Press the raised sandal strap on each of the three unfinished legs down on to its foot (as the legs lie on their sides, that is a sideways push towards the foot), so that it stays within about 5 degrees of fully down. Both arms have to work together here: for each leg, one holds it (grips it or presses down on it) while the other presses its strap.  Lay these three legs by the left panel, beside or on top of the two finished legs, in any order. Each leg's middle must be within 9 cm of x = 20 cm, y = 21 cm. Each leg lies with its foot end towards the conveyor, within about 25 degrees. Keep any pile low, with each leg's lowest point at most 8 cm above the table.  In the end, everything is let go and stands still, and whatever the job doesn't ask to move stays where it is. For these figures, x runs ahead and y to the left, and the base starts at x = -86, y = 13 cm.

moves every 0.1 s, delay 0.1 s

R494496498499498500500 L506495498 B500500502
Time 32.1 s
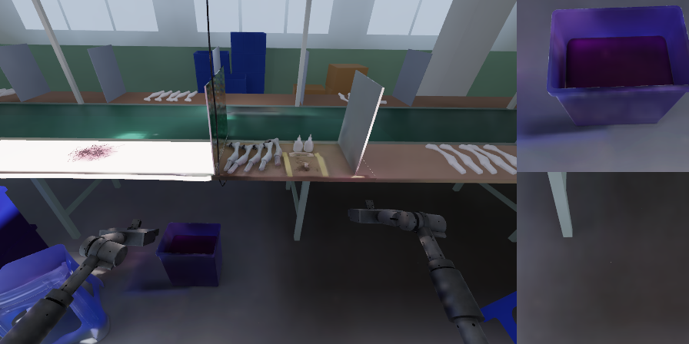C535 R606666417503566575600499497078e607629269 L390679401501567574600502497078e384631254 E500532

R488490497499497500500 L509491495
R476481492497493500500 L520481491498501500500
R467474488495489499500 L529472489498502500500
R461469487495488499500 L536467488498502499500
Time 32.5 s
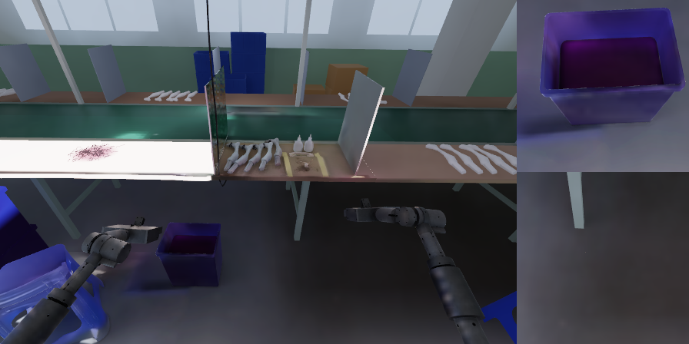C535 R598661413497569572600498506078e607629270 L397672399502568573600503495078e386631253 E500532

R459467487495487499500 L538466486498502499500
R457467486494487499500 L538465486498502500500
R458466487494487499500 L538465487498502500500
R457466487495487499500 L538464487498502499500
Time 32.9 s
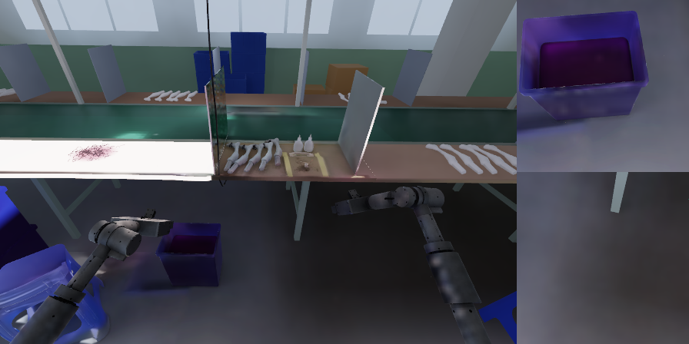C535 R580649407485576564597497525078e607627277 L413658394504570571600503491078e393632254 E500532

R457466487495487499500 L538464487498502499500e506499515
R457466486494487499500 L539464487498502500500e503499520
R457465486494487499500 L537464488498502500500
R457465486495487499500 L538464488498502500500
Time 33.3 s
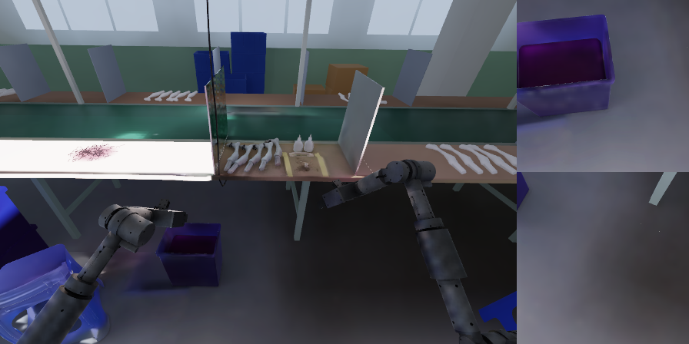C535 R562635401475582552590499544078e604623289 L430642388507572569599502488078e397631261 E500532

R457466487495486500500 L539463487498503500500
R457466487494486500500 L539463487498503499500e508494533
R457466486494487499500 L539463488e506492538
R457465486495487499500 L537463489499502501500
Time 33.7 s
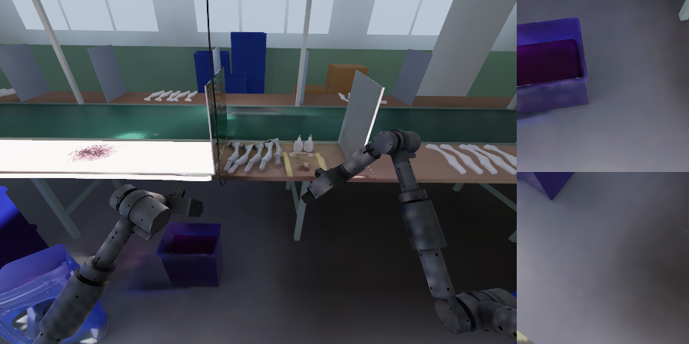C535 R545622394467586539579502561078e597616302 L447627382510574567599501484078e405629272 E500532

R456465486495487499500 L539462488498503500500
R458467486494487499500 L540462488498503499500
R460468487495488499500 L540462488498502500500e519480542
R474479492497493500500 L531471491e509481539
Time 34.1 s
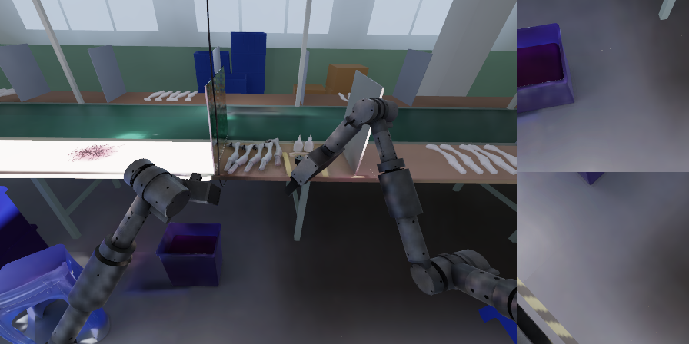C535 R527609388463590525566506575078e588605314 L463611377513575565598500481078e414624285 E500532

R487489496499496501500 L519479495500502500500
R494495498 L513486496
R495495499499499500500 L511490496
R496496499 L508492497e497490518
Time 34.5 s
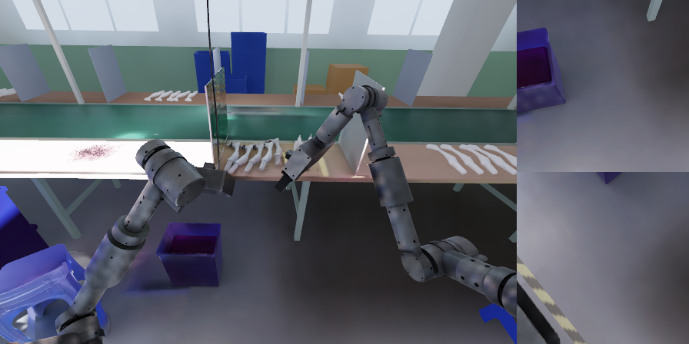C535 R522604386462590521561508579078e584601317 L472602374514575564598500479078e418619296 E500532

R496496500 L505494497499500500500e492491519
R498498501 L503495499
L503497499
L503498499
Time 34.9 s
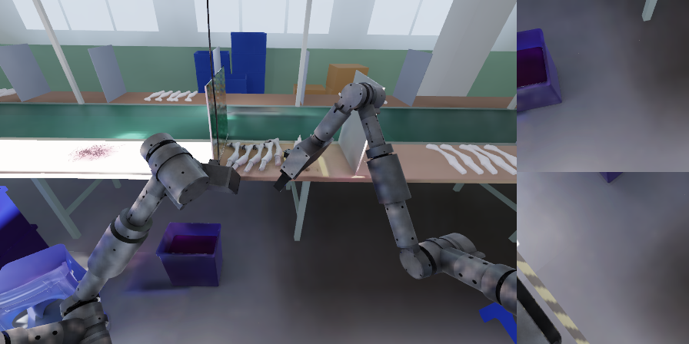C535 R521604386462590520561508579078e583600318 L475599373514575564598500478078e417616301 E500532

L502498499e495494512
L502498498499500500500e493493513
L501497499
L501498500
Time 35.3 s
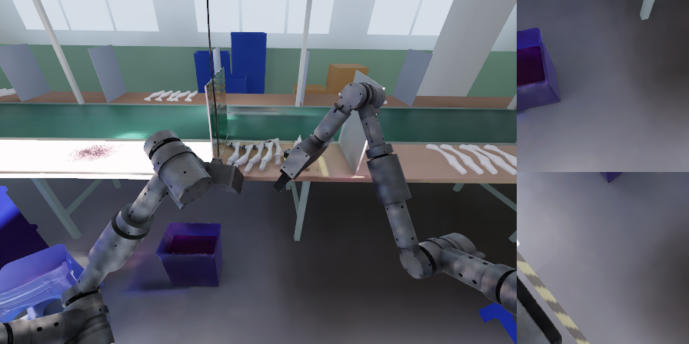C535 R521604386462590520561508579078e583600318 L477598372515576564597500478078e417614304 E500532

hold
hold
L498501499
L498501499
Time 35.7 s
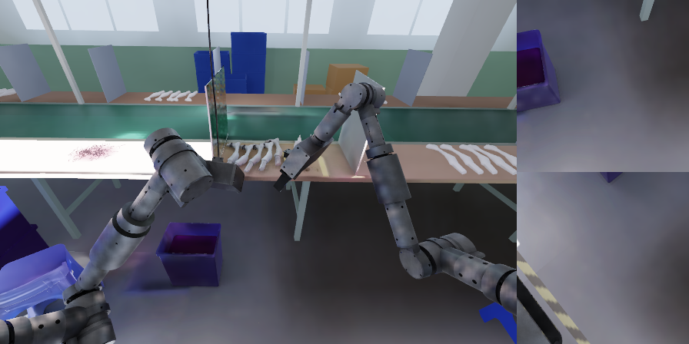C535 R521604386462590520561508579078e583600318 L477597372515576564597500477078e417613305 E500532

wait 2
B505499500
B510499500
B515498500
B518498500
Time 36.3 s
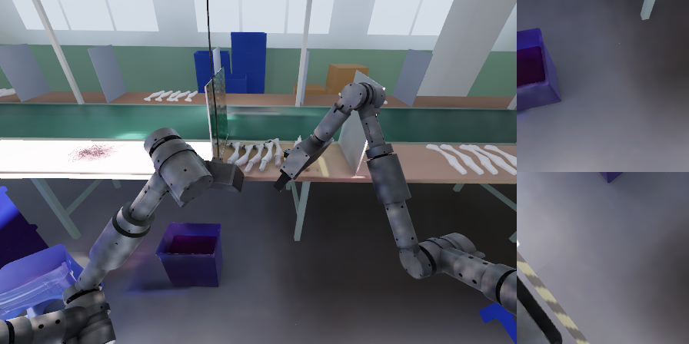C535 R521604387462590520561508579078e583600319 L477597373514576563598500478078e417613305 E500532

B518497500
B518497500
B518497500
B518497500
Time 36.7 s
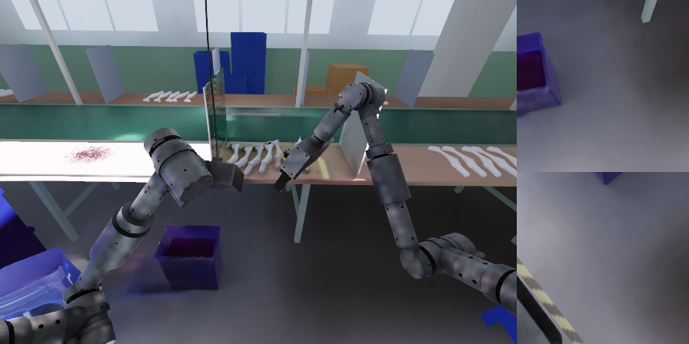C535 R520604388462590520560508579078e583600321 L476598374514576564598500479078e417614305 E500532

B518497500
B518497500
B518497500
B519497500
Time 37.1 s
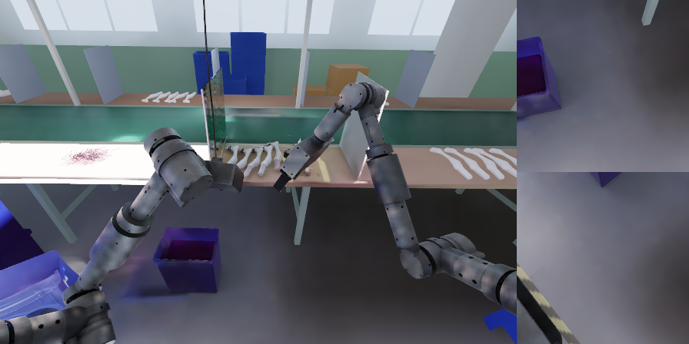C534 R521604388462590520561508579078e583600320 L477598374515576563597500478078e417613306 E500532

B519497500
B519497500
B518497500
B518497500
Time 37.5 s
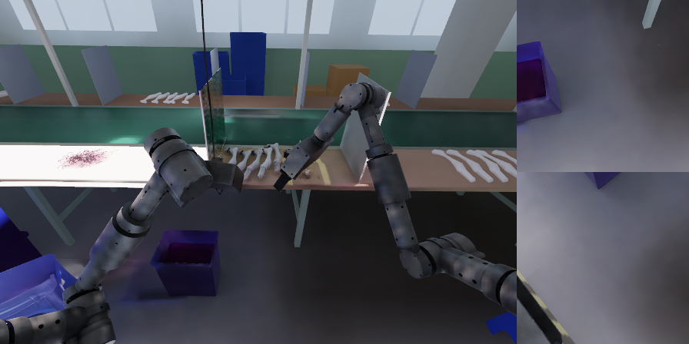C534 R520602386462590520562508578078e582598318 L476596373515576563597500477078e416612306 E500532

B518497500
B518497500
B518497500
B518497500
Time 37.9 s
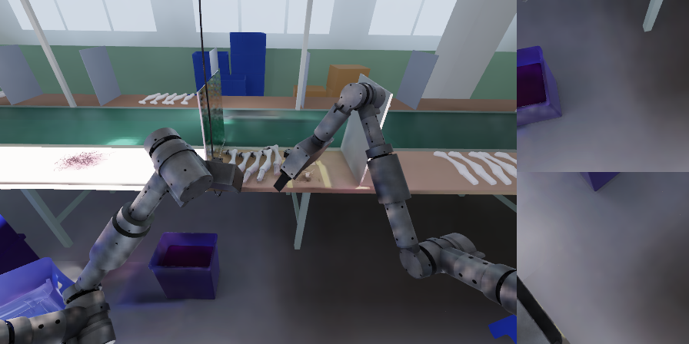C535 R522604385462590520560508580078e585600318 L478598371514576564598500479078e419614303 E500532

B518497500
B519497500
B519497500
B519497500
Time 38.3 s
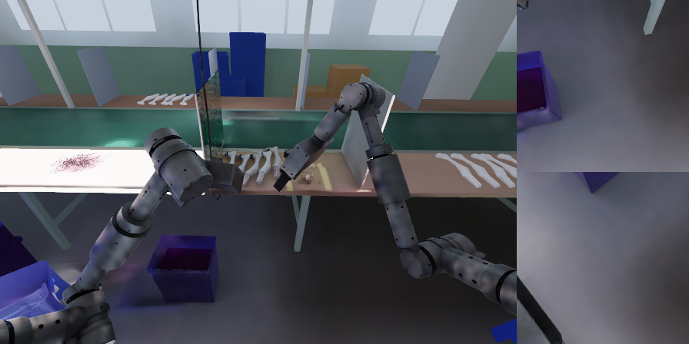C534 R523602388462590520562508578078e585599319 L479596374515576563597500477078e418612307 E500532

B518497500
B518497500
B518497500
B518498500
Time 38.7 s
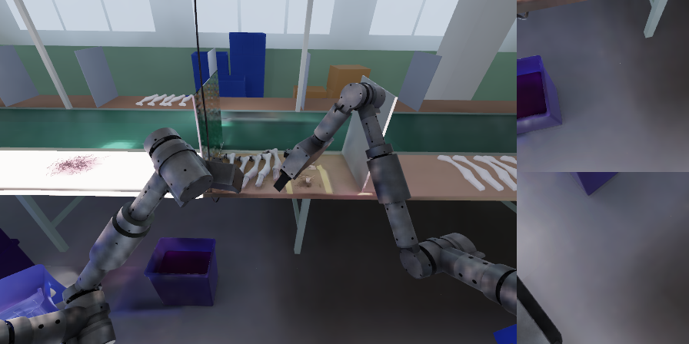C535 R520605387462590520562508578078e581601318 L475599373515576563597500477078e415615306 E500532

B518498500
B518497500
B518497500
B519497500
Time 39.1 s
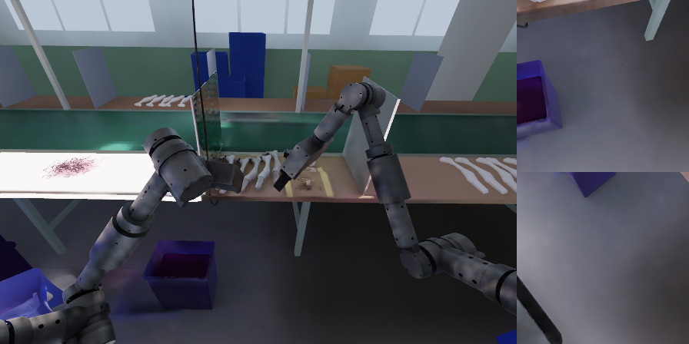C535 R521603385462590520561508578078e583599317 L477597372515576563597500477078e417613304 E500532

B519497500
B519497500
B518497500
B518497500
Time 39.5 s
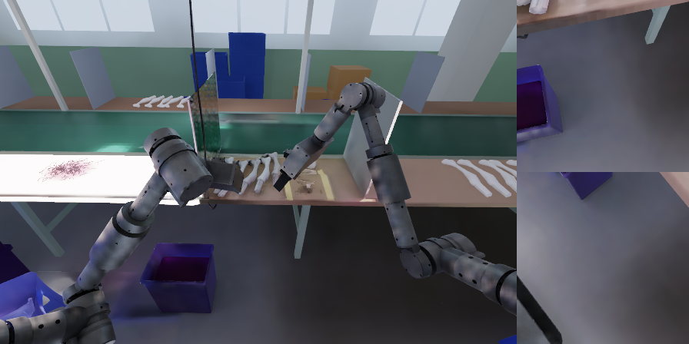C535 R520599386462590520561508579078e582596318 L476593372514576563598500478078e416609304 E500532

B518497500
B518497500
B519497500
B519497500
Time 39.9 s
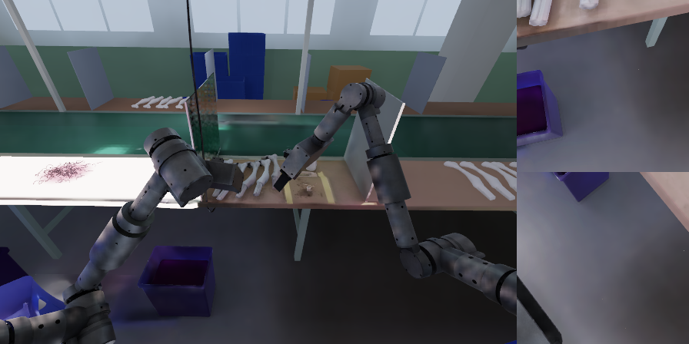C535 R525601383463590520562508578078e586597315 L480595370515576563597500477078e420611303 E500532

B518497500
B518497500
B518497500
B518497500
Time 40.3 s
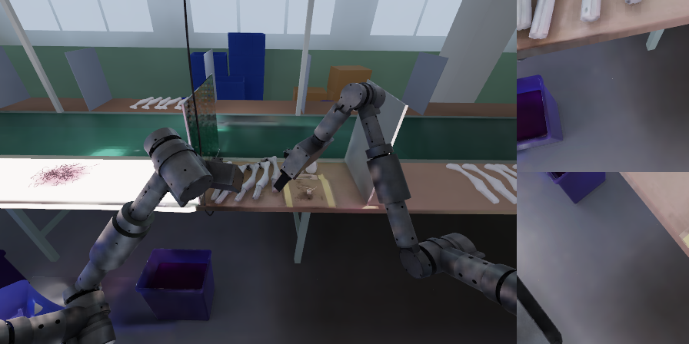C535 R519604385462590520561508579078e581600317 L475598371514576563598500478078e415614303 E500532

B519497500
B519497500
B519497500
B518497500
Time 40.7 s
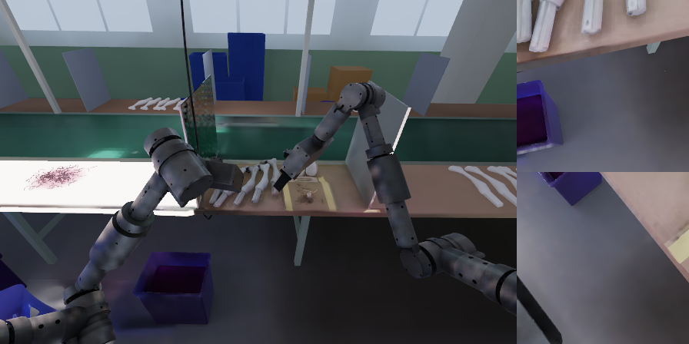C535 R526605386462590520561508578078e588601318 L481598373515576563597500477078e421614305 E500532

B518497500
B518497500
B518497500
B518497500
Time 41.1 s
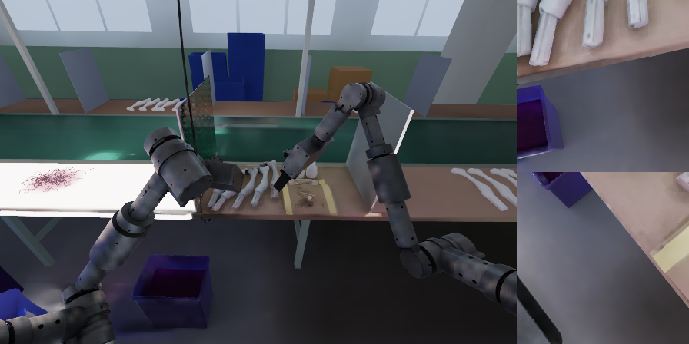C534 R523602386462590520560508579078e585598319 L479595372514576564598500479078e419611304 E500532

B518497500
B518497500
B519497500
B519497500
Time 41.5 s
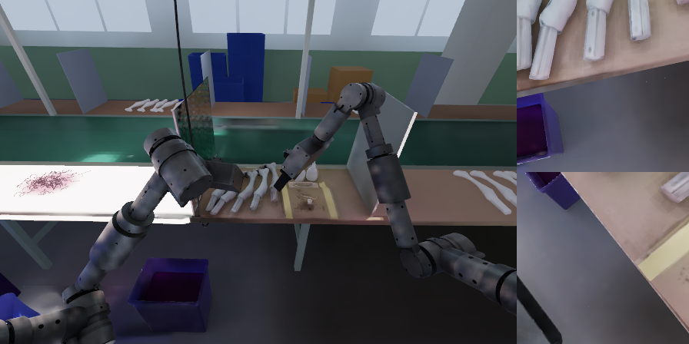C535 R519605387462590520561508579078e582601319 L475599373514576563598500478078e416614305 E500532

B519497500
B518497500
B518497500
B518497500
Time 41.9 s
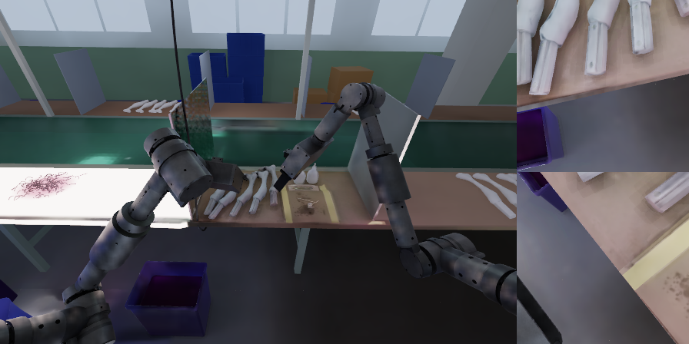C535 R521605386462590520561508579078e583602318 L477599372515576563597500478078e417615305 E500532

B518497500
B519497500
B518497500
B518497500
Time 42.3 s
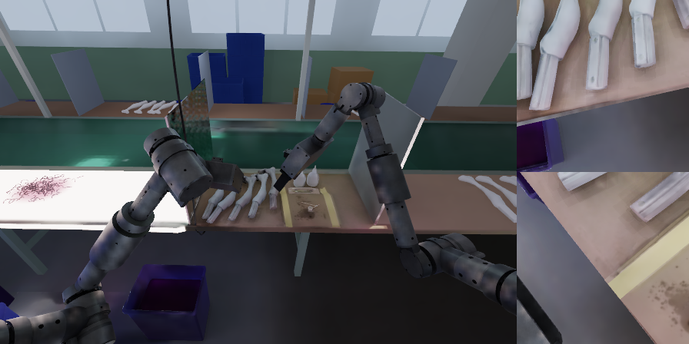C534 R518606388462590520561508579078e580602320 L473599374514576563598500478078e414615307 E500532

B518498500
B518498500
B519497500
B519497500
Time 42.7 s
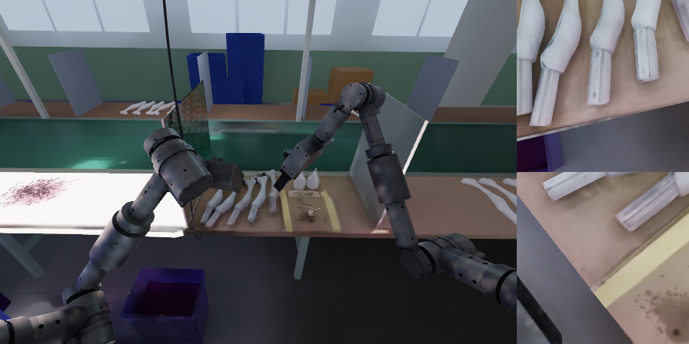C534 R523601386462590520560508579078e585598318 L479595372514576563598500478078e419611304 E500532

B519497500
B518497500
B518497500
B518497500
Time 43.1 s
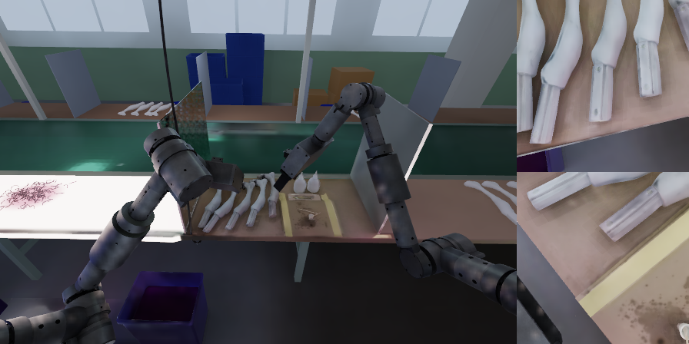C535 R521603385462590520561508579078e584599317 L477597371514576563598500478078e418613303 E500532

B518497500
B519497500
B519497500
B518497500
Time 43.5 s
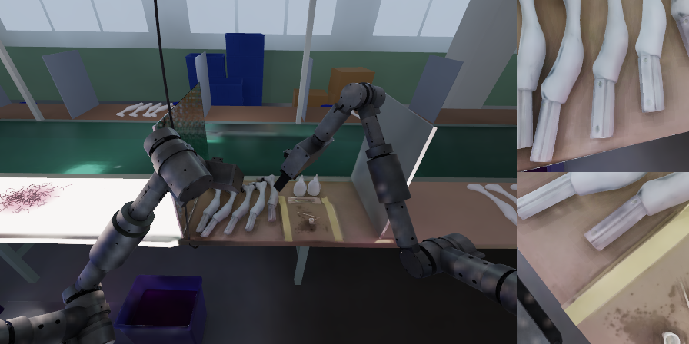C535 R524603390462590520561508579078e587600322 L480597376514576563598500478078e421613308 E500532

B518497500
B518497500
B518497500
B519497500
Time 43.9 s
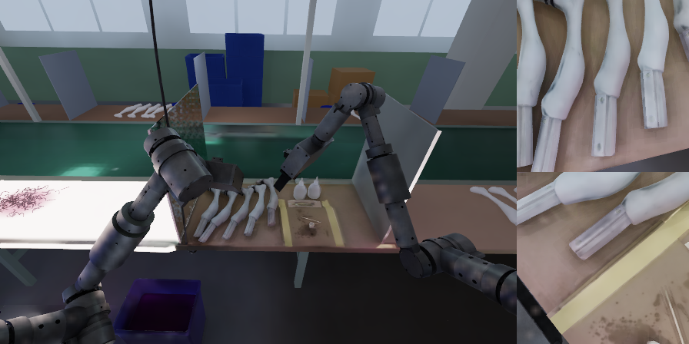C535 R521604384462590520561508579078e583601316 L477598370514576563597500478078e417614302 E500532

B519497500
B518497500
B518497500
B518497500
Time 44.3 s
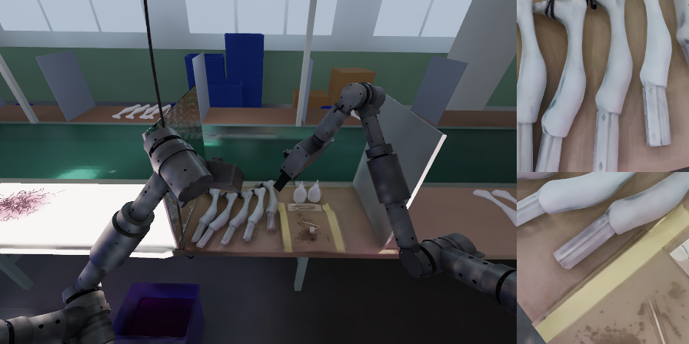C534 R526600390462590520562508578078e587597321 L482594376515576563597500477078e421610309 E500532

B518497500
B519497500
B519497500
B519497500
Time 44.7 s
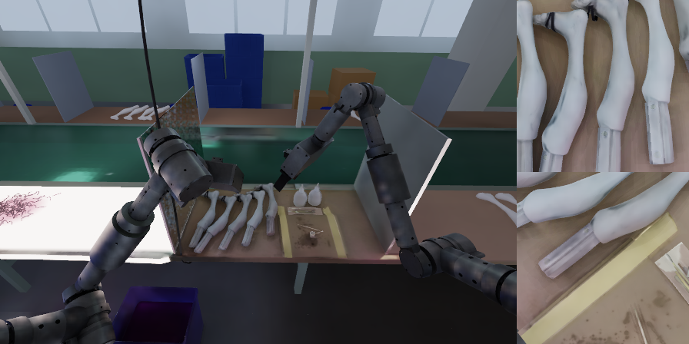C534 R524605388462590520561508579078e587601320 L480598375514576563598500478078e420614307 E500532

B518497500
B518497500
B518497500
B518497500
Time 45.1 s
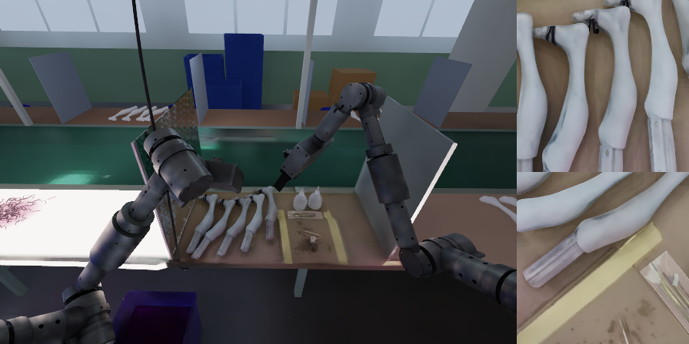C535 R521604386462590520561508579078e583600318 L477598372514576563598500478078e417613304 E500532

B518497500
B518497500
B518497500
B518497500
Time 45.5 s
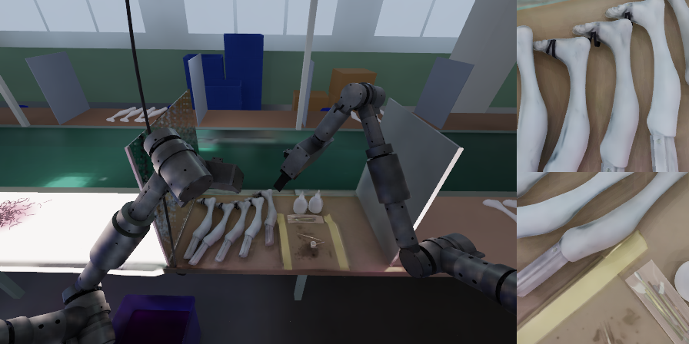C535 R522604385462590520562508578078e584600317 L478598372515576563597500477078e417614305 E500532

B519498500
B519498500
B519497500
B518497500
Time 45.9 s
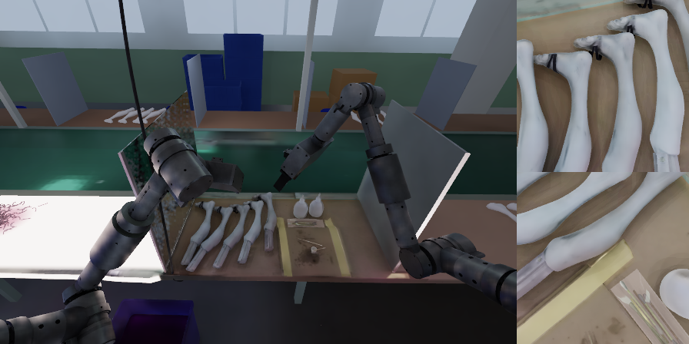C535 R519599384462590520561508578078e581596316 L475593371515576563597500477078e415609303 E500532

B513497500
B508498500
hold
hold
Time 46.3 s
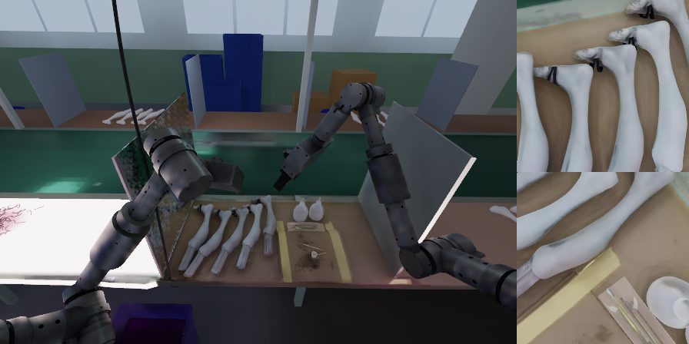C535 R524604391463590520562508578078e585601322 L480598377515576563597500477078e419614310 E500532

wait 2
B496499500
B492498500
B487497500
B484497500
B483496500
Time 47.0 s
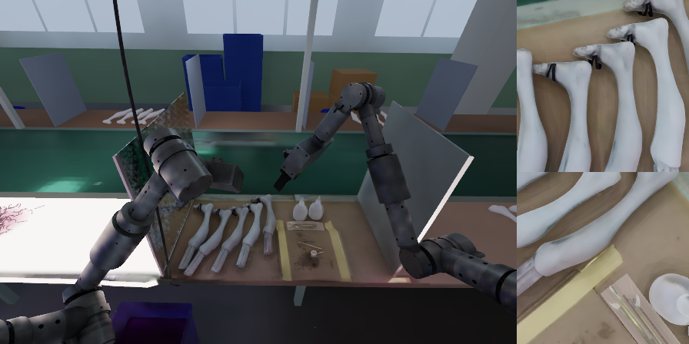C535 R523604387462590519560508580078e586601320 L479598372514576564598500479078e420614304 E500532

B483497500
B483496500
B483497500
B483496500
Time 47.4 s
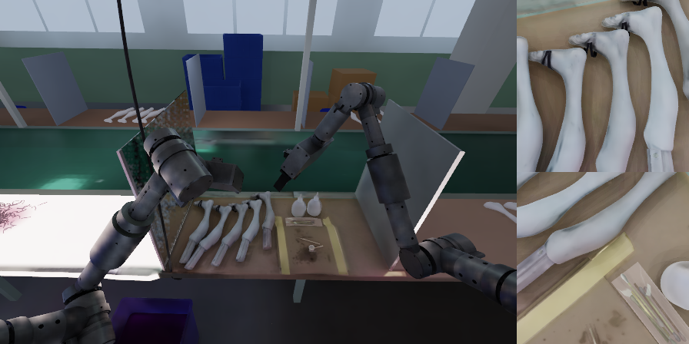C535 R519599383462590520561508578078e581596315 L475593370515576563597500477078e415609302 E500532

B482497500
B482497500
B482497500
B483497500
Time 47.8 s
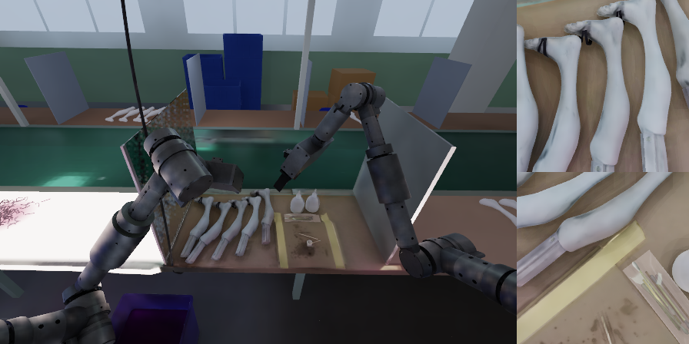C535 R522602386462590520562508578078e583599318 L477596373515576563597500477078e417612306 E500532

B488497500
B492498500
hold
hold
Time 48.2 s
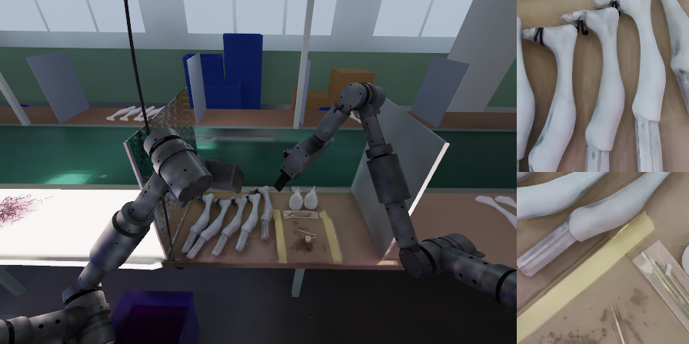C534 R519603385462590520561508579078e581599316 L475597371515576563597500477078e415613303 E500532

hold
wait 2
L502505503
L503511506
L504520512502500500467
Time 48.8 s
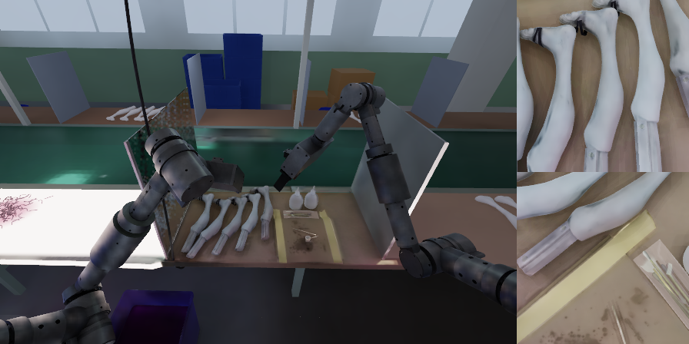C534 R519603385462590520561508579078e581599316 L476597372515576563597500477078e415613303 E500532

L505528516502500500467
L503522511501500500485e485505496
L504521511502500500500e485504497
L505527515
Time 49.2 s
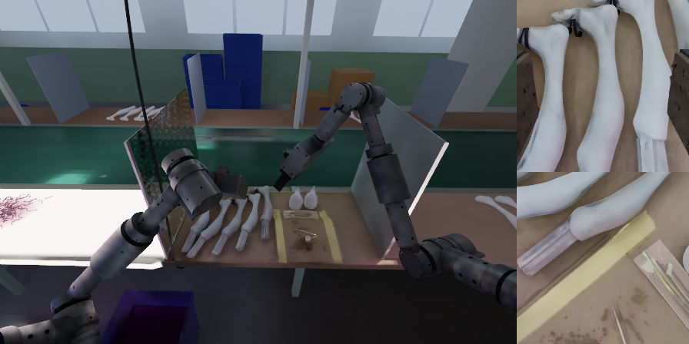C534 R519603385462590520561508579078e581599316 L478607377515574565597500477047e410616300 E500532

L504529514501500500500
L502515508
L501512506501500500500
L503514508
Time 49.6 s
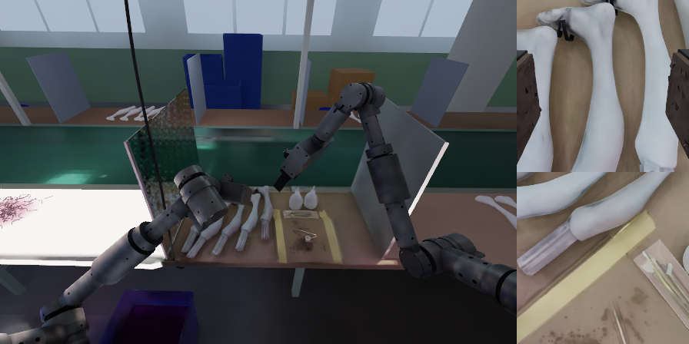C534 R519603385462590520561508579078e581599316 L480615382516573567597500477046e406618298 E500532

L502515508501500500500
L502512507
L501510505
L501507504501500500500
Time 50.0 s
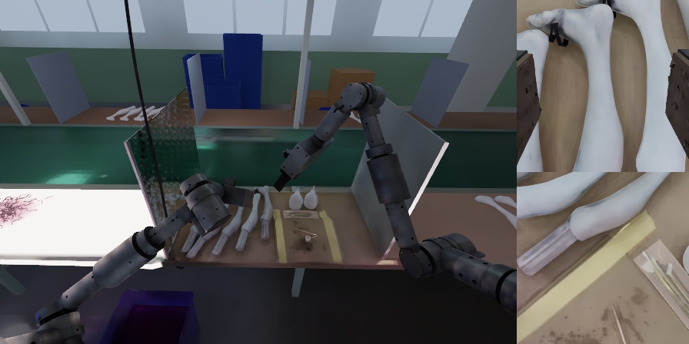C534 R519603385462590520561508579078e581599316 L481621384516572568597500477046e405619297 E500532

L501505503
L501505503
L501505503
L501505502
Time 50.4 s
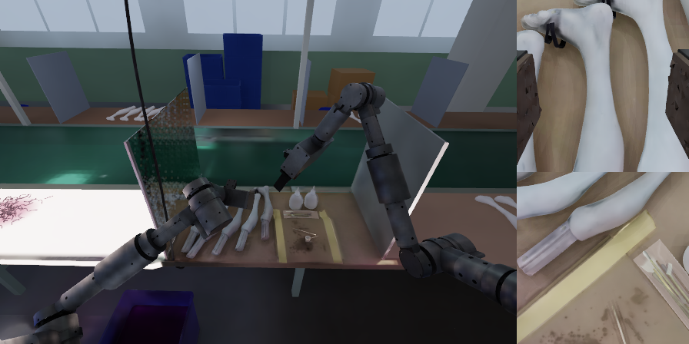C534 R519603385462590520561508579078e581599316 L482623386516571568597500477046e404619296 E500532

L501504502
L501503502
L500502501
hold
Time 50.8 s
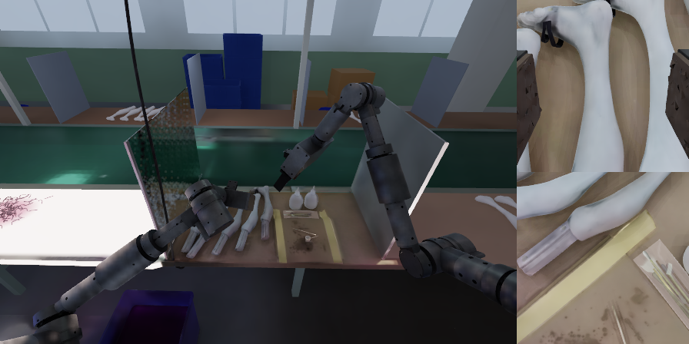C534 R519603385462590520561508579078e581599316 L482624386516571568597500477046e404619296 E500532

hold
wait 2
L500508504501500499500
L499516507
L498527508
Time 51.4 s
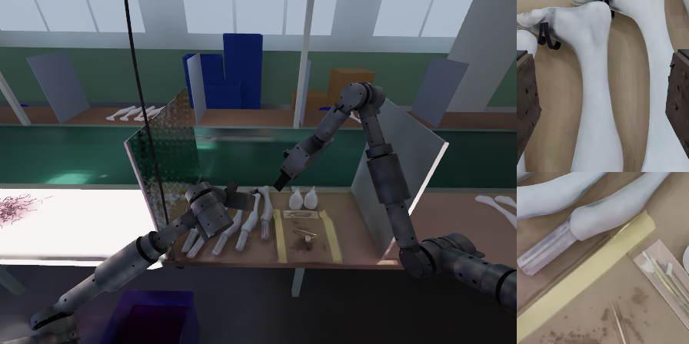C534 R519603385462590520561508579078e581599316 L483627388517571569597499477046e403620295 E500532

L499532509501500500500
L499530505
L498525501
L499520500
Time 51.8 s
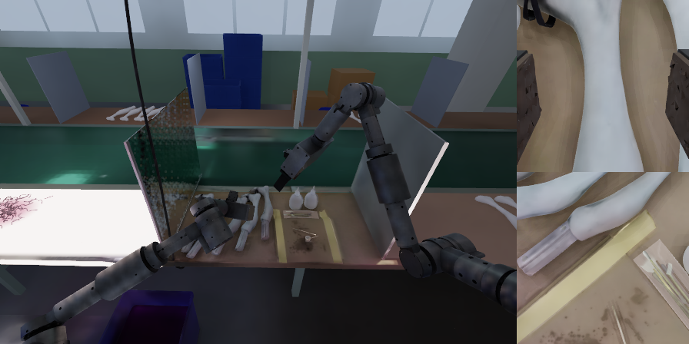C534 R519603385462590520561508579078e581599316 L482638390517570569597499477046e400622292 E500532

L499517500
L500512500
L500507500
L500503500500500500460
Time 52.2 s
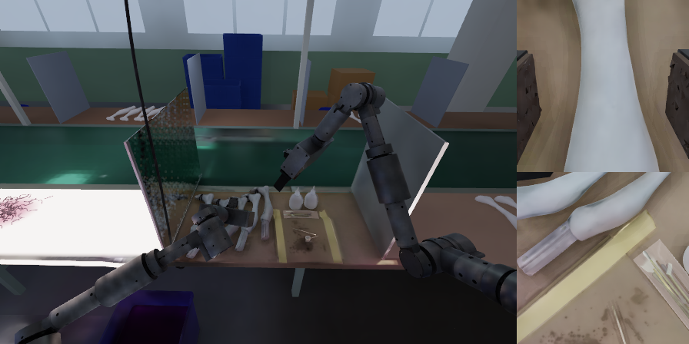C534 R519603385462590520561508579078e581599316 L482644391517570569597499477046e399623289 E500532

L500501500500500500460
L500500500500500500473
L500500500500500500479
L500500500500500500479
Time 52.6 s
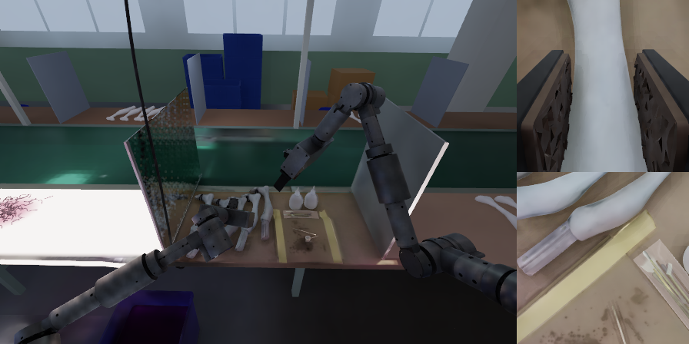C534 R519603385462590520561508579078e581599316 L482645391517570569597499477021e399623289 E500532

L500500500500500500479
L500495500
L500489500
R497502500 L501478499
R493503501500499500500 L502468498
R483510504 L507469489
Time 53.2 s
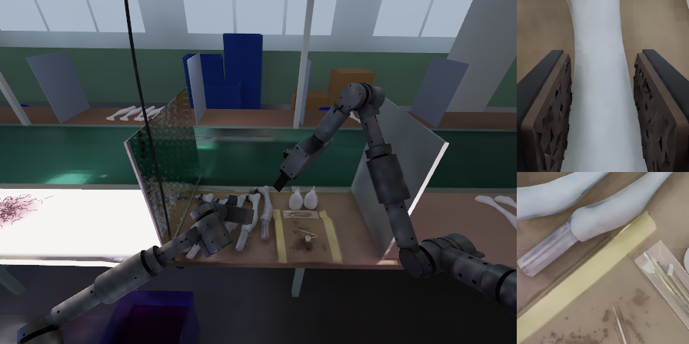C534 R519603385462590520561508579078e581599316 L481639390516570569597500477021e400622291 E500532

R474515506500498500500 L512474480e515500498
R478512504 L511483483e512501497
R478511504 L512489481
R473515506500499500500 L514491475
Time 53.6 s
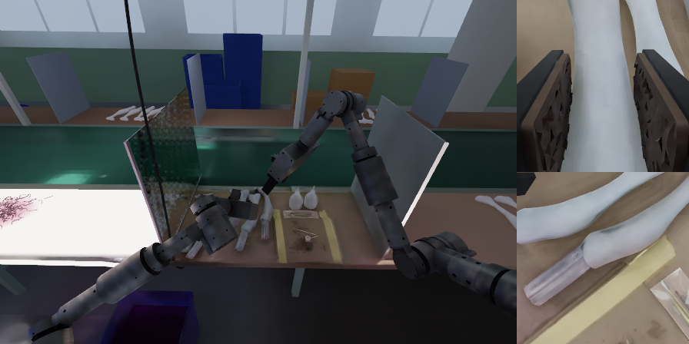C534 R510608387462590519560509580078e577599316 L485630384516570569597500477021e405621291 E500532

R470518506 L517491472
R481511503 L511494483
R484509502500498500500 L506497490e499498504
R482510504 L505497492e497497506
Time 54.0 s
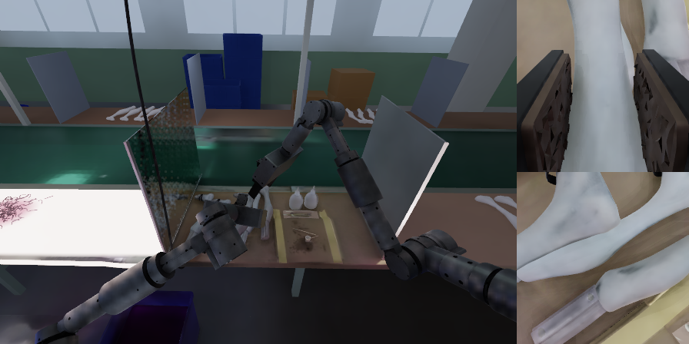C534 R500614389461590518558509581078e572598315 L490627375517570569597500477021e408622289 E500532

R483509504 L504498493
R485507503 L503497495
R488506502 L503498496
R491505501 L502499497
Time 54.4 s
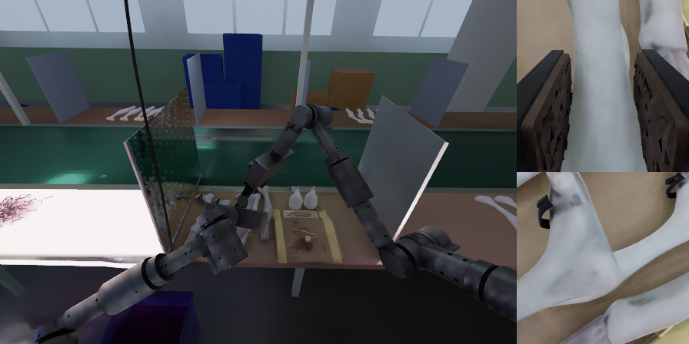C534 R494617391461590518558509581078e569596315 L491626372516570569597500477021e408621290 E500532

R493504501500499500500 L501499498e495497507
R495503502 Le494497508
R495503501
R495502501
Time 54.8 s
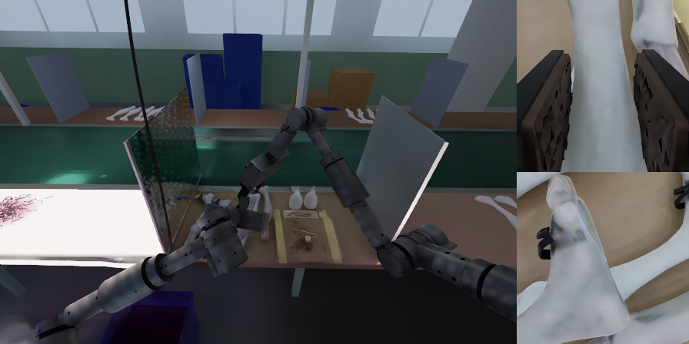C534 R491619392461590518557509582078e568596315 L492626371517570569597500477021e407621292 E500532

R495502501
R496502501e492499497
R497502501e493499497
R497501500
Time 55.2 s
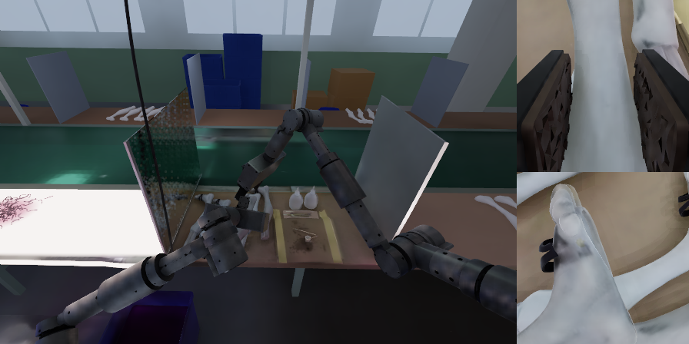C534 R489620392461590518557508582078e566595315 L492626371517570569597500477021e407621292 E500532

Le496498505
Le496498505
hold
hold
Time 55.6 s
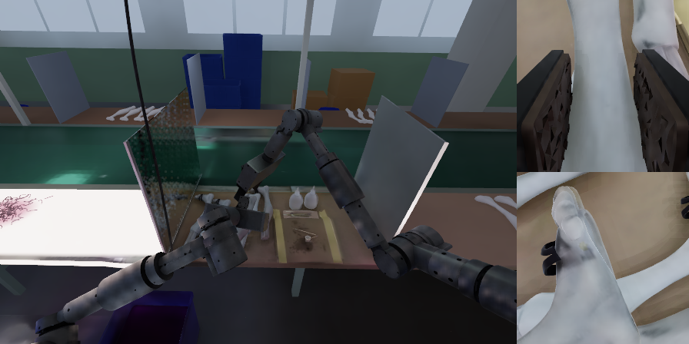C534 R489620392461590518557509582078e566595315 L492626371517570569597500477021e406620293 E500532

hold
R499505500
R497509501
R495516502500499500500
R495519502
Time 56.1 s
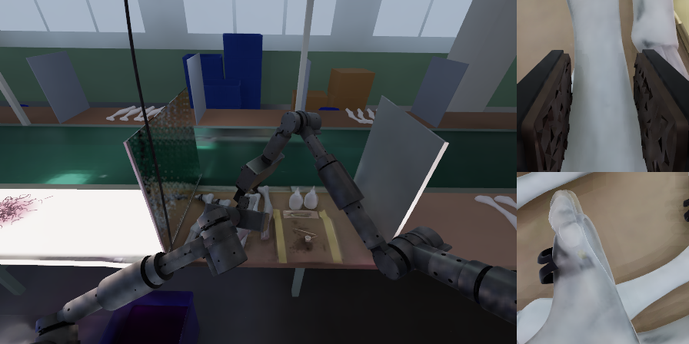C534 R488623393461590518557509582078e565596314 L492626371517570569597500477021e406620293 E500532

R497513501
R499509504
R500510506501500499500
R500506504
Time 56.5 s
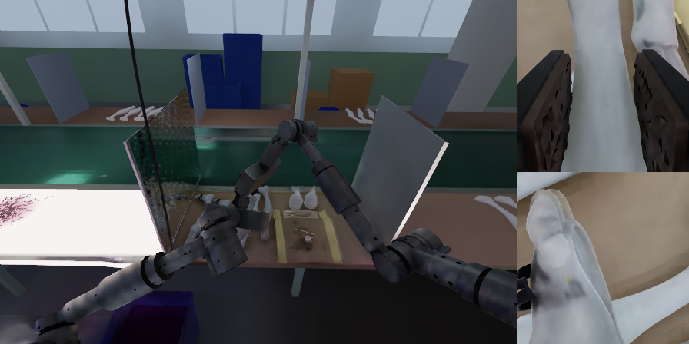C534 R487628394461590518556508582078e565596313 L492626371517570569597500477021e406620293 E500532

R503501504
R505500506
R504500505
R503500505
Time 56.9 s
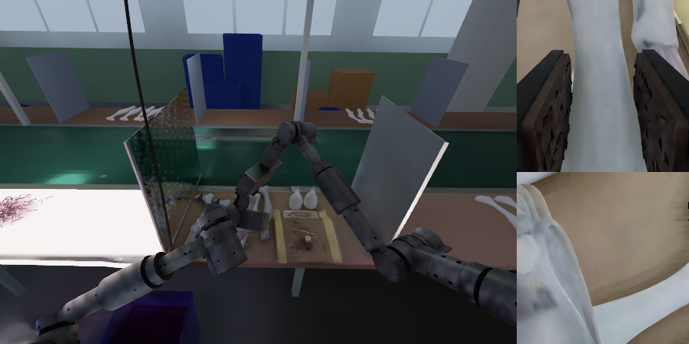C534 R487630395462591518556507582078e565596314 L492626371517570569597500477021e406620293 E500532

R503500505
R503500504e496498500
R502500504e496499499
R502500504
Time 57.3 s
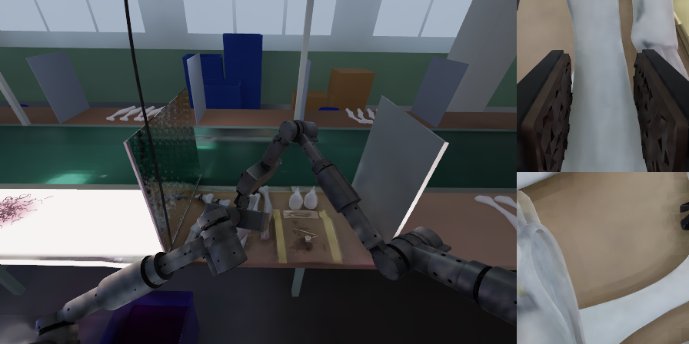C534 R488629396461590517556508583078e565595314 L492626371517570569597500477021e406620293 E500532

R503500504
R502500503
R502500502
hold
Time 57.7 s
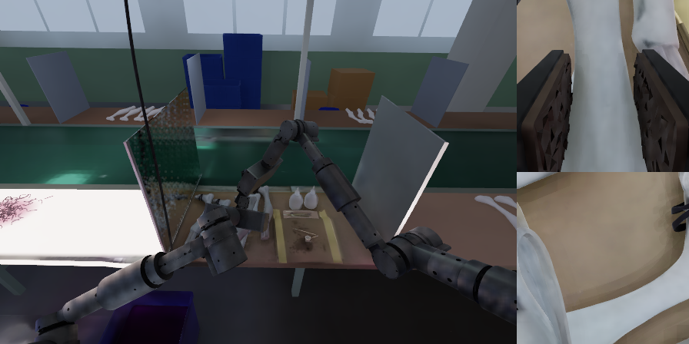C534 R488629397461590518556508583078e565595314 L492626371517570569597500477021e406620293 E500532

hold
R499500497
R497499494
R502486491
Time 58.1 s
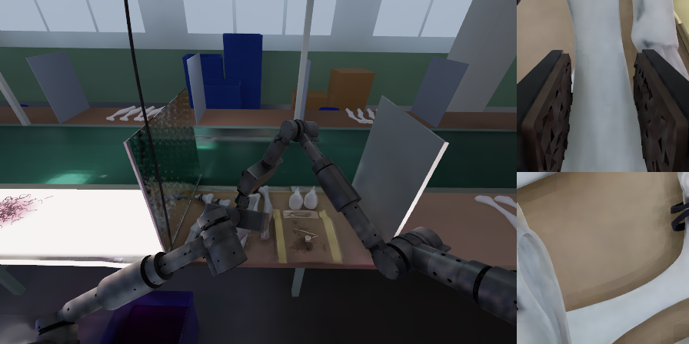C534 R488629397461590518556507582078e565595314 L492626371517570569597500477021e406620293 E500532

R507473489
R506481493
R510482498 L500501501
R517475501 L499501503
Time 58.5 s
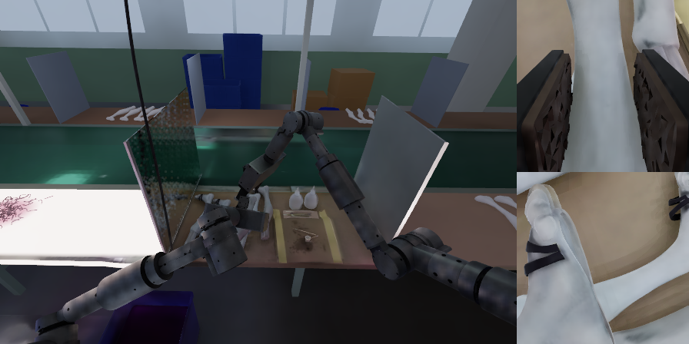C534 R491621394462591518556507583078e565595314 L492626371517570569597500477021e406620293 E500532

R514479502 L498501502
R515482504 L492504512
R521480507 L486507523500498500490
R522479508 L481509528500497501490
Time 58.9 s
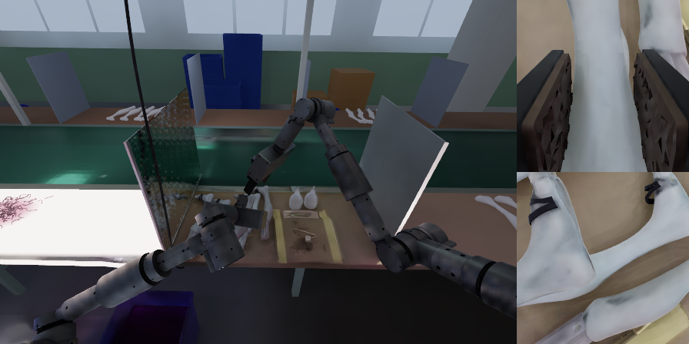C534 R498613395462591518556507582078e568593317 L490627375517570569597499477021e404620294 E500532

R520480508 L481509528500497500490
R514485505 L485507522
R516484506 L486509521500498500490
R520480507499500501500 L484513525499498501490
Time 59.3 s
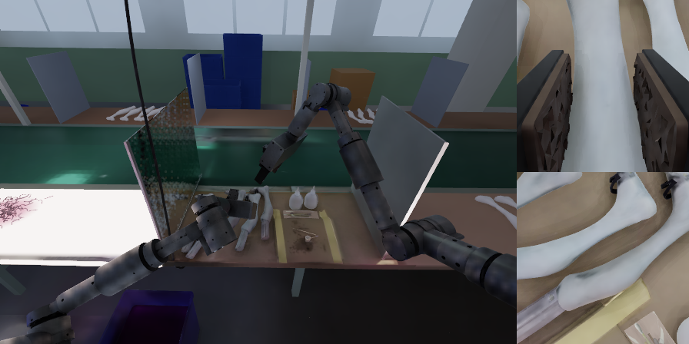C534 R506606398462591518556507582078e572590321 L483631385514570570598499481021e400619296 E500532

R514486506 L489509517
R514486505 L495515508
R517483506 L497523504
R514486506 L497519502
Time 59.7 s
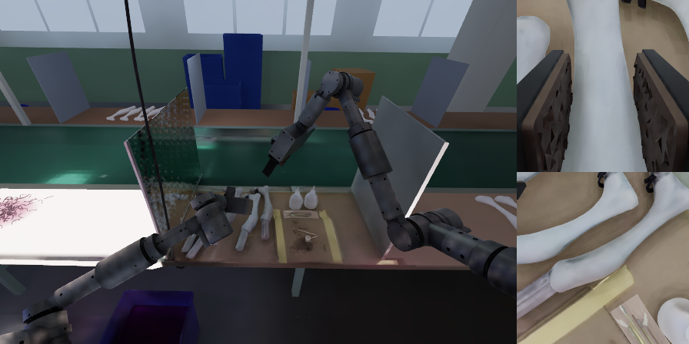C534 R512599400461590517556508582078e575587324 L480636392513570570598500482021e398618297 E500532

R511488504 L499512501
R511488504 L500511501
R511488504 L500509500
R509491503 L499508500
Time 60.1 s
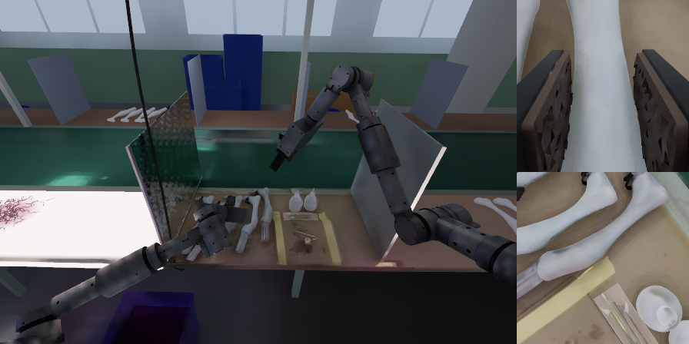C535 R519604403461590518556508582078e581593327 L481653394513571570598500482021e398628296 E500532

R507492502 L499506500
R503496501 L500504500
R503497501
R503496501 L500501500
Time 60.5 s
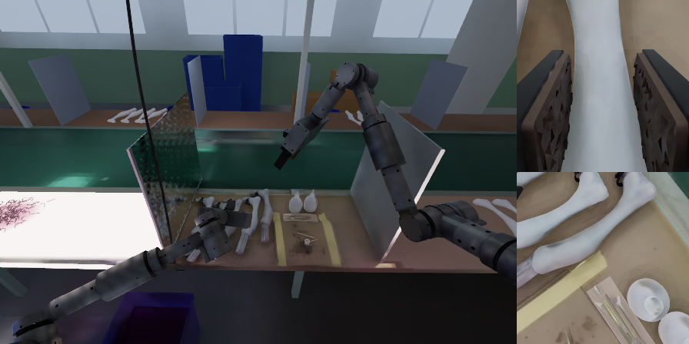C535 R522604404461590518556508582078e583592328 L481656393512571569598500482021e398629294 E500532

R504495502 L500502500
R504495501 L500501500
R504496501 L500502501
R503496501 L500502500
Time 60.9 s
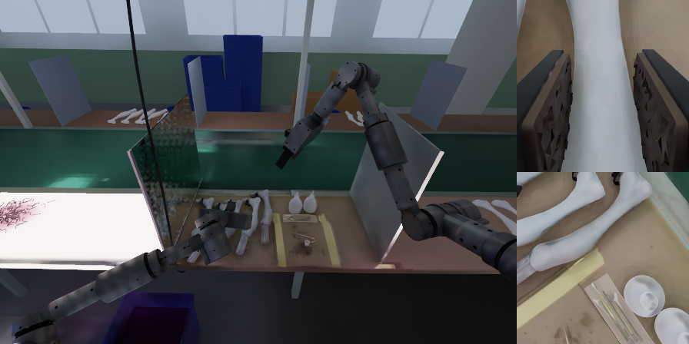C535 R522594406461590518556508582078e583583330 L480649395512571570598500483021e397620295 E500532

R502498501
hold
hold
hold
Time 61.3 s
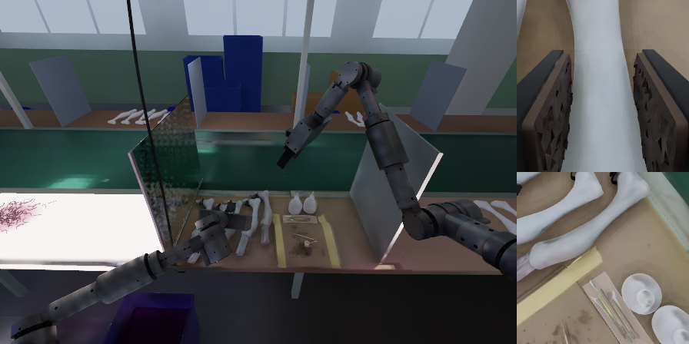C535 R522595406461590517556508582078e584583330 L480650395512570570599500483021e396620294 E500532

L500500500500499500519
L500500500500499500519
L500500500500500500512
hold
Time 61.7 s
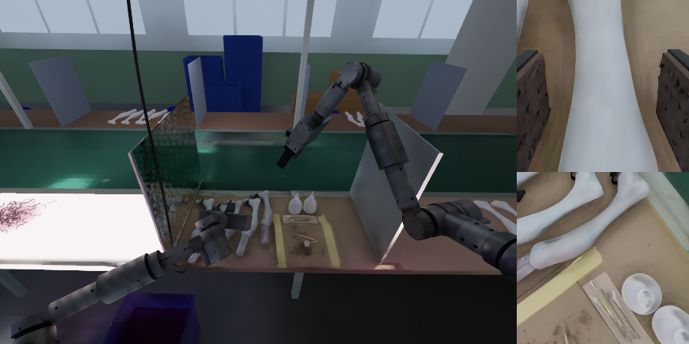C535 R522595406461590517556508582078e584583330 L479650395512570570599500483039e396620294 E500532

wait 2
L500493500
L500487500
L500475500
L500465500
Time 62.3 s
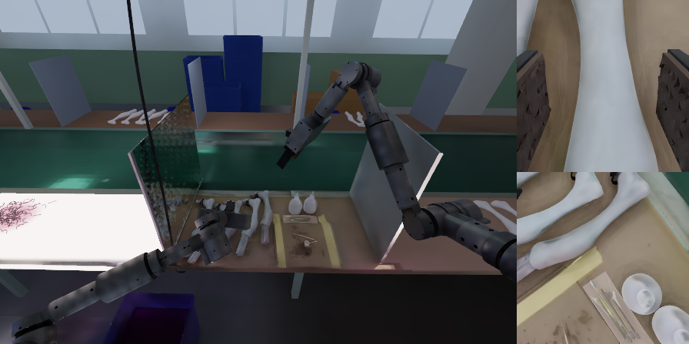C535 R522595406461590517556508582078e584583330 L479648395511571570599500484039e397620295 E500532

L501460501
L502460501
L512469507501498499506
L523479512501495499506
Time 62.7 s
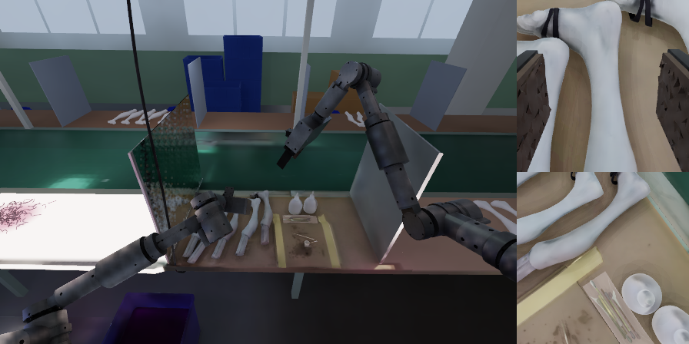C535 R522595406461590517556508582078e584583330 L479632396511571570599500485041e401617301 E500532

L529491515500494500500
L533497516500495500500
L533500516500494500500
L520499509500497500500
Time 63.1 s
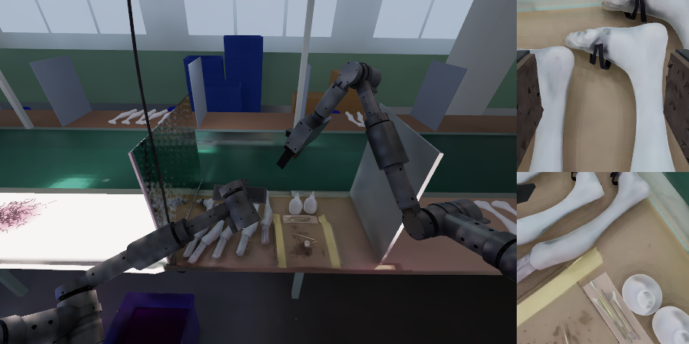C535 R522595406461590517556508582078e584583330 L491630401505571570600500493045e413611307 E500532

L518498508501498500500
L520501510501496500500
L521500510500496500500
L518499508
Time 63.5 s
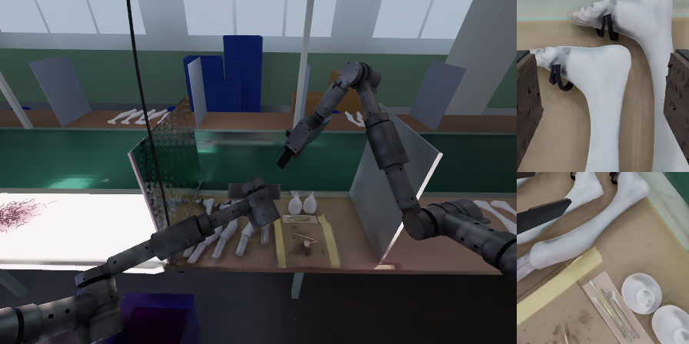C535 R522595406461590517556508582078e584583330 L499631406500571571600501499045e422606311 E500532

L513499506500498500500
L510499504e505488510
L508499504500498500500e502488511
L506499505
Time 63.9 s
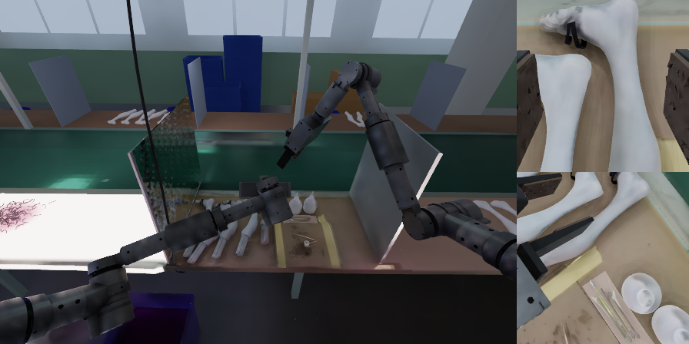C535 R522595406461590517556508582078e584583330 L505631407499571570600500502045e427601313 E500532

L506499504
L505499502501499499500
L505499502
L505500502e502491507
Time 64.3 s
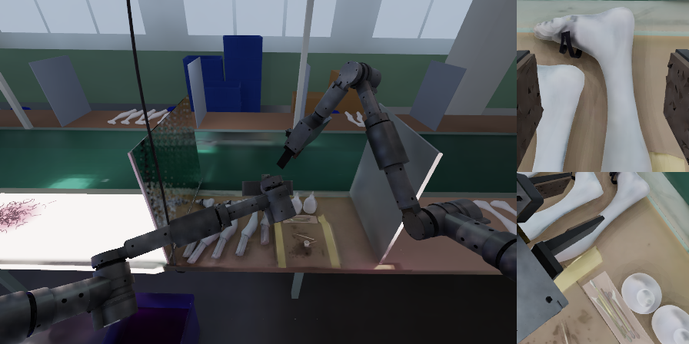C535 R522595406461590517556508582078e584583330 L506631409498570571600500504045e429598315 E500532

L505500502500499500500e502489508
L503499502
L501499501
hold
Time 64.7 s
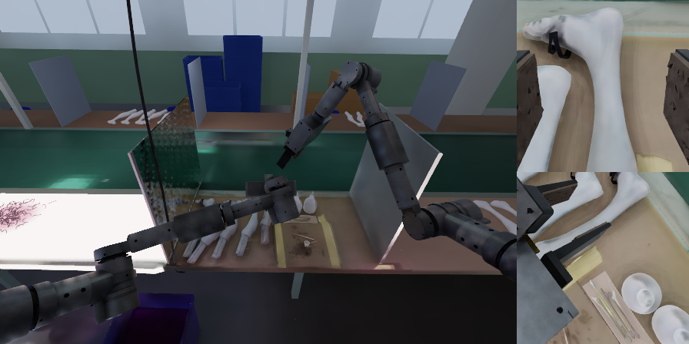C535 R522595406461590517556508582078e584583330 L508631409497570571600500504045e430596317 E500532

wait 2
L501507499
L503515498
L504525497499500501500
L504531496
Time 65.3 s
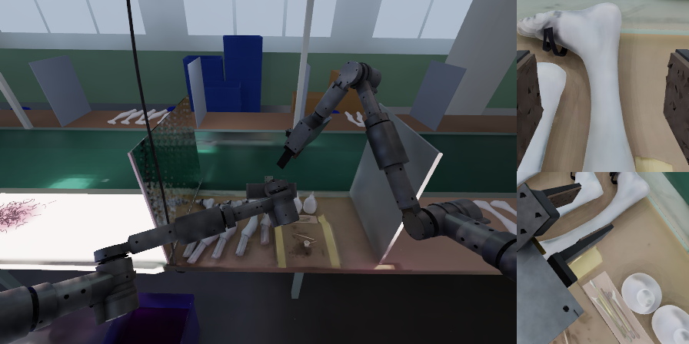C535 R522595406461590517556508582078e584583330 L509635410497570571600500505045e430597316 E500532

L503527497
L501523498e497501500
L500518500e496499502
L500515500
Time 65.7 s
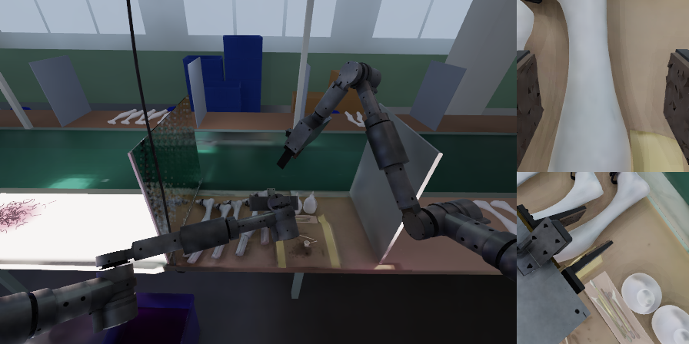C535 R522595406461590517556508582078e584583330 L511646408497571571600500504045e431598314 E500532

L499510500
L499507500
L500503500500501500460
L500500500500501500460
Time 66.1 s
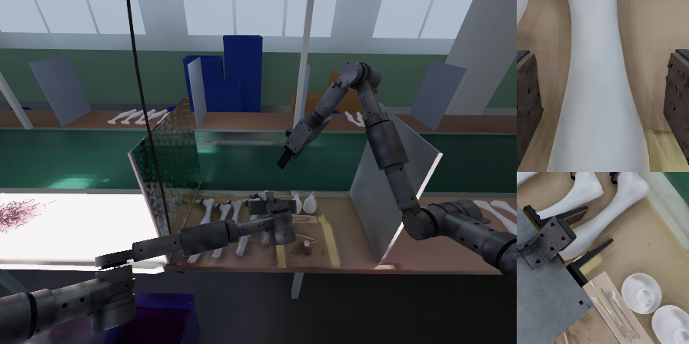C535 R522595406461590517556508582078e584583330 L510650409497571571600500504036e431598314 E500532

L499500500500500500473
L500500500500500500474
L500500500500500500474
L500500500500500500474
L500495500
L500490500
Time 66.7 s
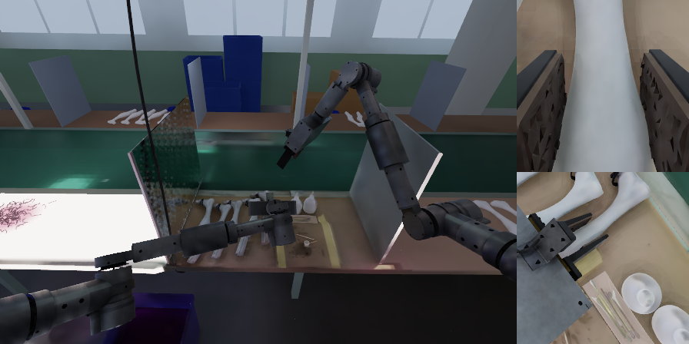C535 R522595406461590517556508582078e584583330 L510650408497571571600500504026e430598314 E500532

R499499500 L500480500e496491510
R499500499 L499472500e495489513
R491508497 L495469493501502500490
R483516495 L492473484500504500490
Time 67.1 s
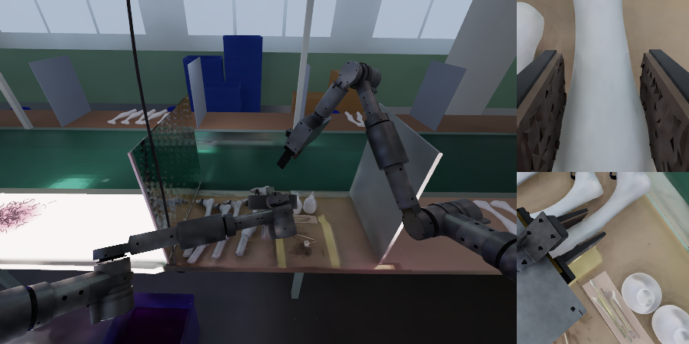C535 R522595406461590518556508582078e583584330 L510641407498571571600500503026e428597317 E500532

R477521492500501500500 L488485478500505500490
R475523491 L486493475500505500490
R474524491 L485496473499505501490
R482516494 L489497483500503500490
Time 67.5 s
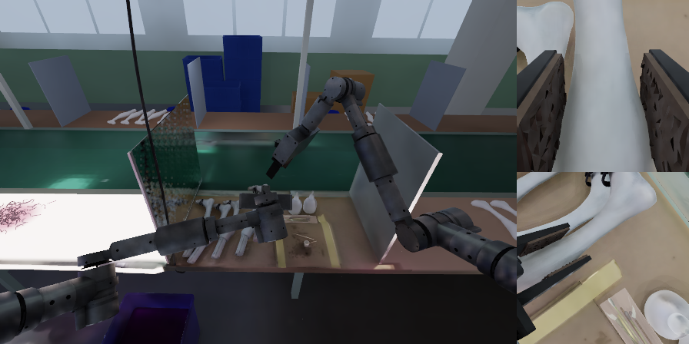C535 R513604403461590518557508582078e580588327 L506635398504571570600500495026e419601316 E500532

R482515493 L489498482500504500490
R477520492 L487496475500506500490
R475523491 L486496472500506500490
R481516493 L489498481500504500490
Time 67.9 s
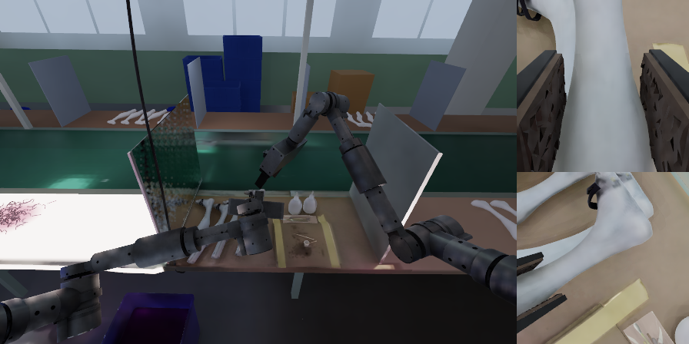C535 R504612401461590518557508582078e576592323 L501633388509571570599500488026e411606313 E500532

R483515494 L490498484500503500490
R482515494 L490497482500504500490
R484515494 L491498483500503500490
R487512495 L493499487500502500490
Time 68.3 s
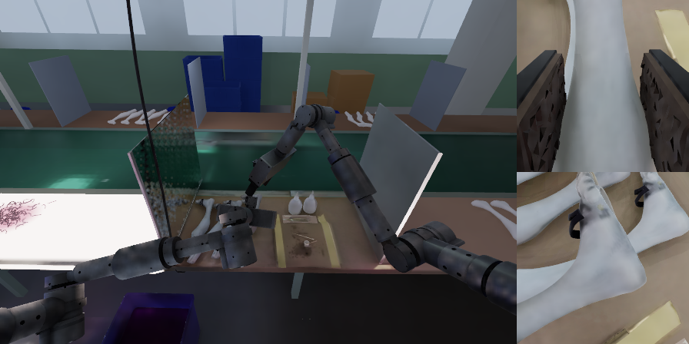C535 R497618398461590518557508582078e572594320 L497632380513571570598499482026e404610310 E500532

R489509496 L495499490500502500490
R492506497 L495499493500502500490
R493505498 L496498494
R494505498e492501495 L497499495500501501490e499504494
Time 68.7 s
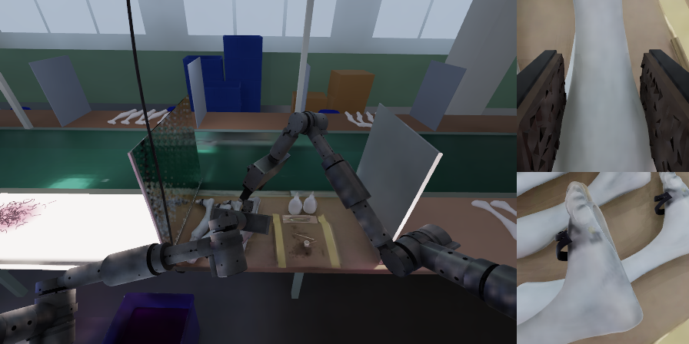C535 R493622397461590518557508582078e570595319 L495631376515571569598499479026e400611308 E500532

R495504498e492501495 L498499496e499504494
R495503498 L498499496500501500490
R496503498 L498499496
R496503499 L498499496
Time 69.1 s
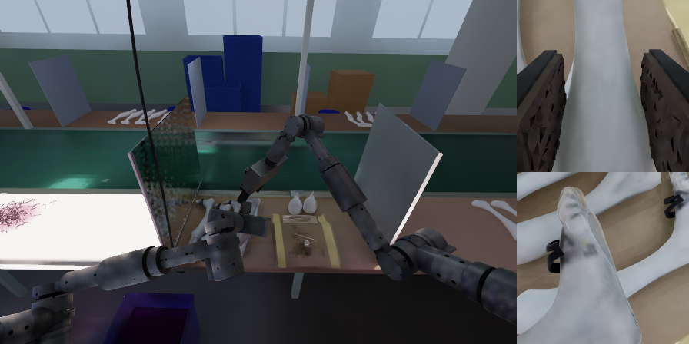C535 R491624396461590518557508582078e568596317 L494631375515571569598500478026e400612307 E500532

R496503499 L498499497500501500490
R497501499 L499499498
hold
hold
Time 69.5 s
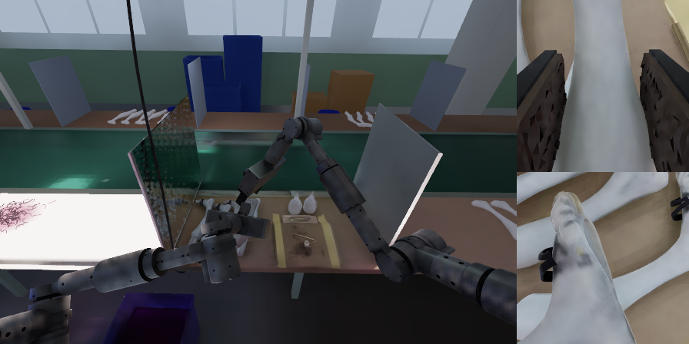C535 R490625396461590518557508582078e568596317 L493631373516571569597500477026e399613306 E500532

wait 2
R499504500
R498509500
R495516500
R495519501
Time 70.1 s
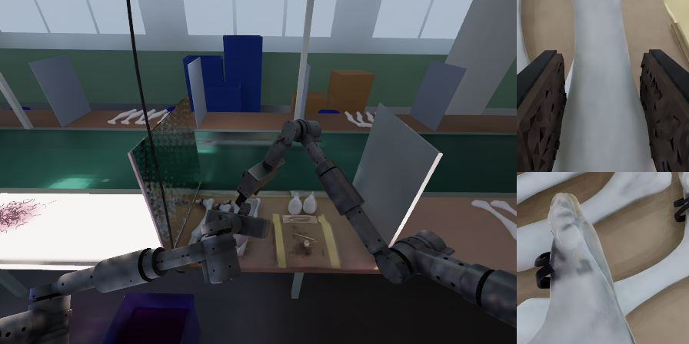C535 R489628396461590518557508582078e568597316 L493631373516571569597500477026e399613306 E500532

R497514500
R499509502
R500509505
R501506503
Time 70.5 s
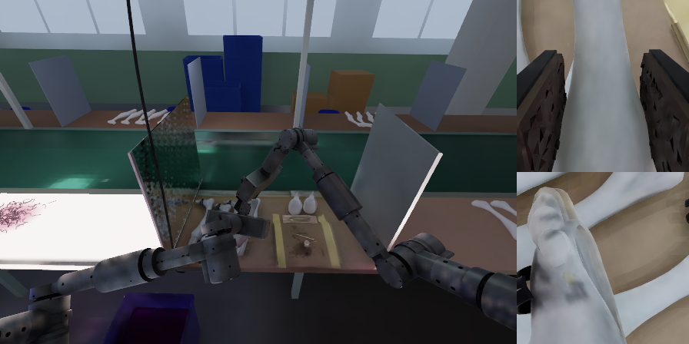C535 R488633397461590518557508582078e568598315 L493631373516571569597500477026e399613306 E500532

R503502504
R504500506
R503500505
R503499504
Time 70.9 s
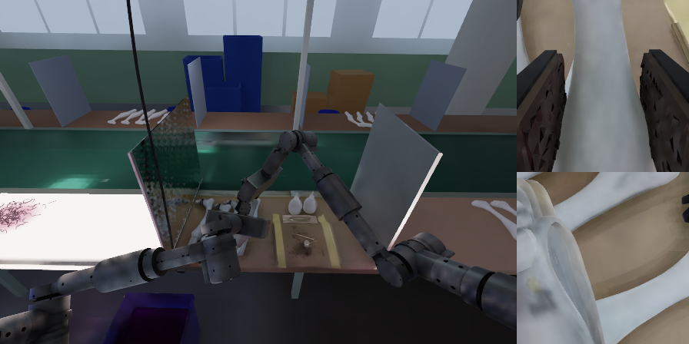C535 R489635398461590518557508582078e568597315 L493631373516571569597500477026e399613306 E500532

R503499504e496497500
R503499505e496497500
R502500504
R502500503
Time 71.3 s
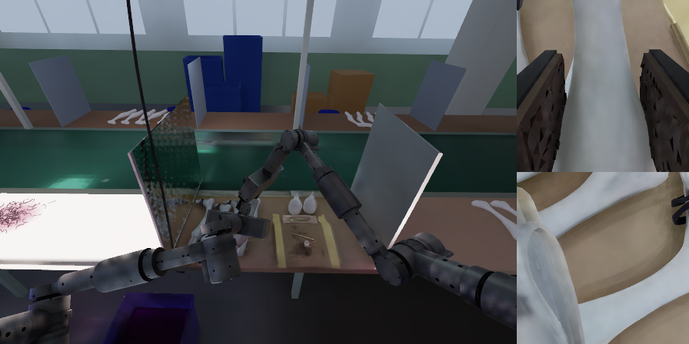C535 R489635400461590517556509582078e567597316 L493631373516571569597500477026e399613306 E500532

R503500504
R502500503
R501499502
R501499501
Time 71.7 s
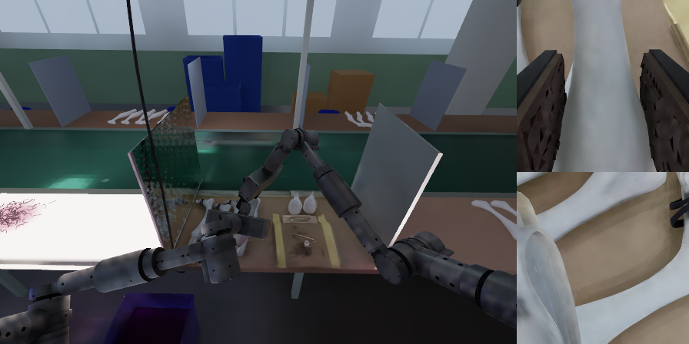C535 R490635400460590517556509582078e567596316 L493631374516571569597500476026e398613306 E500532

R502500501
R502500502
hold
hold
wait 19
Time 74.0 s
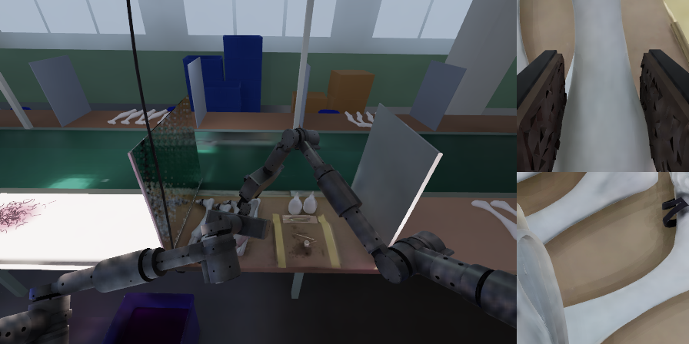C535 R490635401460590517556509582078e567596316 L493631373516571569597500477026e399613306 E500532

R498499496
R496499493
R501486490
R507472488
R505480493
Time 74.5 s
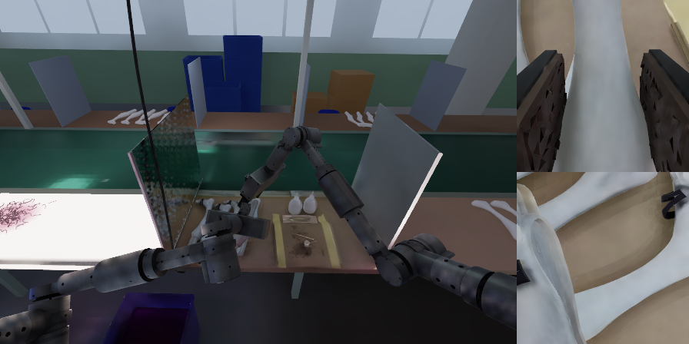C535 R491631399461590518557508582078e568597316 L493631373516571569597500477026e398613306 E500532

R509483496 L498500501
R515477496 L497500502
R518480498 L486501507499498500490
R517486499 L475502511499496501490
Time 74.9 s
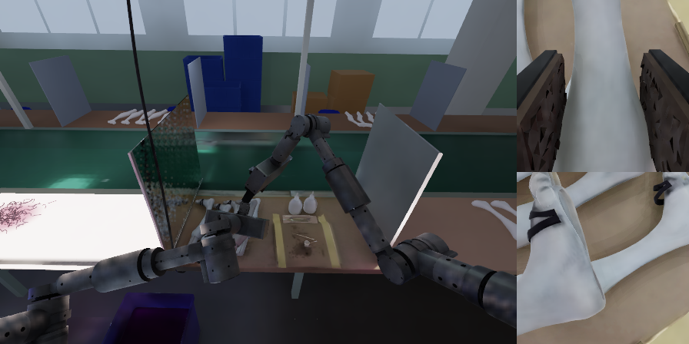C535 R496622396461590518556508582078e569597316 L492631374516571569597500477026e397613306 E500532

R516489499 L469503514499495502490
R514490499 L468503514499495502490
R510493499 L475501511499496501490
R510493499 L476502511499496501490
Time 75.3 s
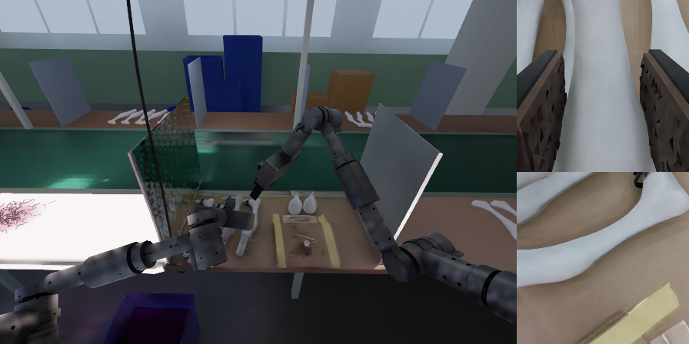C535 R502618396461590518557508582078e572597317 L480632380510572569599502484026e392613306 E500532

R512491499 L471502514499495501490
R510492500 L475502511500496501490
R510492500 L475502511500496501490e491503494
R512492499 L472503513499496501490e490502494
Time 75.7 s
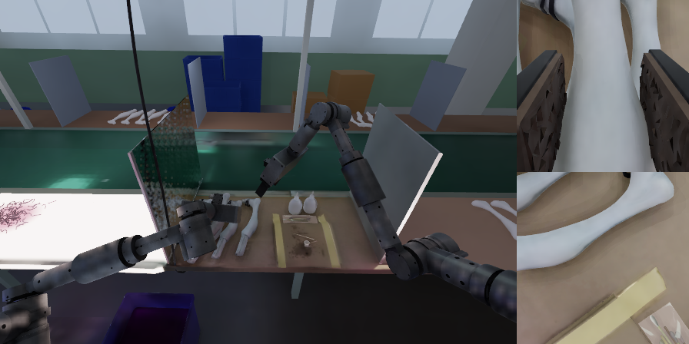C535 R507615396461590518557508582078e574597318 L469633385504573568599503490026e387613306 E500532

R510493499 L477503510499496501490
R511492499 L483509507
R512492499 L487513506499498501490
R510493500 L489513504
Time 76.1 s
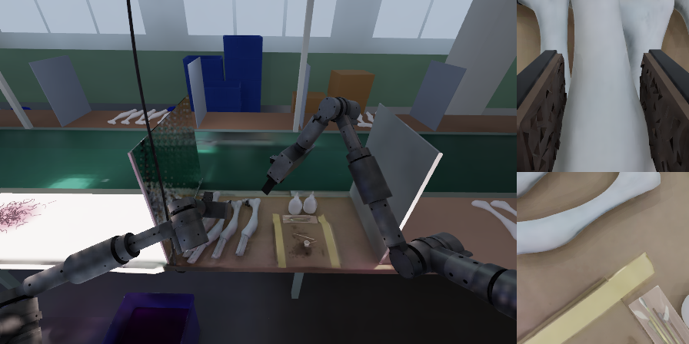C535 R512612396461590518557508582078e576597319 L461635388501574568600504495026e383613304 E500532

R508493499 L495511502
R508494499 L499511501
R507495500 L500509500
R506495500 L500508499
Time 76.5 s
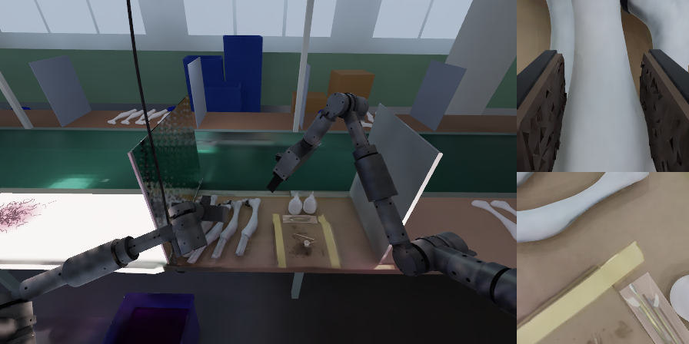C535 R515609396461590518557508582078e578597320 L459640390500574567600505496026e381614302 E500532

R505496499 L500506500
R502498499 L500503500
R502498499 L500502500
R503497499 L500502500
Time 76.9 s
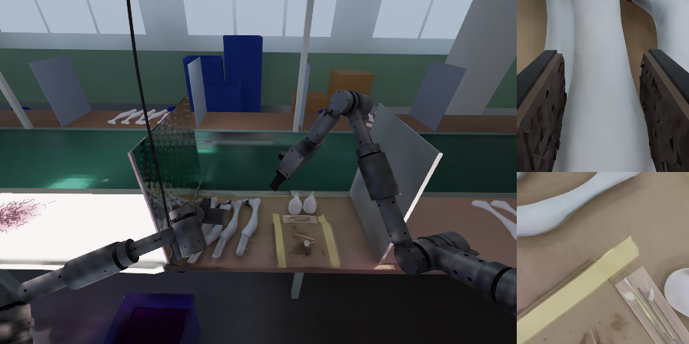C535 R517608396461590518557508582078e579597320 L459642389500574567600505496026e381614301 E500532

R504496500 L500503500
R504497499 L500503500
R502498499
hold
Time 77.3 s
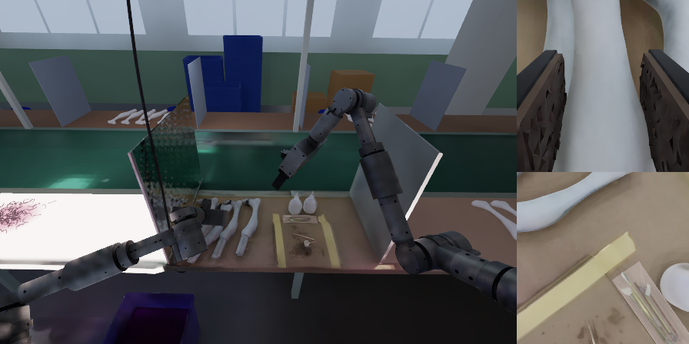C535 R519607396461590518557508582078e580596320 L459643390500574568600505496026e381615301 E500532

hold
hold
L500500500500500500515
L500499500500500500515
L500499500500500500509
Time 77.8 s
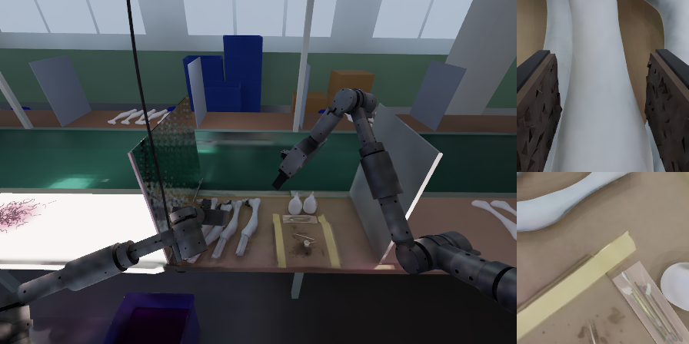C535 R519607396461590518557508582078e580597320 L459643390500574568600505496036e381615301 E500532

hold
hold
hold
L500494500
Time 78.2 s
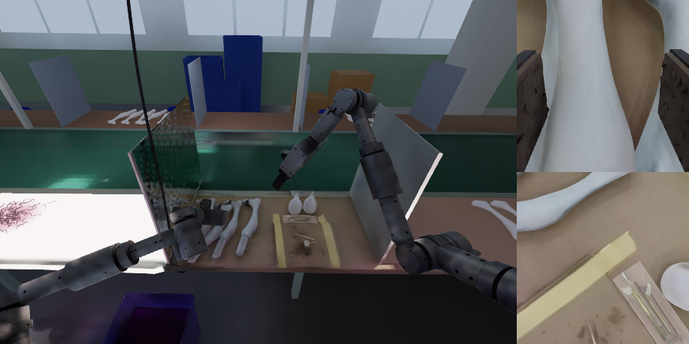C535 R519607396461590518557508582078e580597320 L459643390500574568600505496041e381615301 E500532

L500488500
L500477500
L500467500
L508468502
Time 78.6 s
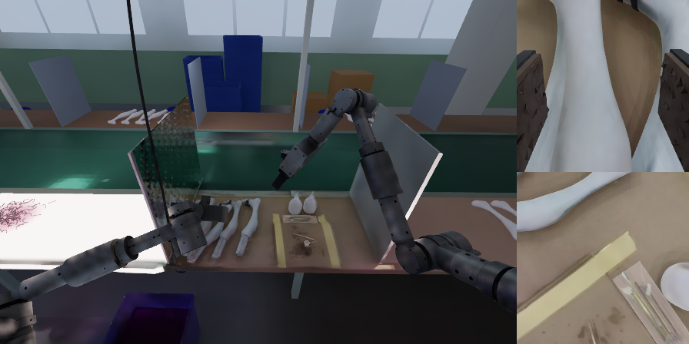C535 R519607396461590518557508582078e580597320 L458637389499574567600505496041e382614303 E500532

L515473503501501499500
L526485505501503499505
L533496506501503499505
L530499505501502499500e522500503
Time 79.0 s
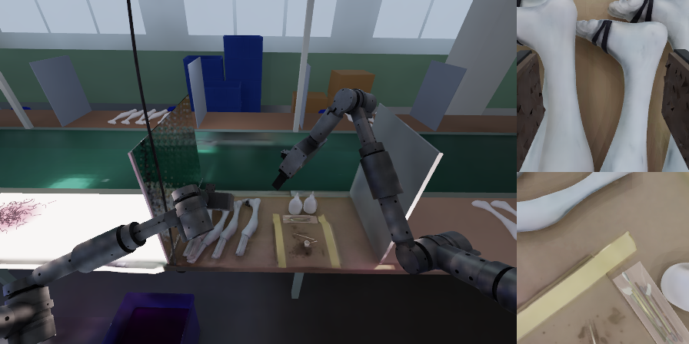C535 R519607395461590518557508582078e580597320 L465629391501573568600504494044e388611308 E500532

L531500504501503498500e522500502
L535502505501503498500
L534502506501503499500
L531500505501503499500
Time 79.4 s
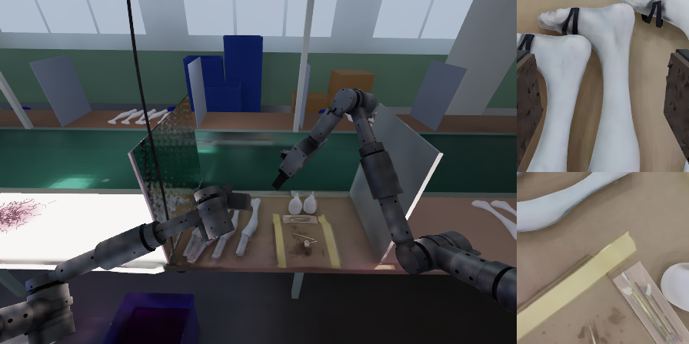C535 R519607395461590518557508582078e580597320 L479630393505572569600502490045e397610310 E500532

L526500504501502499500
L521501503501502499500
L517501502
L513500502
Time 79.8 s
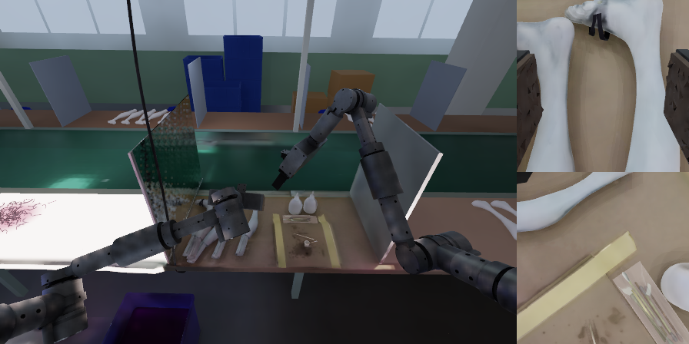C535 R519607395461590518557508582078e580597320 L489630395508571569599501487045e403609312 E500532

L510499502501501499500
L508500501
L507501501
L506500501
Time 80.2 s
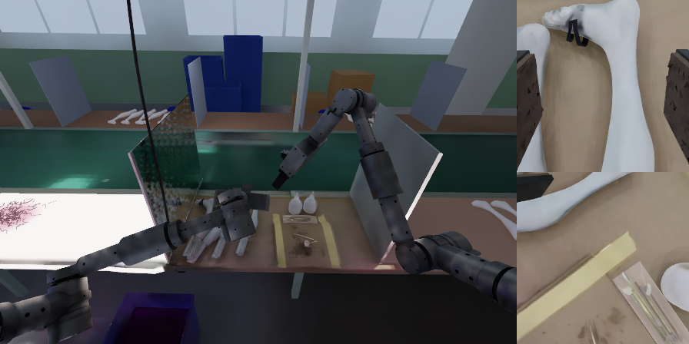C535 R519607395461590518557508582078e580597320 L493631395509571570599500486045e405608312 E500532

L506499501
L506499501500501500500
L506500501
L504500501
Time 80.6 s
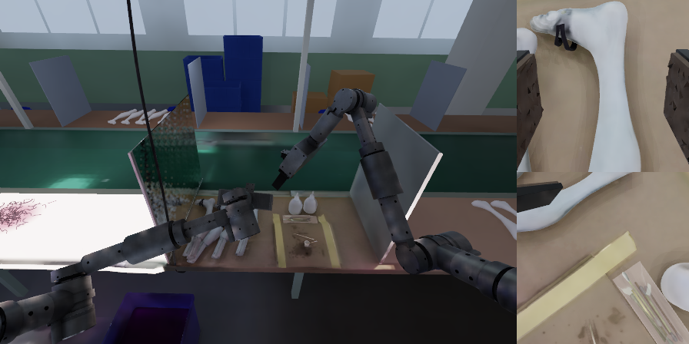C535 R519607395461590518557508582078e580597320 L495631396510571570599500486045e407607313 E500532

L502499500
hold
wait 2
L502508499
L502517499500501500500
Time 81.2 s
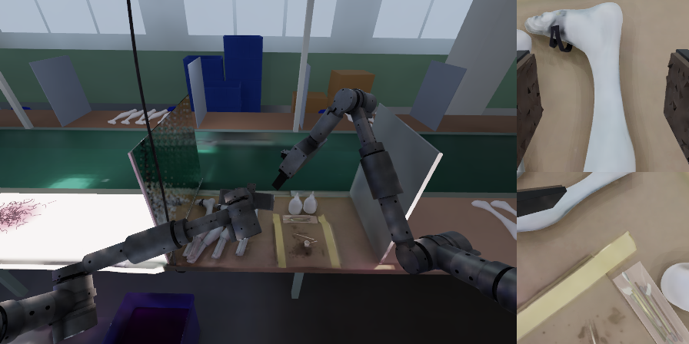C535 R519607395461590518557508582078e580597320 L496631396510571570599500486045e408607313 E500532

L503525499
L502531499
L501528499
L500524499
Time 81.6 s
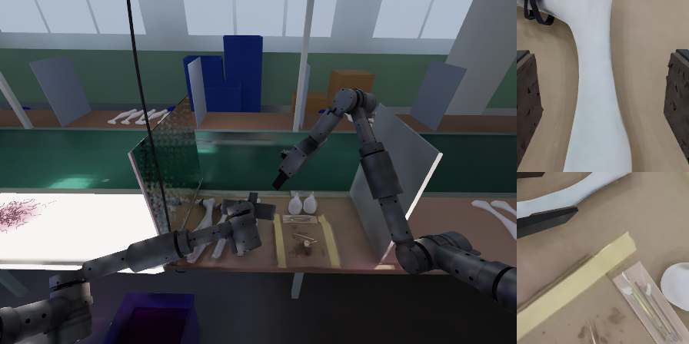C535 R519607395461590518557508582078e580597320 L498641396511570570599500485045e407609310 E500532

L499519500
L499516500
L500510500
L500506499
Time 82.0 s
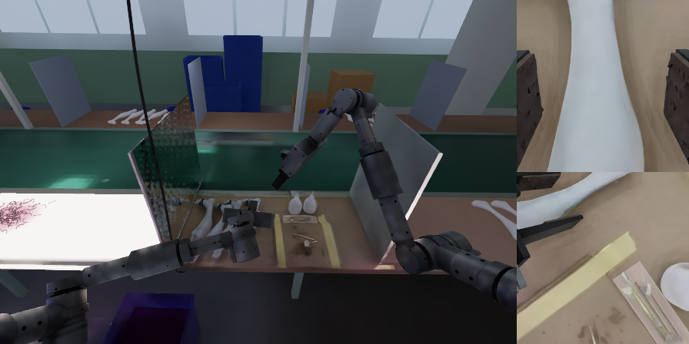C535 R519607395461590518557508582078e580597320 L497649396511570570599500485045e406611308 E500532

L500502500500501499460
L500501500500501499460
L499501500500500500473
L500500500500500500474
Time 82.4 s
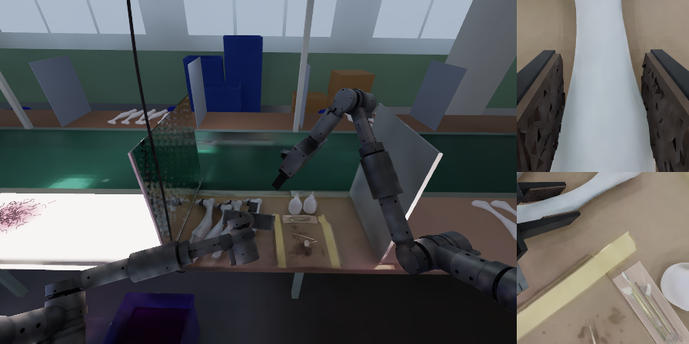C535 R519607395461590518557508582078e580597320 L498650395512570570599499484027e406612307 E500532

L500500500500500500474
L500493500
L500487500
R498501500 L500476499
R497502500 L500467498e505497503
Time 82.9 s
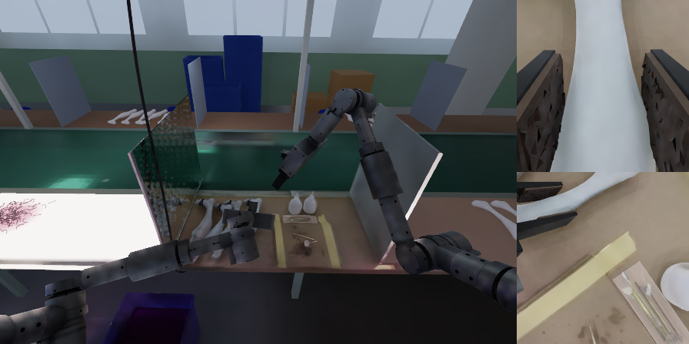C535 R519607395461590518557508582078e580597320 L498647394512571569599499484027e406612308 E500532

R488507500 L498469487500501500490e501502497
R479512501 L496476475500502500490
R481511500 L497484479
R479512499 L496491478500502500490
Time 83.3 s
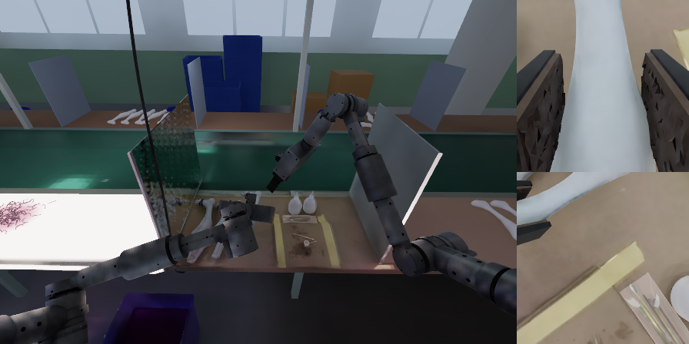C535 R514610396461590518557508582078e578597319 L497635388514571570598499482027e405612307 E500532

R473516500 L495491472500503500490
R469519499 L494492468500504500490
R480512499 L496495480
R483510499 L497498489
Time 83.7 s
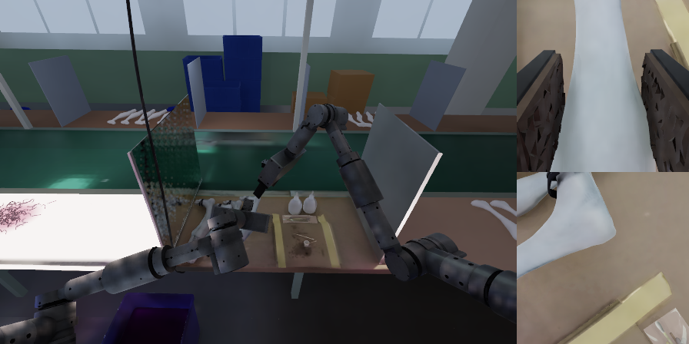C535 R503617396461590517556509582078e573597318 L495632377517571569597499478027e402615303 E500532

R482511500 L498497491
R483510501 L499497492
R485508500 L499498494500501500490
R488506500 L499498495
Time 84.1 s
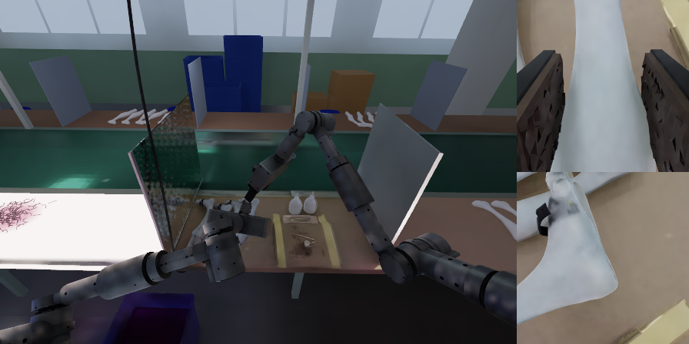C535 R497621396461590518557508582078e570597317 L494631374517571569597499477027e401616302 E500532

R492505499 L499499496
R493504499
R494503500
R495503500
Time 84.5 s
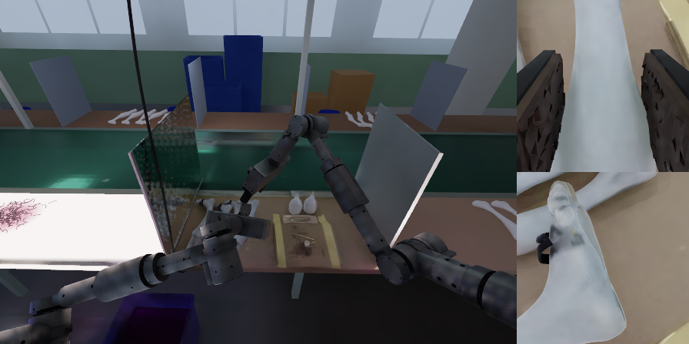C535 R493623396461590518557508582078e568597316 L494631373517571569597499477027e401616302 E500532

R495503500
R495502500
R496502500
R496502500
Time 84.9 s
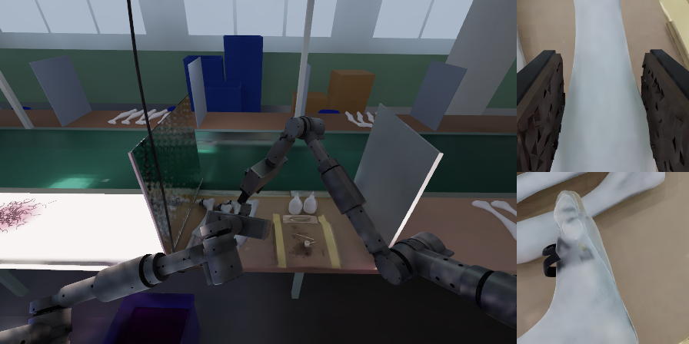C535 R491625396461590518557508582078e567597316 L494631373517571569597499477027e401616302 E500532

R498501500
hold
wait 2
R499504501499500499500
R498509501
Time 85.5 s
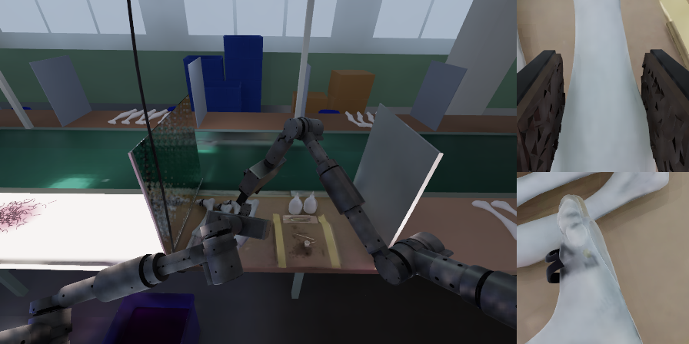C535 R490626396461590517557509582078e567597316 L494631373517571569597499477027e401616302 E500532

R497515502
R496519502
R498514500
R500510503
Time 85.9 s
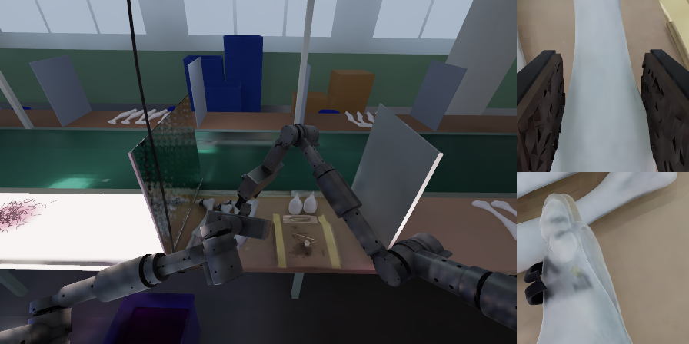C535 R489631397462591517557509582078e566597315 L494631373517571569597499477027e401616302 E500532

R501510506
R501506503
R503501504
R504500506
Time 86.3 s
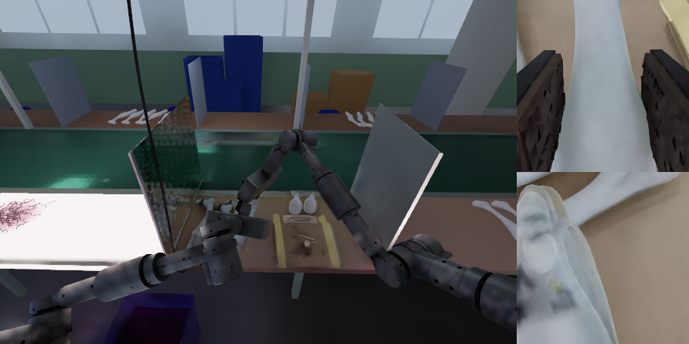C535 R489635398462591517557509582078e566597315 L494631373517571569597499477027e401616302 E500532

R504500505
R503499504
R503500505
R503500505
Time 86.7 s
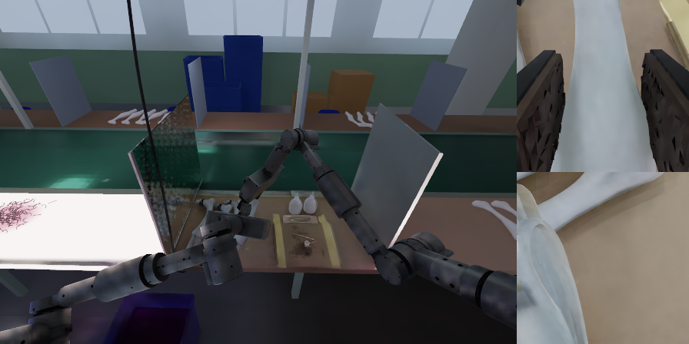C535 R490635400462591516556509582078e567596316 L494631373517571569597499477027e401616302 E500532

R503499504
R503499504
R503500504e497498499
R502500503e496499498
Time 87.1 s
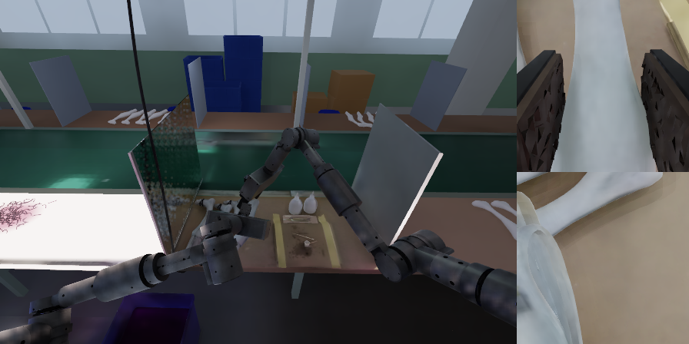C535 R490634400461591516556510582078e567596317 L494631373517570569597500476027e401616302 E500532

R501500502
R502500502
hold
hold
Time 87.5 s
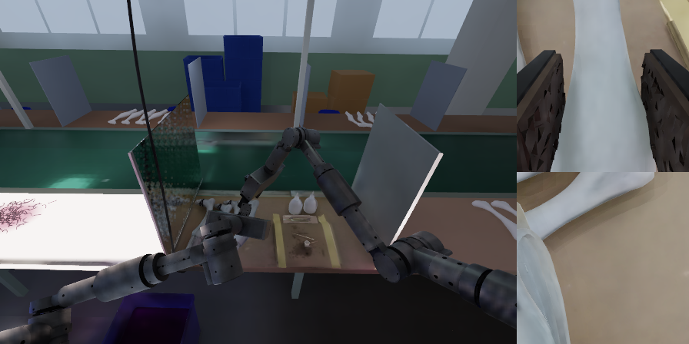C535 R491635401461591516556509582078e566596316 L494631373517571569597500476027e401616302 E500532

R499499497
R496499493
R502486491
R508472489
R506480493
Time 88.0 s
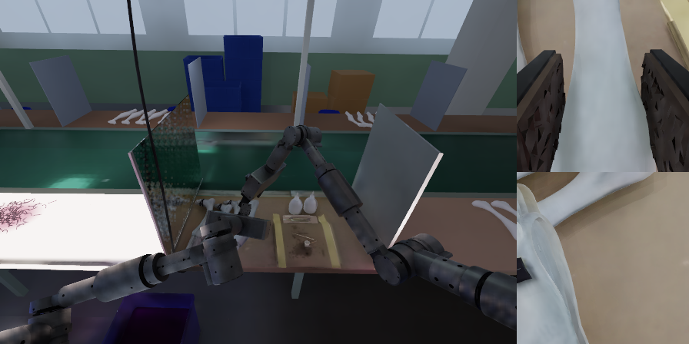C535 R492631399462591517557508582078e566596316 L494631373517571569597499477027e401616302 E500532

R510482495 L499500502
R517476494 L497500503
R520478494 L488501512499496499490
R520485493 L480502522498493499490
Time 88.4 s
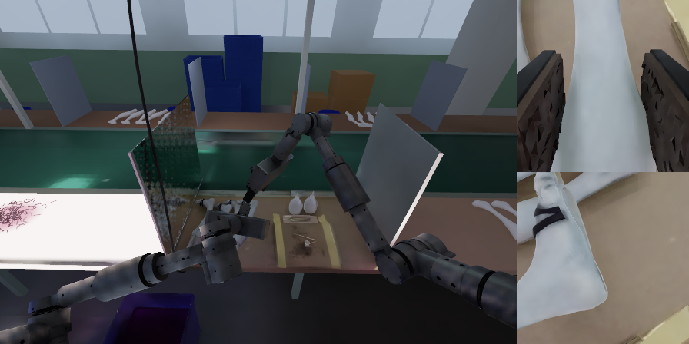C535 R497621396462591517556508582078e568597316 L492631374516571569597499478027e400616302 E500532

R518489494 L476502526498492498490
R517489495 L476502526499492498490
R512492496 L482502519499494499490
R512492496 L482501519498494499490
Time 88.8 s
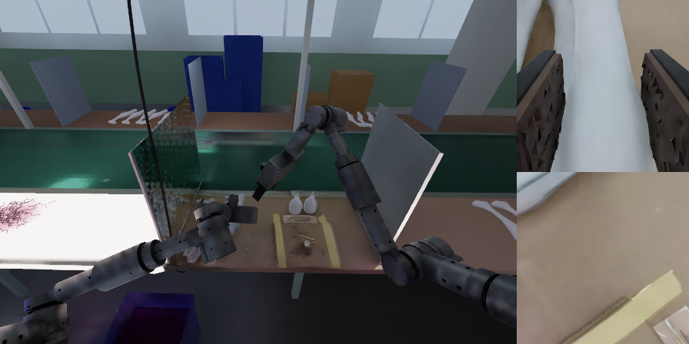C535 R504617394462591517557508582078e572598316 L483632384510572568599497489027e398615303 E500532

R514490495 L478502524498492498490
R512491497 L482501520499494498490
R513491496 L487508514499496499490
R514490495 L489513512499496499490
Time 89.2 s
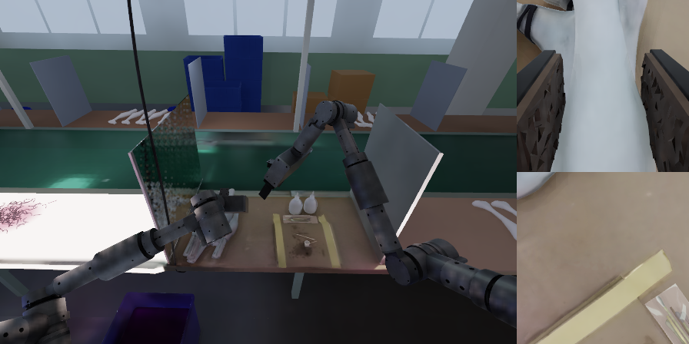C535 R510613392462591517557508582078e574599316 L475634392506574567600494498027e396615304 E500532

R511492496 L492512509e500503495
R510493497 L497510504e501504494
R510493497 L499512500
R509494497501500501500 L500511499
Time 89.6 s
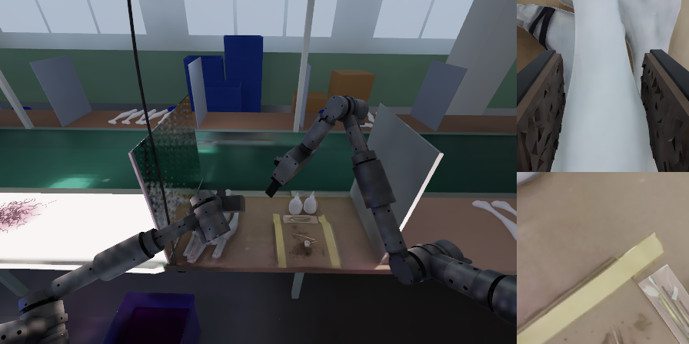C535 R514610390462591517557508582078e576599317 L472638396504574567600493501027e395615303 E500532

R507495497 L500508500
R506497498 L500506500
R504497499 L500504500
R504497499 L500503500
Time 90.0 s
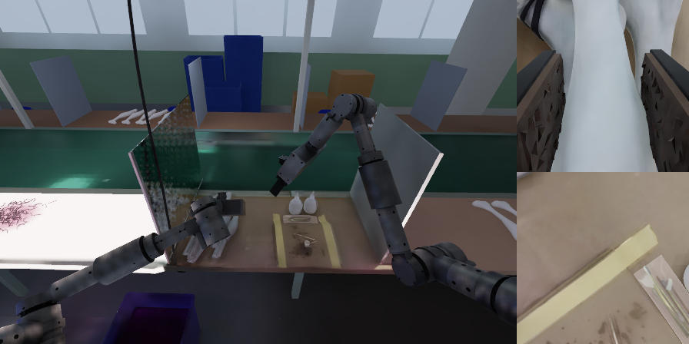C535 R517608390461590518557508582078e577600316 L473641396505574567600493501027e395616302 E500532

R504496498 L500503500
R504496498 L500503500
R504497499 L500502500
R502499499
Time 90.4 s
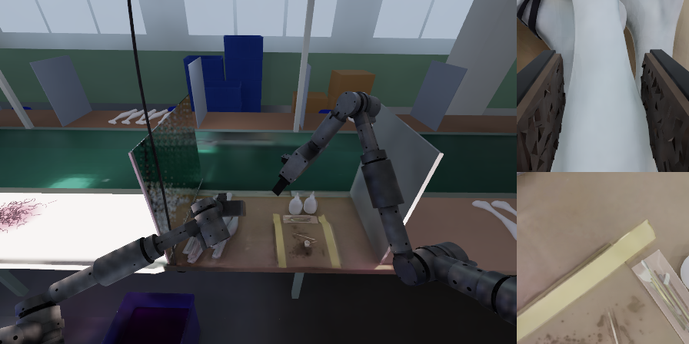C535 R519607389461590518557508582078e578600317 L473642396505573568600493500027e395616301 E500532

hold
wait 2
L500500500500499500514
L500500500500499500514
L500500500500500500508
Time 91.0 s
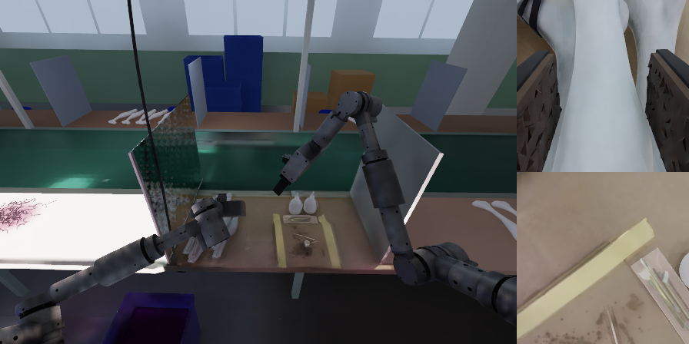C535 R519607389461590518557508582078e578600317 L473642396504574568600493501036e395616301 E500532

hold
hold
hold
L500493500
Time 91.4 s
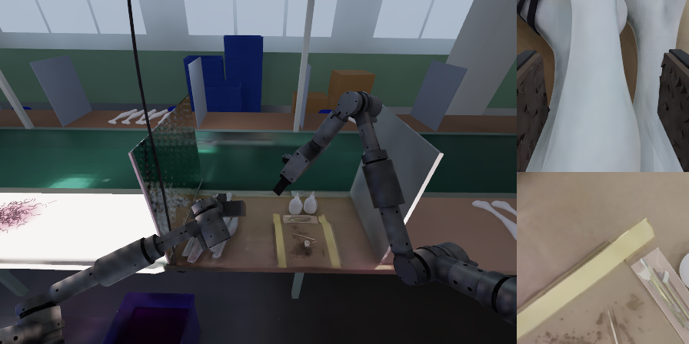C535 R519607389461590518557508582078e578600317 L473642396504574567600493501040e395616302 E500532

L500485500
L501474496
L503463493501502501500
L508461480501504501538
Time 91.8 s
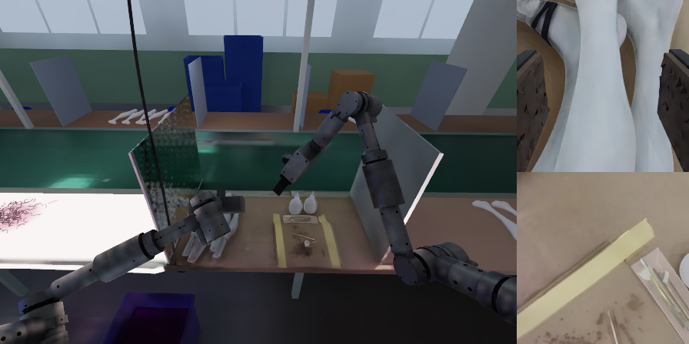C535 R519607389461590518557508582078e578600317 L472635394504574567600494501040e396615303 E500532

L511462468502506501538
L513463462502507502519
L513465459502507503500
L513465459502507502500e516501498
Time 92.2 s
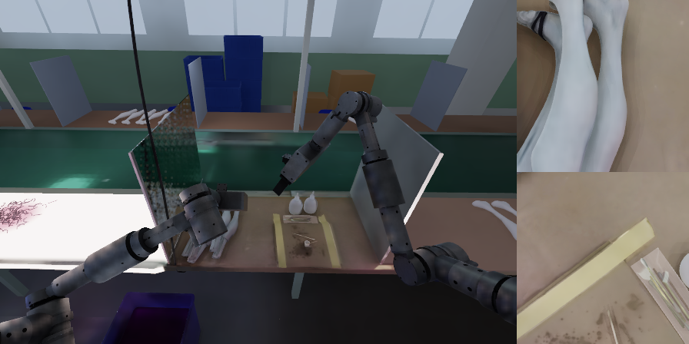C535 R519607389461590518557508582078e578600317 L476620381507573568600497493077e399614304 E500532

L513465460502507502500e519500498
L511473470502505501500
L508482480501504501500
L503492491
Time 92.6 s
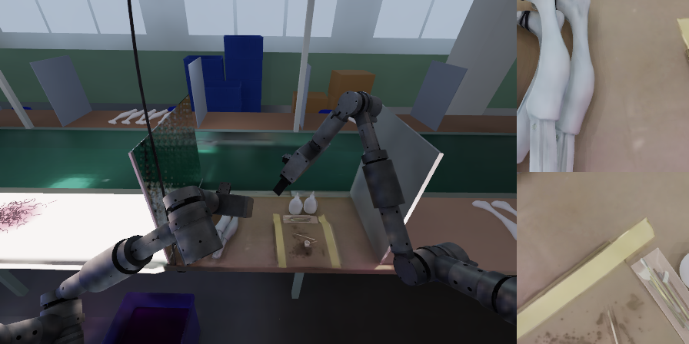C535 R519607389461590518557508582078e578600317 L481607366512571570599499484077e405614304 E500532

L501497498
hold
hold
hold
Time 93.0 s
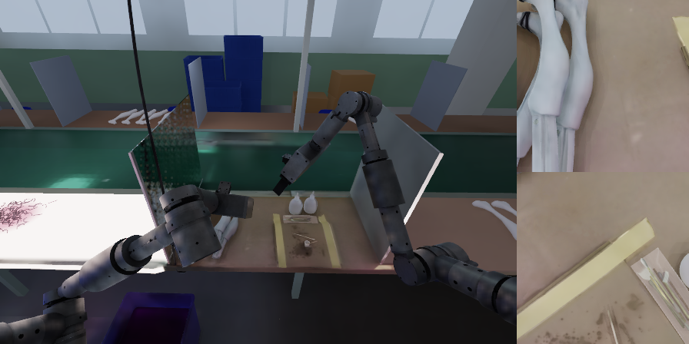C535 R519607389461590518557508582078e578600317 L481606365512571570599500483077e406614305 E500532

hold
hold
hold
hold
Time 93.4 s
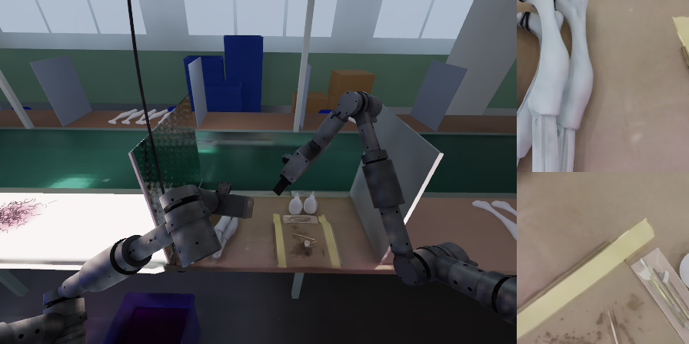C535 R519607389461590518557508582078e578600317 L481606365512571570599500483077e406614305 E500532

hold
hold
hold
hold
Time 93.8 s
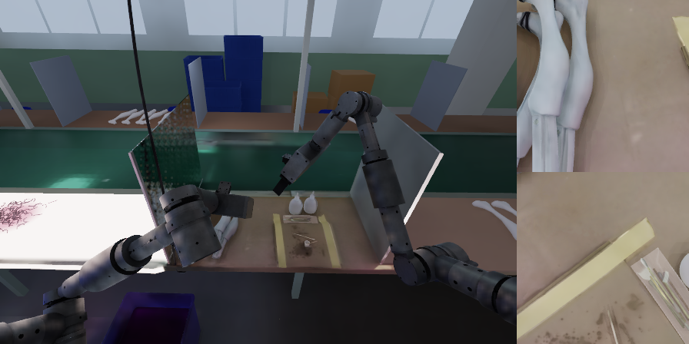C535 R519607389461590518557508582078e578600317 L481606365512571570599500483077e406614305 E500532

hold
hold
hold
hold
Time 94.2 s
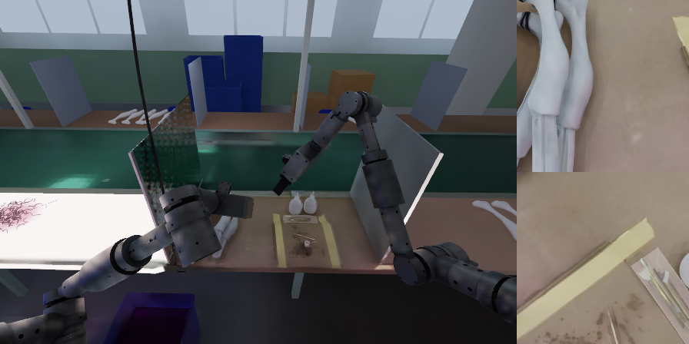C535 R519607389461590518557508582078e578600317 L481606365512571570599500483077e406614305 E500532

done
